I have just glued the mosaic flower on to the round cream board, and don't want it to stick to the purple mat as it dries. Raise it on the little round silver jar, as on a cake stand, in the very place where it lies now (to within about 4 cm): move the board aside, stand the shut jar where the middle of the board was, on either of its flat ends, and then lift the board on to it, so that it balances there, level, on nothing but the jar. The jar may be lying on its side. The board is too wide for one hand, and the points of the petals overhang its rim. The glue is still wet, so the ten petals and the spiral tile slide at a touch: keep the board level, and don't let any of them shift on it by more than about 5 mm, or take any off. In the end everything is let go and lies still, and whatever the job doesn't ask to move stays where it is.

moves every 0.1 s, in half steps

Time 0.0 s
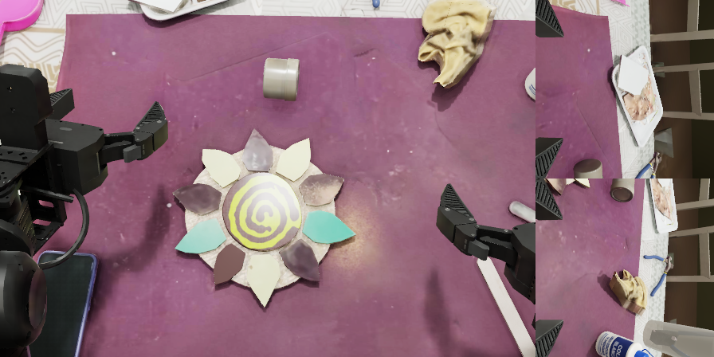C569 R568653308490561579599501512108e602629184 L455654337517559579598497481108e438648215

R492504502500492496483 L504504496500508506483
R486506505499484490482 L508506494501516510482
R478510505499476484485 L513512487499526516485
R472512507499470482493 L517516485499534520492
R468514508497466480500e573462556 L517516483501536522500
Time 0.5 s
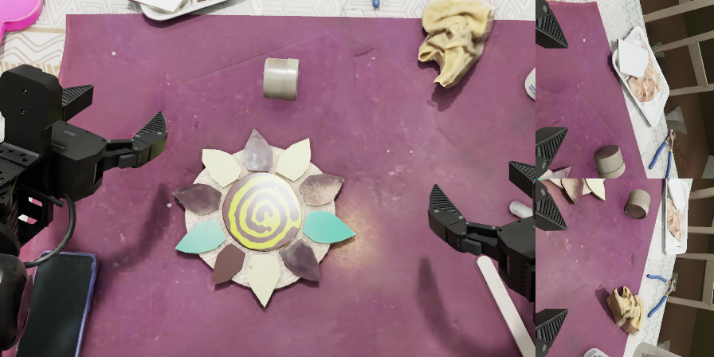C569 R564655309483563576596492528090e610626189 L457655335525560576593507464090e426646215

R470514510497466480500e572458564 L515518483499534520500
R468510510499466480500 L517518481499534520500
R468510510499466478500 L517516483501534522500e417454513
R468510510499466478500 L519516481499536522500e421450516
R471508512499466480500 L515514481499536522500
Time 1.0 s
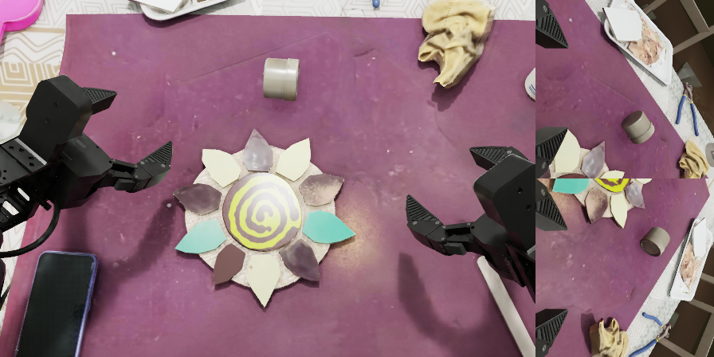C569 R555658311473568568580477556090e624617206 L462659330536566566574523437090e405635217

R470508510499466480500 L515512483501534522500
R471508512499466478500 L515512483501534522500
R471508512499466478500 L517512483499536522500
R471504514501466480500 L517512483501534522500
R471506514501466480500 L515512485501534522500
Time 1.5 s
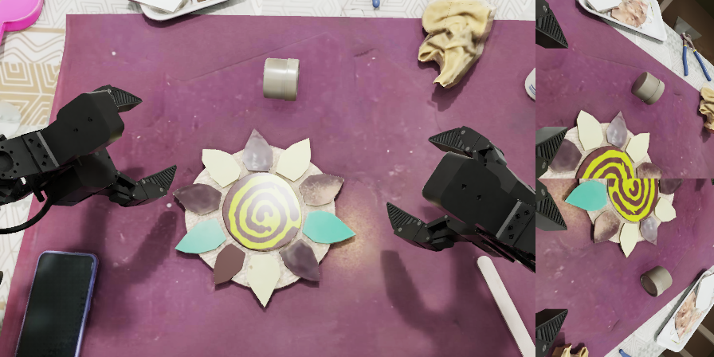C569 R546661313465576555551465579090e630607226 L467662325542574553542536417090e392622225

R471508512499466480500 L517512481499536520500
R471506512499466480500 L515510485501534522500
R471506514501468478500 L515512485501534522500
R471506514499468478500 L519512483499536520500
R464506510499466480500 L515512483501534520500
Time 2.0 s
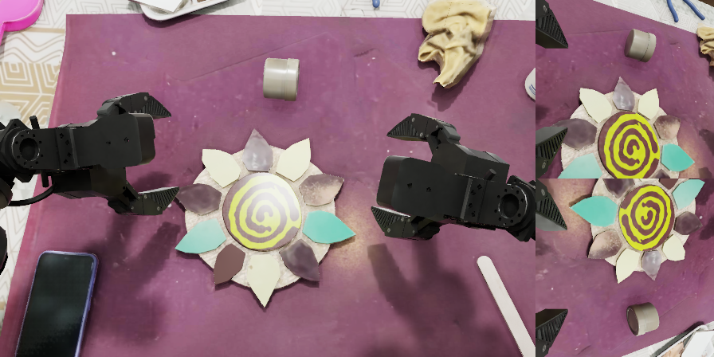C569 R538664314465583543517461590090e627603241 L471664321542582540506541409090e387613234

R469504514501466482500 L515512485501534522500
R468508510499466480500 L513514485499536522500
R473510513499468480500 L513516489501536520500
R469510512499466480500 L513518489501534520500
R475516511499466480500 L513520487501534520500
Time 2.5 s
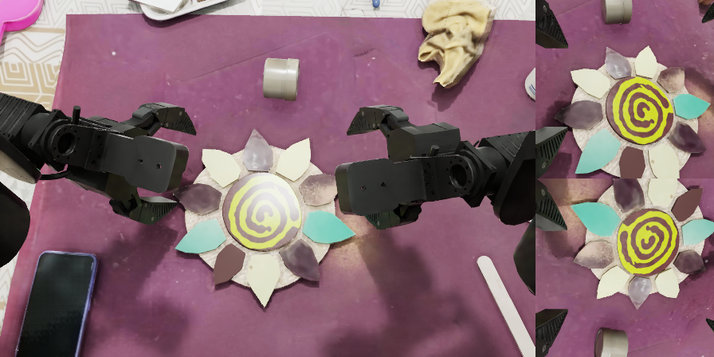C569 R530667316469590531482463591090e622598254 L474668317536589528469539413090e389611242

R477520511501466480500 L513518489501534520500
R483524511501468480500 L511520489499534520500
R482522509499470482500 L513518489501532518500
R488514507499482488500 L508512496501520512500
R490510507499486490500 L506510494501516510500
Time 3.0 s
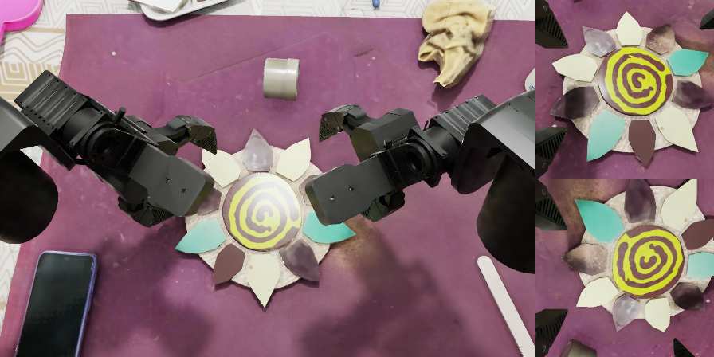C569 R526672317476594523456468584090e617595263 L477673314528594520443533425090e393612249

R490512505499482490500 L506510496501516512500
R490510507499484490500 L508510494501516510500
R494510506499488490500 L508508496500516508500
R494506504502492496500 L502506498500510506500
R496506504500492496500 L504504498500508506500
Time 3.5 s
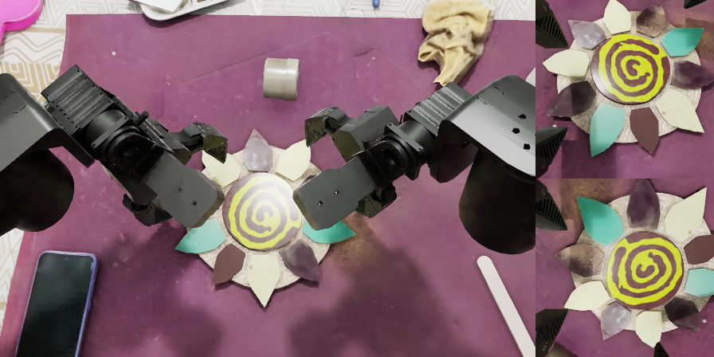C569 R524674318479596520444472578090e613595267 L478674313523596517432529433090e396613252

R496508504500488492500 L504506496498512508500
R492508506500488492500 L506508494500514508500
R494504502500492496500 L502506498500508504500
hold
hold
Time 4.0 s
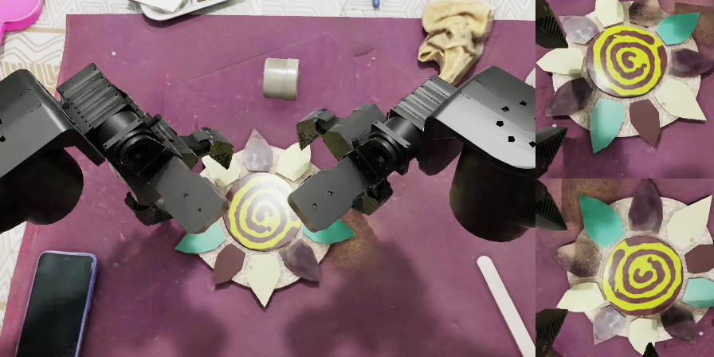C569 R522675318482597518438474574090e611594269 L478676312521597515426526437090e397613254

hold
hold
R502520504 L496520502
R500538506 L492542504
R500532500 L492534500
R500524496 L496524496
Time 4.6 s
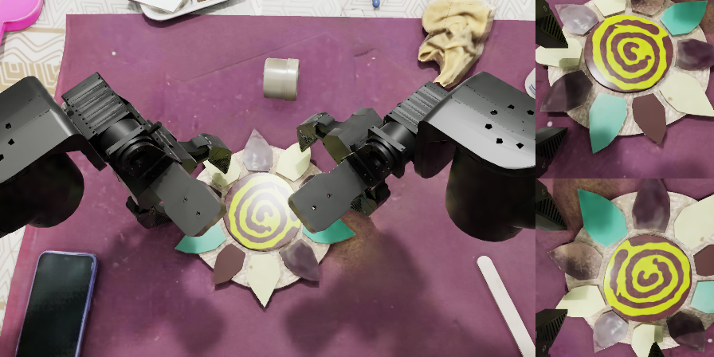C569 R523680319482597518438474574090e610596269 L477681313521597515426525437090e397614253

R498524498 L500522500
R496522494 L504522500
R490516495 L508514500
R486508497 L512508499
R488506497 L512504499
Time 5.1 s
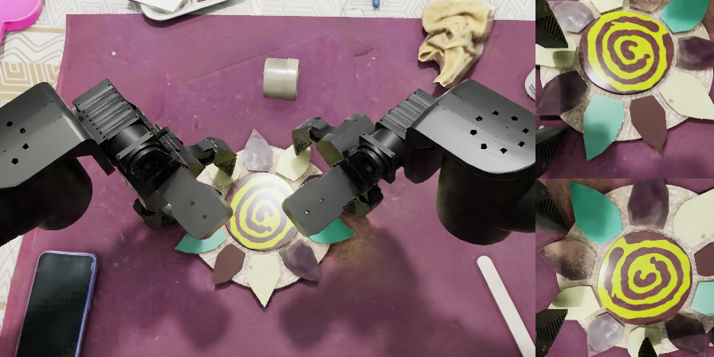C569 R521683320482597519438474574090e609597269 L479684313521597515426526438090e399615254

R488504495 L512504499500498498500
R486504495500500502500 L512504499502500498500
R484500493 L514500499
R481498491500496504500 L518498497502502496500
R481498489500496504500 L516498497
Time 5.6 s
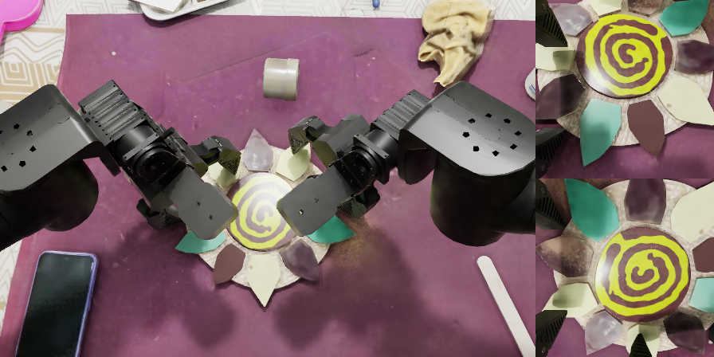C569 R520683320482596519438474574092e608598270 L480684313521596516427526437093e400616254

R481492491 L516492497
R481486491 L516486497
R481484491 L516484497
R482480495 L514480501
R482482497 L514482503
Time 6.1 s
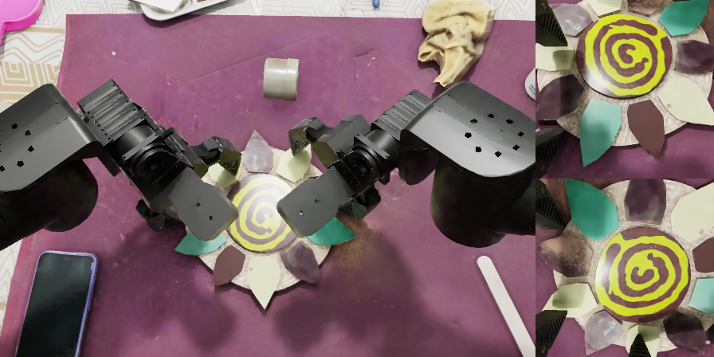C569 R520682319482597519438474574093e608598270 L480683313521597516426526438093e400616254

R482486497 L514486503
R482490497 L514490501
R482490497 L514490501
R482490497 L514490501
R482490497 L514490501
R482490497 L514490501
R482490497 L514490501
R482490497 L514490501
R482490497 L514490501
R482490497 L514490501
R482490497 L514490501
R482490497 L514490501
R486486497 L518486503
R490482499 L522484505
R498480502 L532480508
R506480506 L539480512
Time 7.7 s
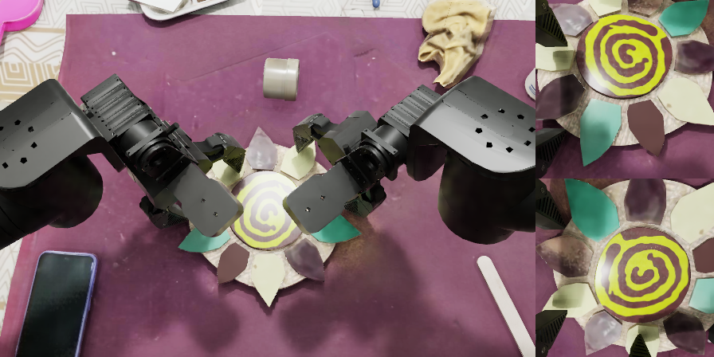C569 R522681320482597519438474574092e610596269 L483681314521597516426526437093e401616256

R517482509 L549484515
R523484511 L557486517
R533488516 L565488519
R535490518 L569490520
R537490520 L571492520
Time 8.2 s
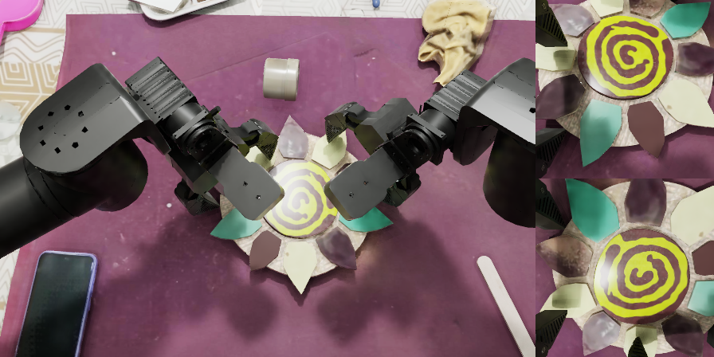C569 R534680323482597518438475574092e616593264 L494680318521597516426526438093e411619262

R537490520 L571492520
R535488520 L571490520
R535490518 L569490520
R535490520500498506500 L569490520
R535490520500498506500 L571490520
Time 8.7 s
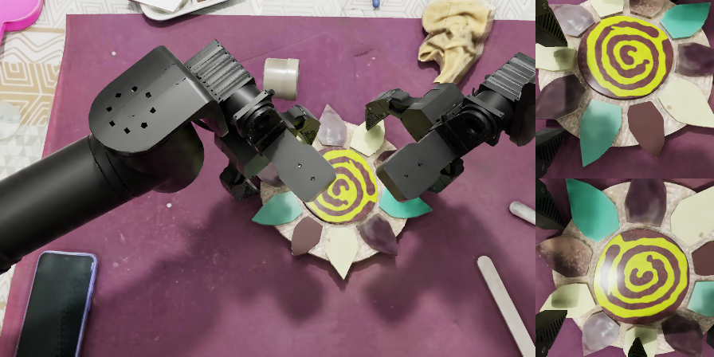C569 R548680328482597518438475574092e622590259 L508680323521597516426526438093e424621268

R535488520 L571490520
R533490520 L571490518
R531490520 L569490518
R531490520 L569490518
R525492519 L563494519
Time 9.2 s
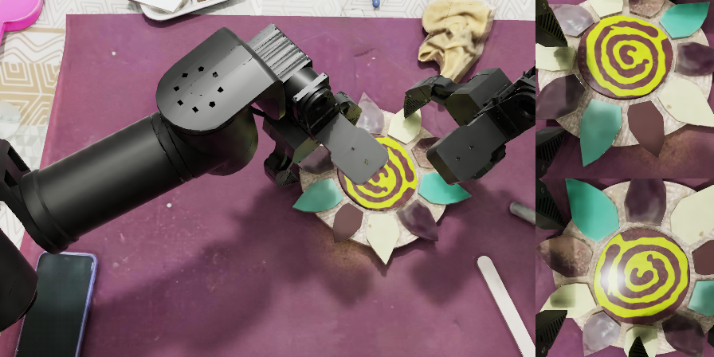C569 R562680333482597518438475574092e625588256 L522681327521597516426526437093e437620273

R519496517502498506500 L559496517
R509498512502496506500 L547500512
R500502508 L540500508
R492504502 L532500506e517488511
R486504501 L526500505e511486511
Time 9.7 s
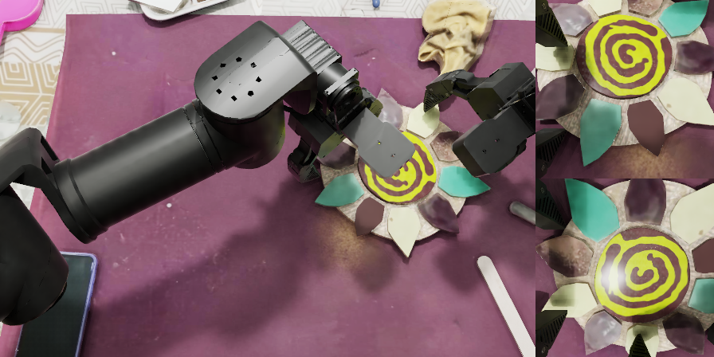C569 R568682336482596519438474574092e626588255 L528683330521597516426526437093e444619276

R480504499 L520498503
R478504497 L518498499
R484502497498498502500 L512498499
R490500497 L506498500500500498500
R496500498500500502500 L500500498
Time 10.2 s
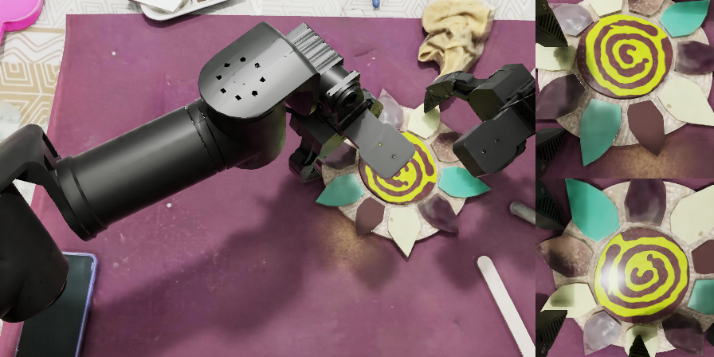C569 R569683336482597519438474574092e626589255 L529684330521596516426526438092e444618276

R502502498500502500500 L496500498498498500500
R508500500 L490500499e488490507
R512500499 L486498501e484488507
R512500499 L486500503
R506498500 L494494500
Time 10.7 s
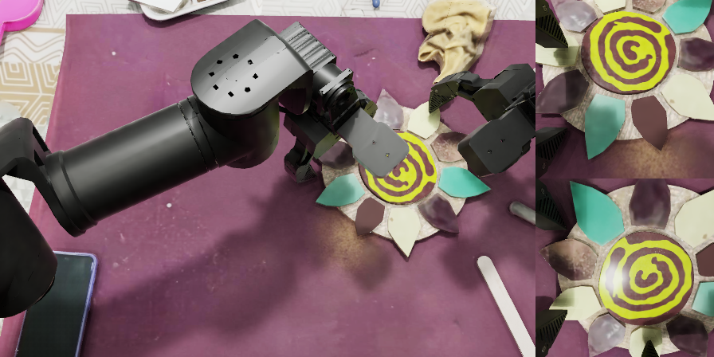C569 R570683336482597519438474574091e626588255 L527684330521597515427526437091e442616277

R504496500 L496490500
R504496500 L494488502
R504496500 L494486502
R502496500 L496486502
R502496502 L498492502
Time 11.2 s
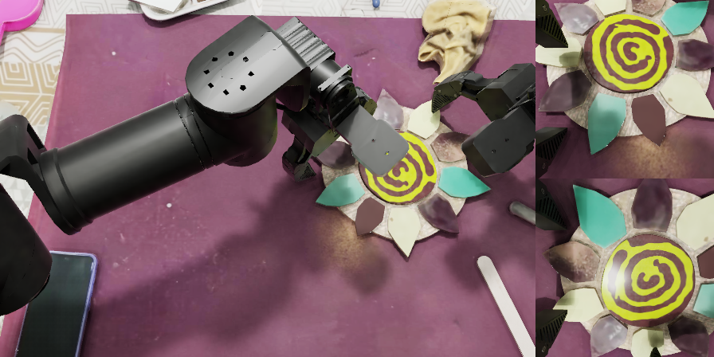C569 R571683336482597519438474574091e626588254 L526681329521597515427526437091e441616277

R500496502 L498496504
L498498502
L498498502
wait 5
L498484502
L496468504
L493448512493490488500
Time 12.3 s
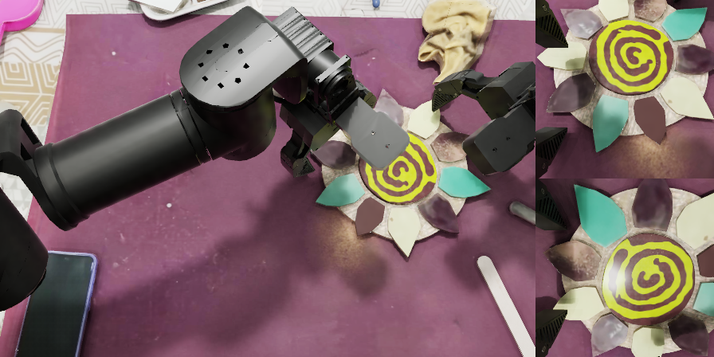C569 R571682336482597519438474574091e626588254 L526677330522597514428526436091e439615278

L489438515487482477500
L481438523485478473500
L481442521483478473500
L474456529483476473500
L466470538483476473500
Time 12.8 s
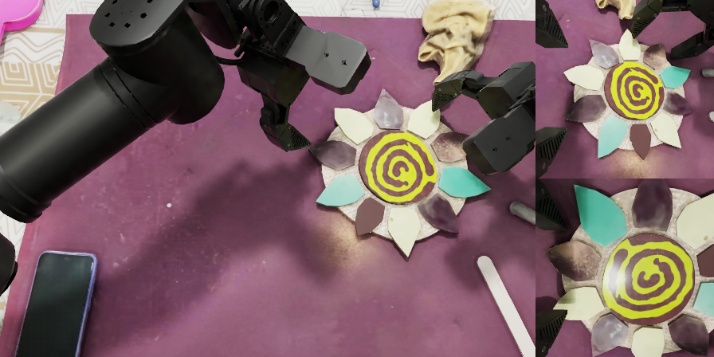C569 R571682336482597519438474574091e626588254 L521663335543590506449529419091e431615276

L456488546481476473500
L451498551483476473500
L447504551483476473500
L452506547483478475500
L468504532489486485500
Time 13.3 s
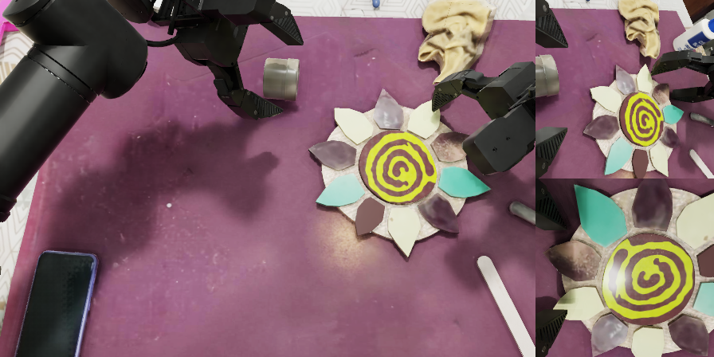C569 R571682336482597519438474574091e626588254 L510661347562579503472525407091e427616274

L475506525491488488500
L479506523491488486500
L477510523491488486500
L483508519491492488500
L491506513494494492500
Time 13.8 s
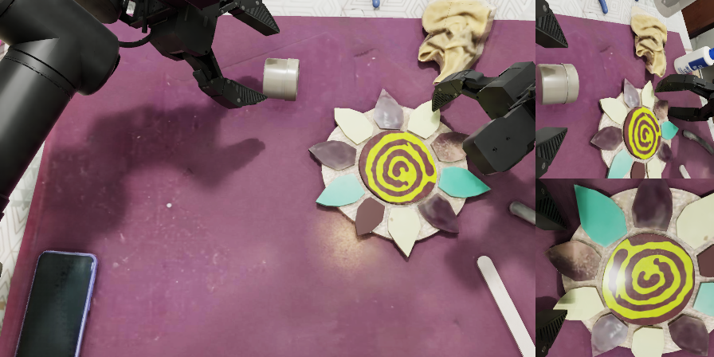C569 R571682336482597519438474574091e626588254 L504663352569572503483520404091e427617274

L493504510496494494500
L495502510498496494500
L492506508496496494500
L495506510496496494500
L493504510498494494500
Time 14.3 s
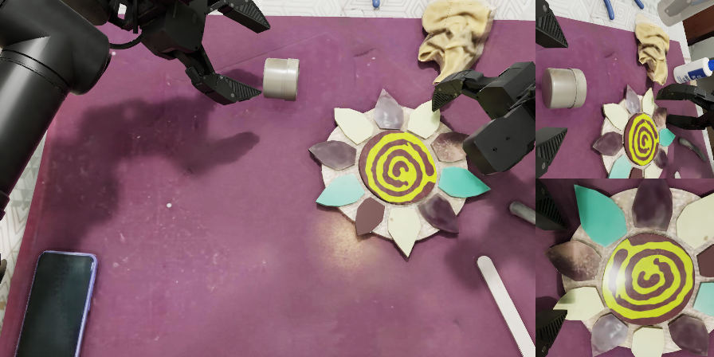C569 R571682336482597519438474574091e626588254 L502664354573569503488518402091e428616274

L494502508498496494500
L498502502
hold
L504498500
hold
hold
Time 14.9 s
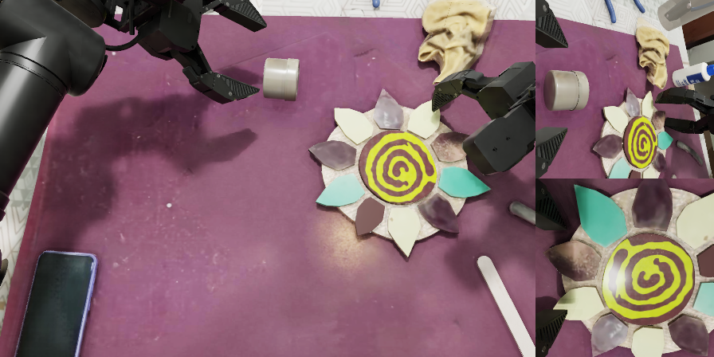C569 R571682336482597519438474574091e626588254 L501664355574567504489517402091e429617274

hold
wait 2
L506516500
L514530501
L520544501
L520546499
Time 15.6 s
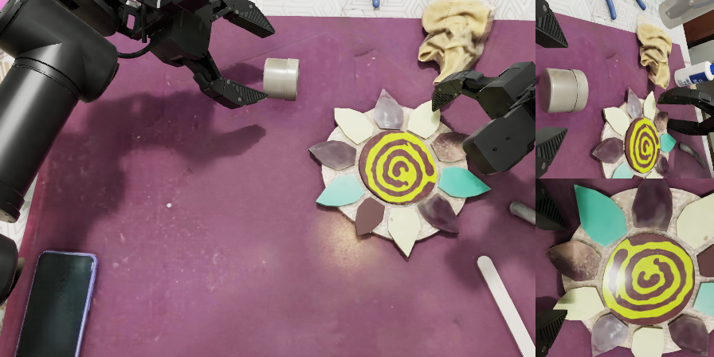C569 R571682336482597519438474574091e626588254 L504669356574567504489518402091e432617275

L514538499
L512528499
L512522501
L514520499
L510518499
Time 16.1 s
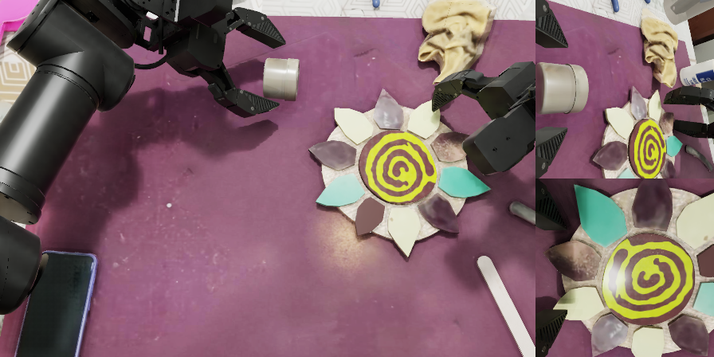C569 R571682336482597519438474574091e626588254 L508676356574567504489517402091e437617276

L506514500
L506512500
L508514500
L510514499e515488511
L506512500e511486509
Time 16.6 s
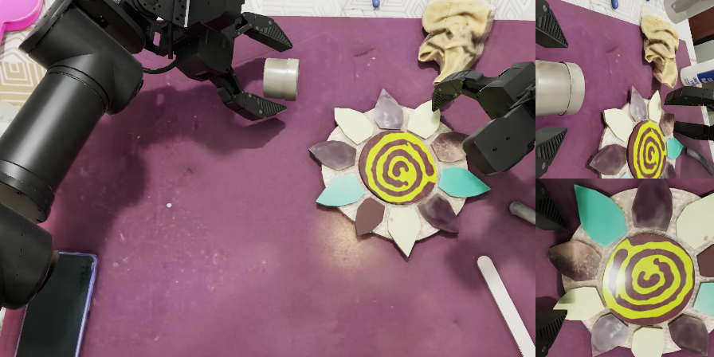C569 R571682336482597519438474574091e626588254 L511678356575566504490517402091e440616277

L500510500
L496506500
hold
hold
hold
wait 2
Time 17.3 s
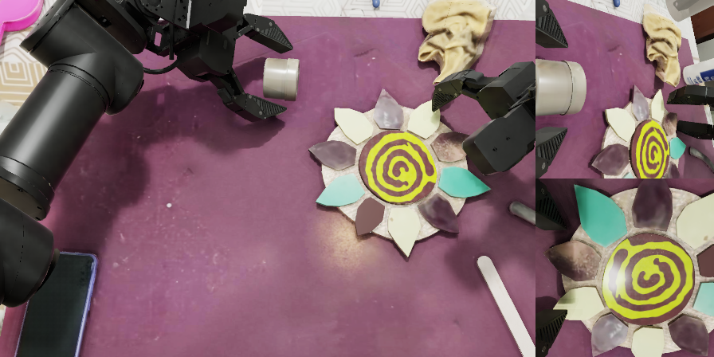C569 R571682336482597519438474574091e626588254 L511679356574567504489517402091e440615278

L500500500500502500460
L498502500500502500460
L500500500500500500466
L500500498500500502484
L500500498500500500489
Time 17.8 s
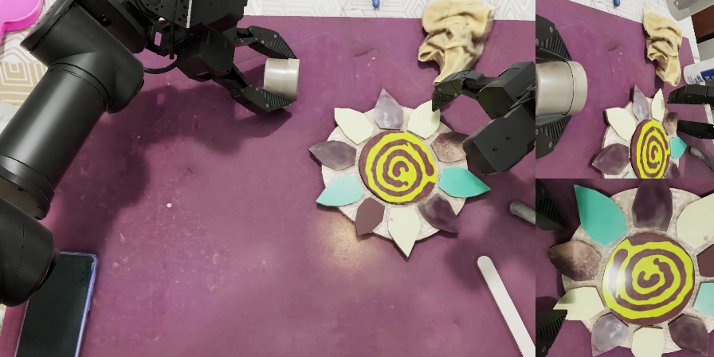C569 R571682336482597519438474574091e626588254 L511679356574567503489517402062e441615278

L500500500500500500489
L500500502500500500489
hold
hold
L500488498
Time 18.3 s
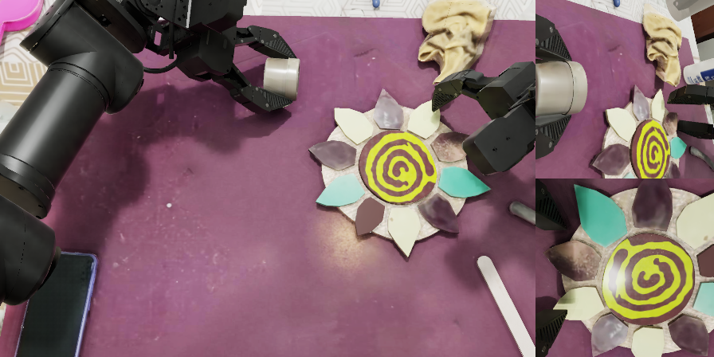C569 R571682336482597519438474574091e626588254 L511679356574567503489517402062e440614278

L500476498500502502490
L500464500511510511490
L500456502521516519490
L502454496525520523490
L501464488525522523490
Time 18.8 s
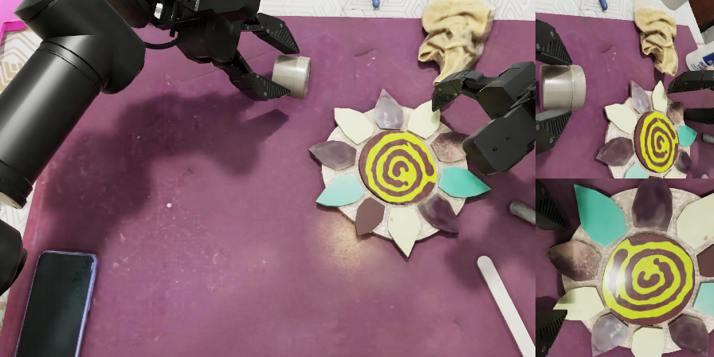C569 R571682336482597519438474574091e626588254 L510670355564577506475527407054e433614277

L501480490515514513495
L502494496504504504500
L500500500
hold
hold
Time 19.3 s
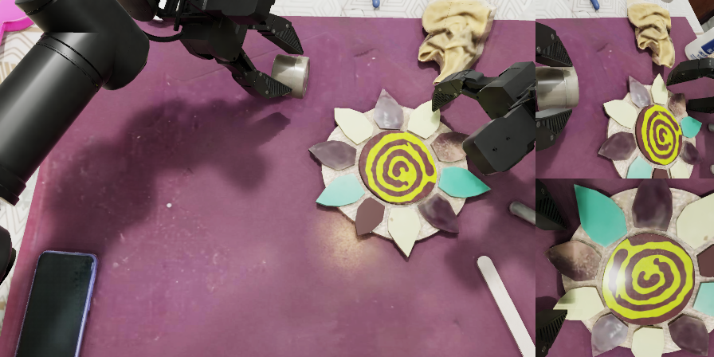C569 R571682336482597519438474574091e626588254 L510668354561579507471530409051e432613277

hold
L500500500500500500540
L500500500500500500540
L500500500500500500531
L500500500500500500514
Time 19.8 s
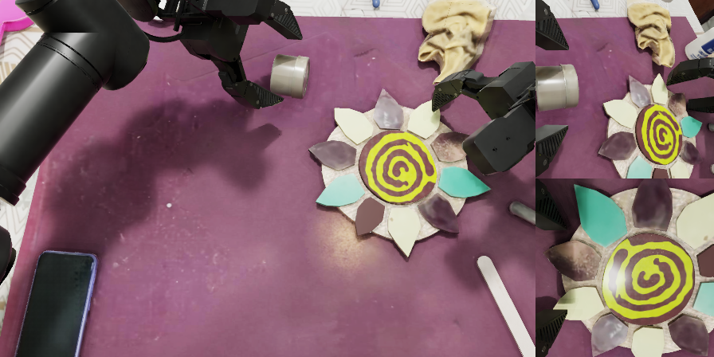C569 R571682336482597519438474574091e626588254 L510668354561579506471530409088e432613277

hold
hold
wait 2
L498512508494494494500
L497524518485486489500
L495532518485486491500
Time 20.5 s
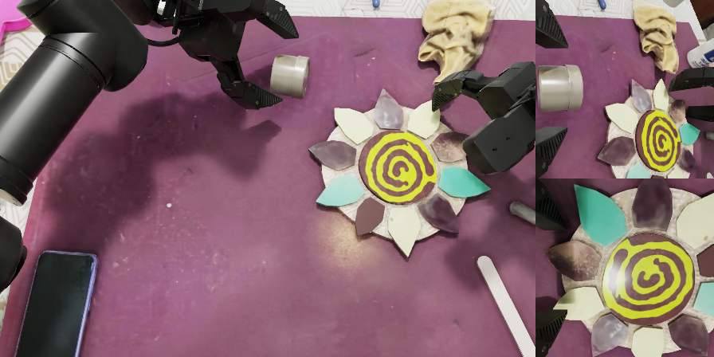C569 R571682336482597519438474574091e626588254 L510672356564577505477526406090e435613278

L497528514492490494500
L499522510494494496500
L498518508496496496500
L500510506
L500510504
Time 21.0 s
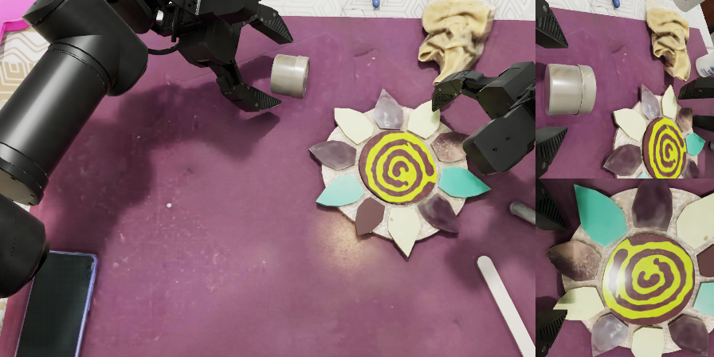C569 R571682336482597519438474574091e626588254 L509677358566575505481523404090e440612280

L502510502
L502514500
L500516500
L502512500
L500506500
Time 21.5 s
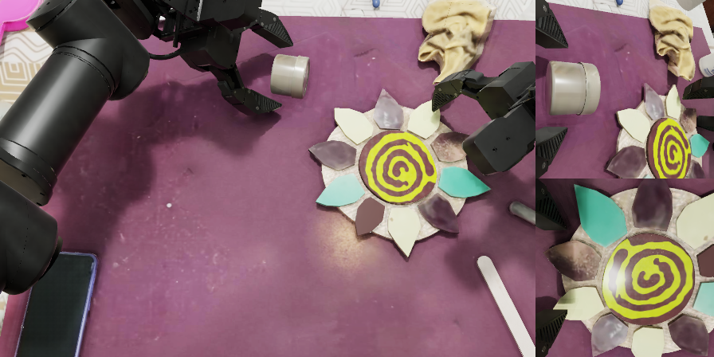C569 R571682336482597519438474574091e626588254 L509680358566575505481523404090e442612280

hold
hold
hold
L502500500500500498460
L502500500500500498460
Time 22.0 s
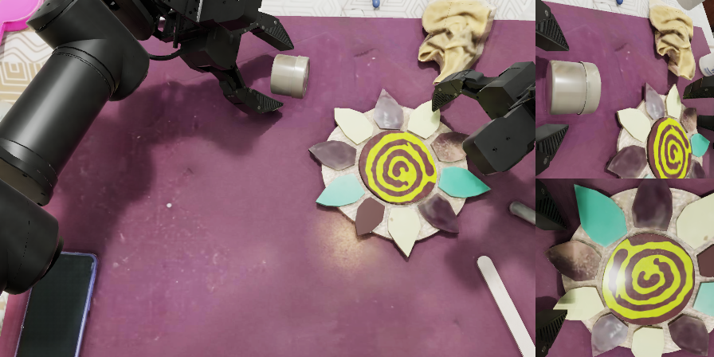C569 R571682336482597519438474574091e626588254 L509680358566575505481523404076e443612280

L502498500498498500462
L500498500500500500480
L498500500500500500488
L496502500498498500488
L500500500500500500488
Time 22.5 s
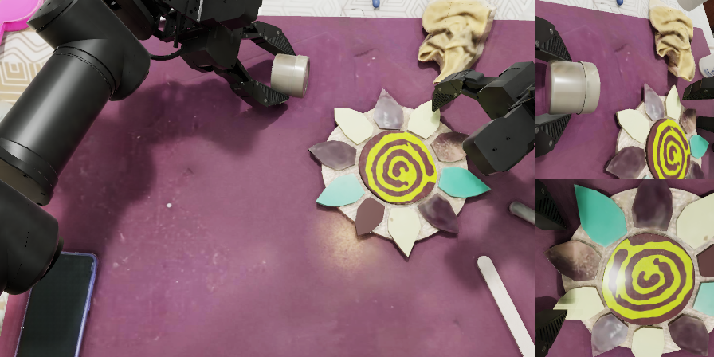C569 R571682336482597519438474574091e626588254 L510680358566575505482522404060e442612280

hold
hold
L500488500
L500476500
L502462502511508509490
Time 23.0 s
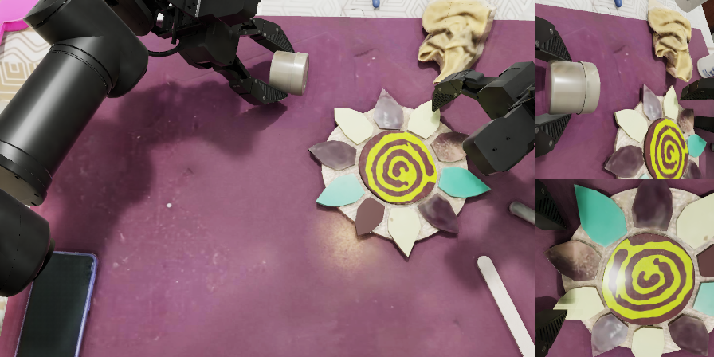C569 R571682336482597519438474574091e626588254 L509677358565576505481523405060e440612280

L502456500521516519490
L506468498515512513490
L506488498504504502490
hold
hold
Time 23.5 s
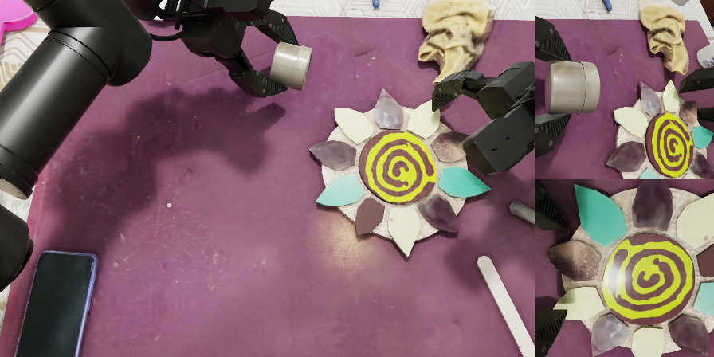C569 R571682336482597519438474574091e626588254 L509673358560580507474528408060e435612279

hold
hold
L500488494511508511490
L497476488521516521490
L500474472525520523490
L498484460523520523490
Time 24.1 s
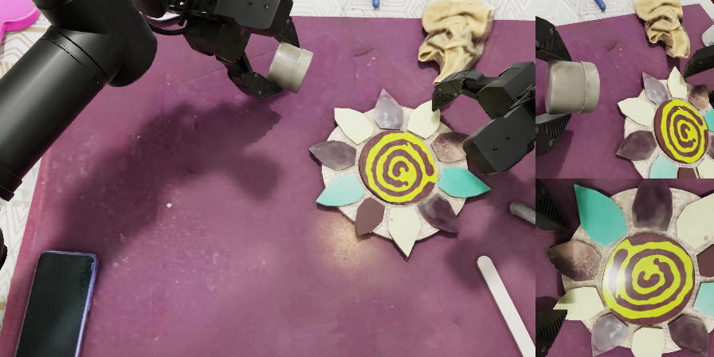C569 R571682336482597519438474574091e626588254 L508669355549586514461536416060e429611278

L495494448521520525490
L495496444523520525490
L497496442523520523490
L497498442523520523490
L497498444523520523490
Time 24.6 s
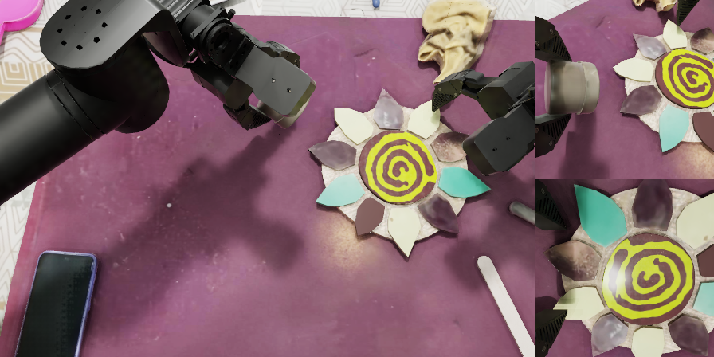C569 R571682336482597519438474574091e626588254 L506668344534591525441541430060e420612273

L495498444523520523490
L495498444523518523490
L495498442521518525490
L495498442521520525490
L495498444523520523490
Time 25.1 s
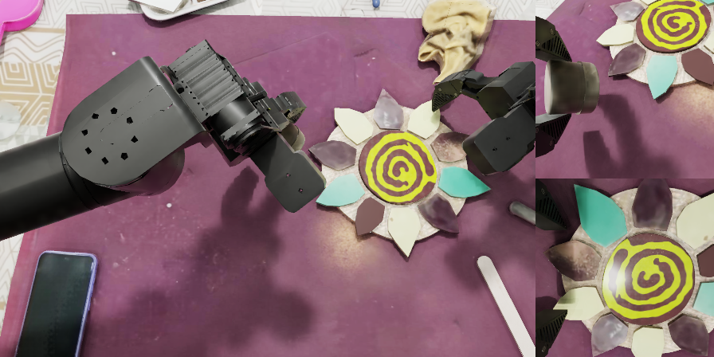C569 R571682336482597519438474574091e626588254 L503668329518589542421538453060e414613270

L493498446523518523490
L495498442521520523490
L495498444521520523490
L493498446523518523490
L495500444521518523490
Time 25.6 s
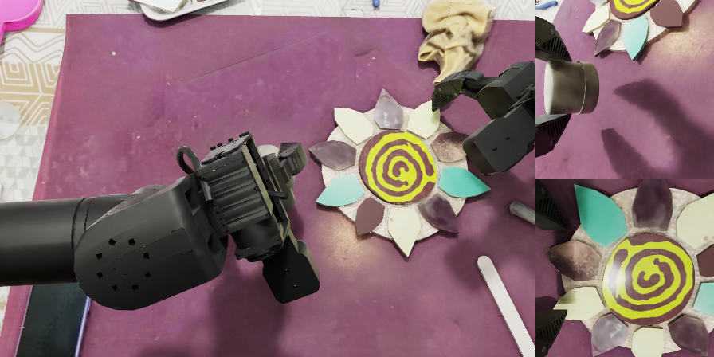C569 R571682336482597519438474574091e626588254 L500666317507581559407527473060e413614268

L495502444521520525490
L498510458521520525490
L502518468521520523490
L501528482521518523490
L501534488519518523490
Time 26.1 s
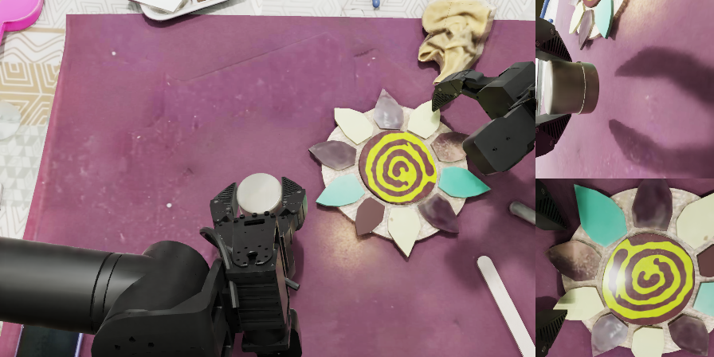C569 R571682336482597519438474574091e626588254 L499669310502569573401512492060e415616268

L500524494511510515490
L500520496507506510490
L502516502508506508490
L502518498506506508490
L502514498506506506490
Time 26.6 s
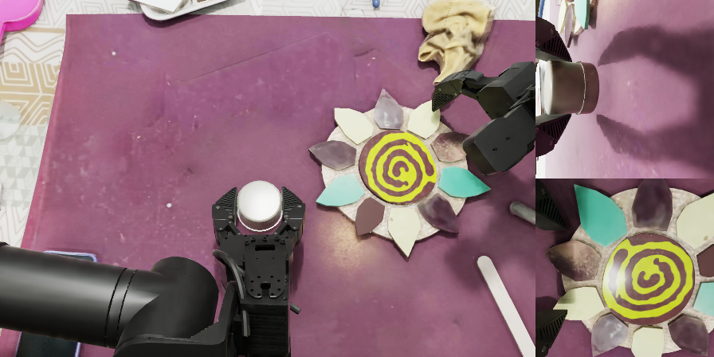C569 R571682336482597519438474574091e626588254 L499674310501562579400501500060e417618267

L502514500
L500518498
L502512500
L502510498
L500508496
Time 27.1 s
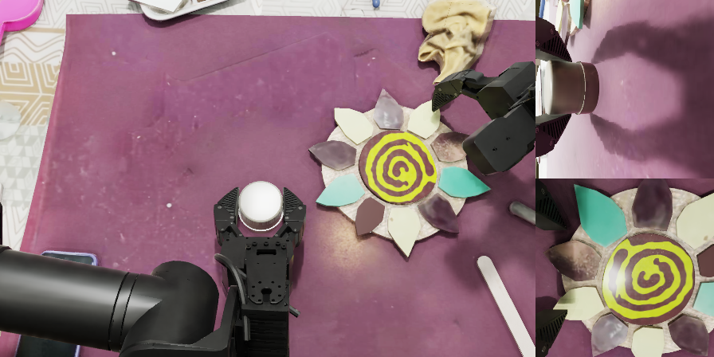C569 R571682336482597519438474574091e626588254 L499676310501560580400501501060e417619267

L500508494
L500508494
L500508494
L498506496
L498506496
L500506496
L500506496
L498506496
L498506496
L500506496
L500506496
L498506496
L498506496
L500506496498500502532
L500506496498500502532
L500500498500500500526
L500498500500500500511
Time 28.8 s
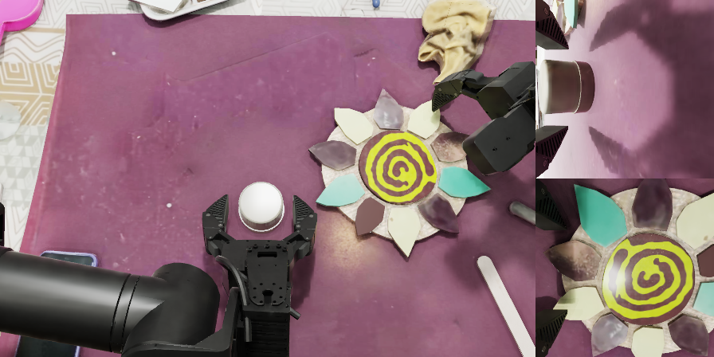C569 R571682336482597519438474574091e626588254 L499677309501561579400500501089e418619267

hold
hold
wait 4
L500486494
L499474488
L503460482
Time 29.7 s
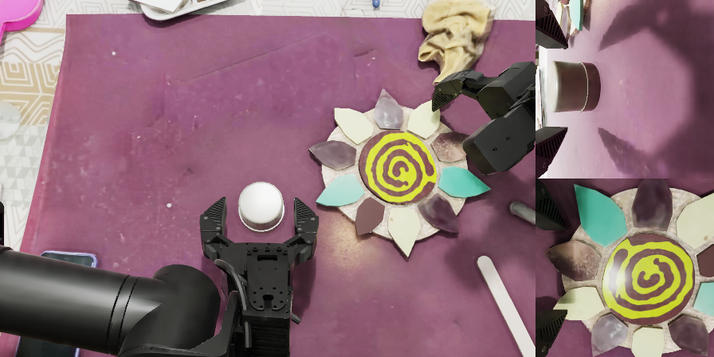C569 R571682336482597519438474574091e626588254 L499674307500562579400499501090e418619267

L503452480
L511460489494496494500
L518472501487492489500
L529484520483486483500e519502509
L536494532477482481500e527504511
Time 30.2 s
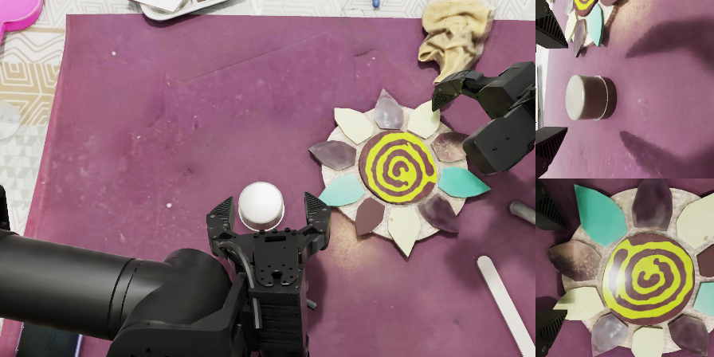C569 R571682336482597519438474574091e626588254 L503668307500570571400507494090e420617270

L536498540475480481500
L536496542477480481500
L534496542477480481500
L534496542475480481500
L534496544475480481500e527482525
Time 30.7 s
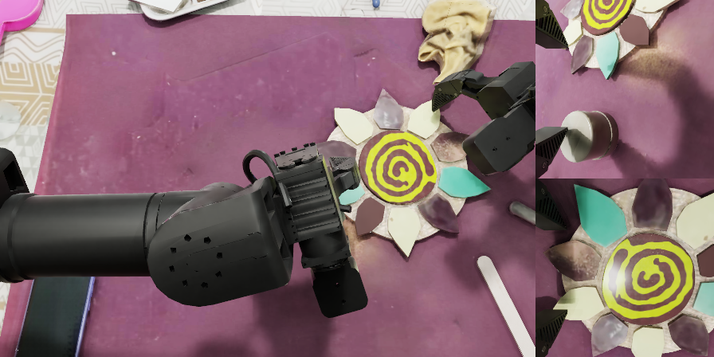C569 R571682336482597519438474574091e626588254 L513668315503586551405519474090e428617273

L536494544477480481500e527478525
L532496544477480481500
L534500542475480481500
L530510540475480481500
L528516535477482483500
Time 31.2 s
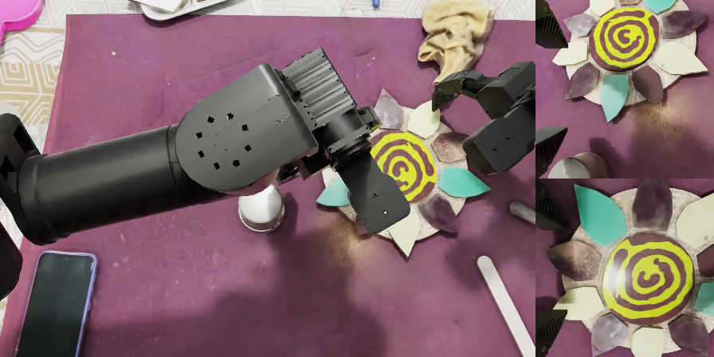C569 R571682336482597519438474574091e626588254 L522669324511594531415526454090e435614277

L513516521485488491500e513490509
L511516515487490491500e509488510
L509516516488490493500
L509516516490490493500
L513512511492494492500
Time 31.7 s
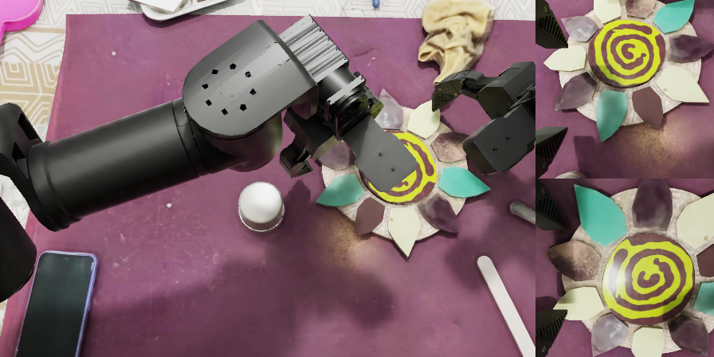C569 R571682336482597519438474574091e626588254 L525673327517596522421526444090e438613279

L506512508494496496500
L504510508494494496500
L508510506492494494500
L508510508492494494500
L507510510494494494500e506492506
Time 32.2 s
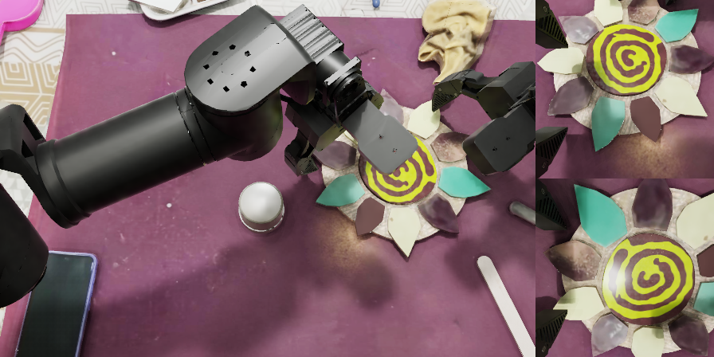C569 R571682336482597519438474574091e626588254 L527675329521597516425526439090e440614279

L504508506496496496500e502492506
L496504506
L498502502
hold
hold
R500502498 L494522500
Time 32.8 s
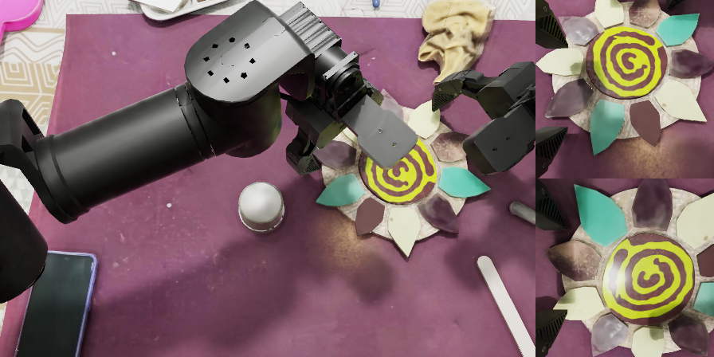C569 R571682336482597519438474574091e626588254 L528676330521596515426526438090e440613279

R500506496 L490540501
R500506496 L488544497
R500504496 L492536498
R496506496 L502522500
R492510496 L508514500
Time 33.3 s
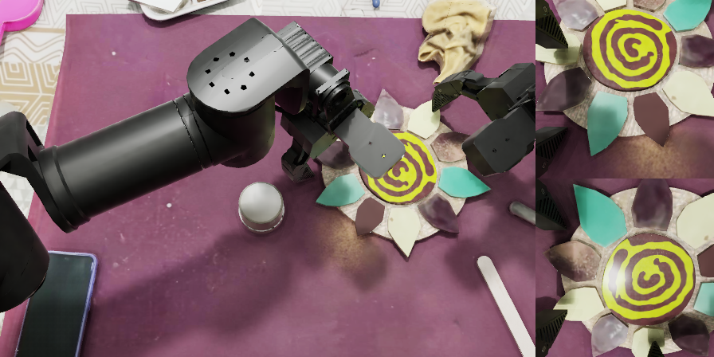C569 R571682336482597519439474575091e627588254 L526684330521597515426526437090e440615278

R488510495 L514506499
R484508495 L512504499
R482506495 L512504499
R478506493498498502500 L514502499502500498500
R477504491498496504500 L514500497
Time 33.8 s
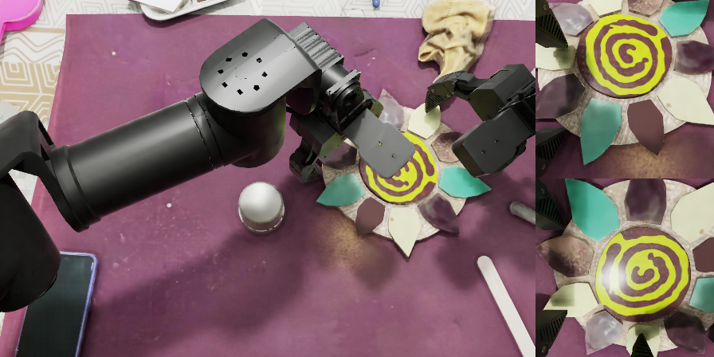C569 R569683336482597519439474575092e626589255 L529684330521596516426526438092e443615278

R473502491498496506500 L516498497502502496500e500490506
R473502491500496506500 L516496495e500488508
R473496491 L516490495
R473490491 L516484495502502496507
R475486491 L516482497
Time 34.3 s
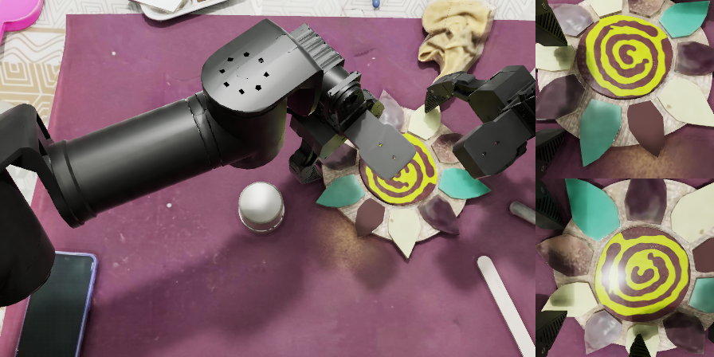C569 R569683336482596519439474574093e626589254 L529684330521596516426526438093e442614279

R476484495 L516480499
R476486497 L516482499
R474490497 L516484499
R474492497 L516486499
R476492497 L516486499
R476492497 L516486499
R476492497 L516486499
R476492497 L516488501
R476492497 L516488501
R476492497 L516488501
R476492497 L516488499
R476492497 L516488499
R476492497 L516488501
R476492497 L516488501
R474484497 L516478499
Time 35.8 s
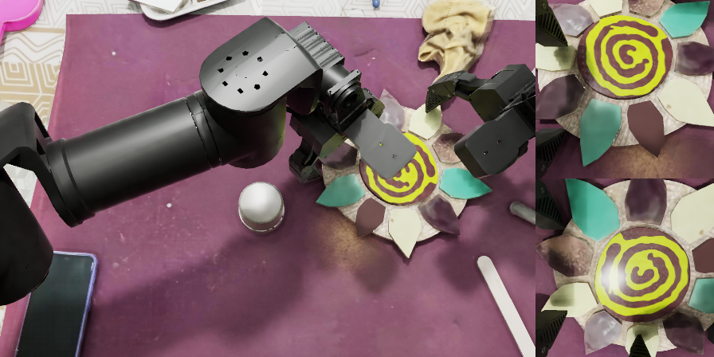C569 R569682335482597519439474575093e626589254 L529683329521596516426526438093e442613279

R474474497 L514470499
R474464497 L514460501
R474458497 L512454501
R472452498 L510450499
R472450498 L508446500
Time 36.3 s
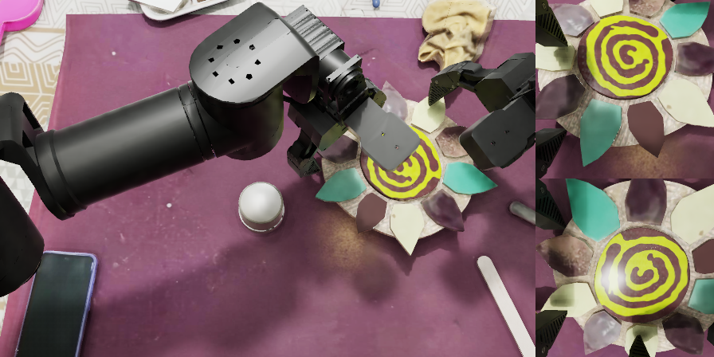C569 R568675335482597519439474575092e628587253 L528675329521596516426526438093e440611280

R466454496 L502450498
R460460494 L496456496
R447470489 L483468491
R441476485 L475474489
R431484482 L467484486e456492494
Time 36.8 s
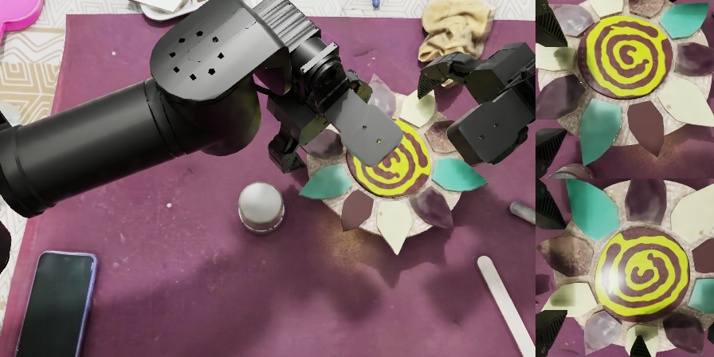C569 R561668333482596519439473575092e628586254 L521669327522596516426527438093e432610279

R427490480 L461490482e451494491
R425494478 L457492482
R425496476500496502500 L459492482
R427496476 L459492482
R427496476 L459492482
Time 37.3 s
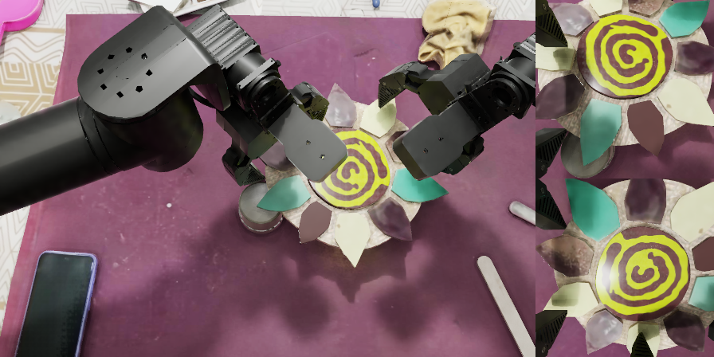C569 R547667329482596519439473575092e624589258 L507669323522596516427527438093e419609275

R427496476 L459492482
R427496476 L459490484
R429496476 L459492482
R429496476 L459492482
R428498474 L459492482
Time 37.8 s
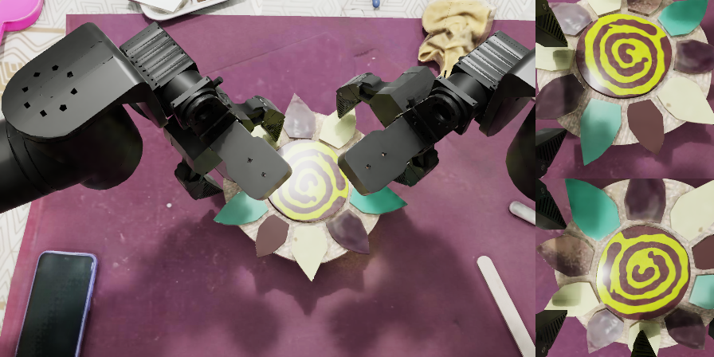C569 R533667325482596520439473575092e618592263 L493669319522596516426527438093e406607268

R430498474 L459492484
R435500475 L465496486
R441502477 L469498488
R459502482 L490496493
R465502486 L496496494
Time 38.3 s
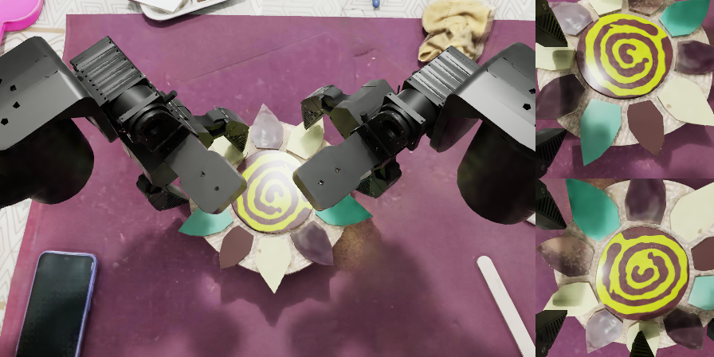C569 R523668322482596519439473575092e612595267 L483670316522596516427527438093e398605262

R465504488 L496498494
R467506486 L496500494
R473508487 L504500496
R479508491 L510500497
R484506493 L512500499
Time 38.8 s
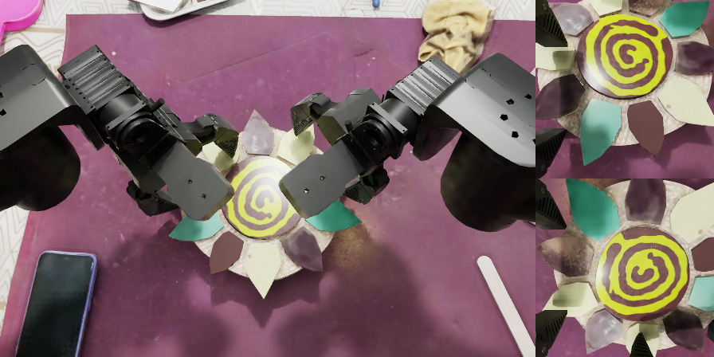C569 R520670321482596519439474575092e610597269 L480671314522596516427527437093e396604260

R490504495500498502500 L510500501500502498500
R492502496500498500500 L504500500
R498502498 L500500500500500500500
R502502498500500500500 L496500500
R506500500 L492498500500500502500
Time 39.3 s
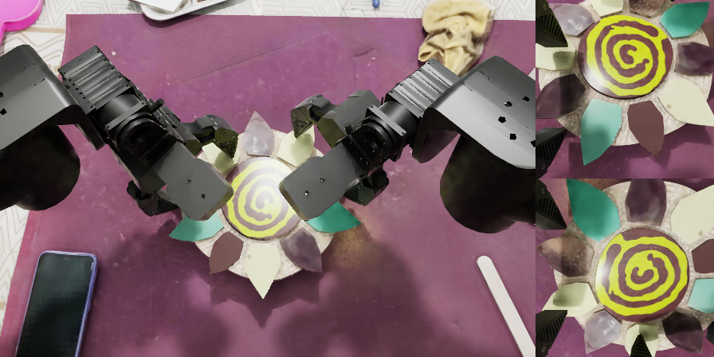C569 R520671320482596519439474574092e610597268 L480672314522596515427526438092e396605260

R510500499 L488498499
R510500499 L490498499
R504500500 L494500498500500500514
hold
L500500500500500500496
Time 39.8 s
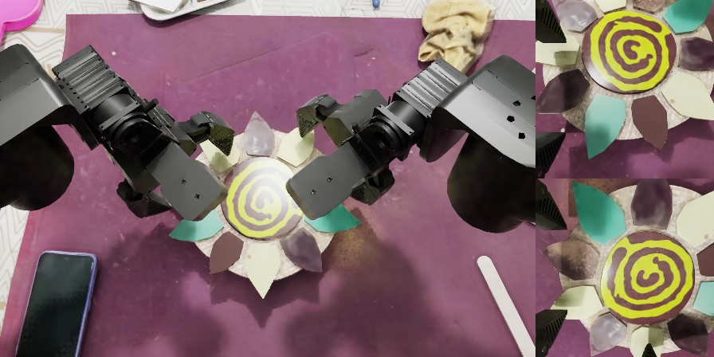C569 R522671321482597519439474575091e611597268 L478672314521597515426526437100e395604259

L500500500500500500491
L500500500500500500490
L500500500500500500495
hold
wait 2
R512488501 L488488499
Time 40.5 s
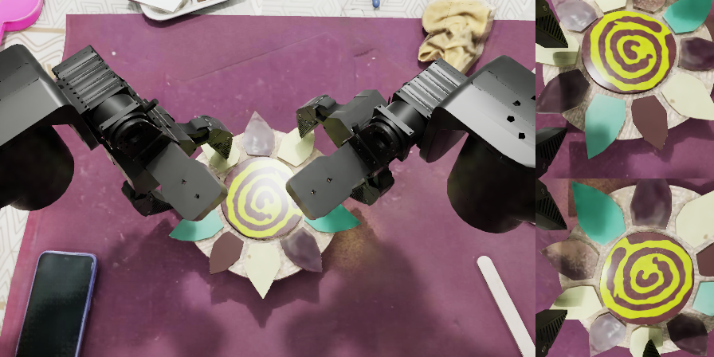C569 R522671320482597519439474575091e612596267 L478671314521597515426526437091e394603259

R524476503 L476476497
R540452506 L460452500
R548434507 L454434500
R545432512 L458436504
R537442510 L466446502
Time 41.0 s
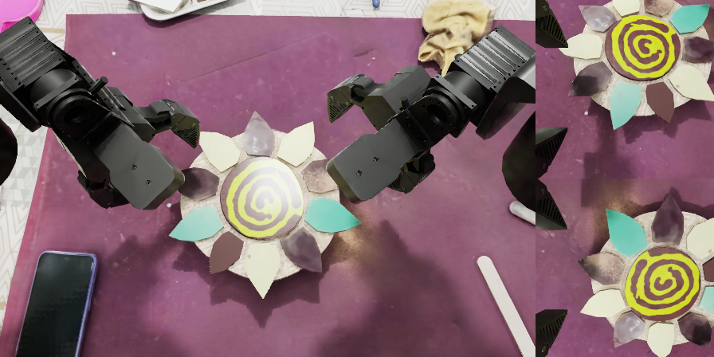C569 R532659321482597518439474575091e618591263 L469659313521597515426525437091e389597255

R518466507 L482470501
R506486506 L494488504
hold
hold
hold
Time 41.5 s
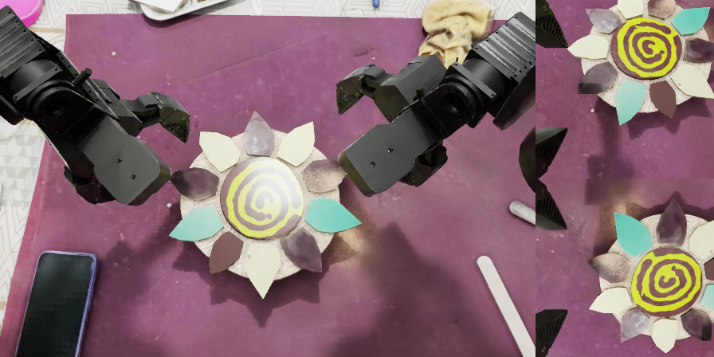C569 R533656321482596519439474575091e620589262 L467657313521597515426526437091e387595254

hold
hold
hold
hold
hold
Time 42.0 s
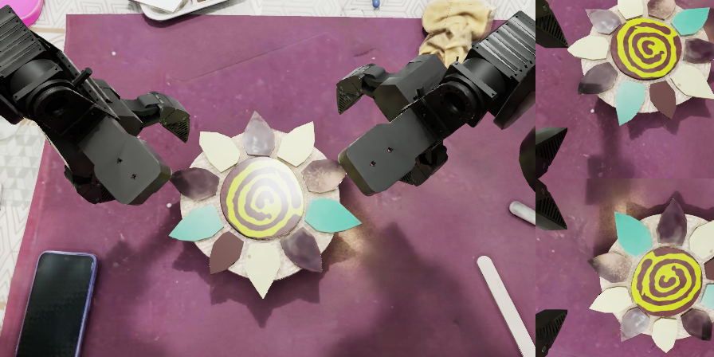C569 R533656321482596519439474575091e620589262 L467657314521597515426526437091e387595254

hold
hold
hold
hold
hold
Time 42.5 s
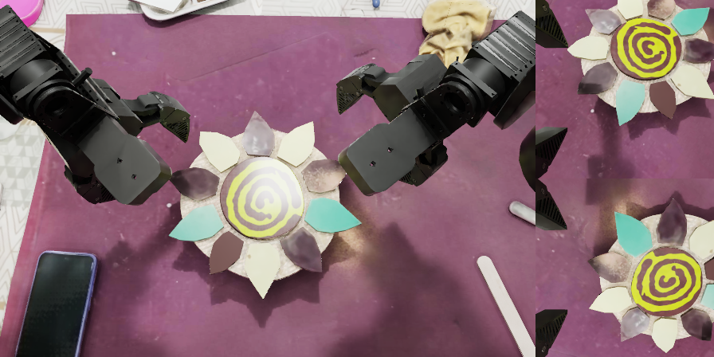C569 R533656321482596519439474575091e620589262 L467657314521597515426526437091e387595254

done
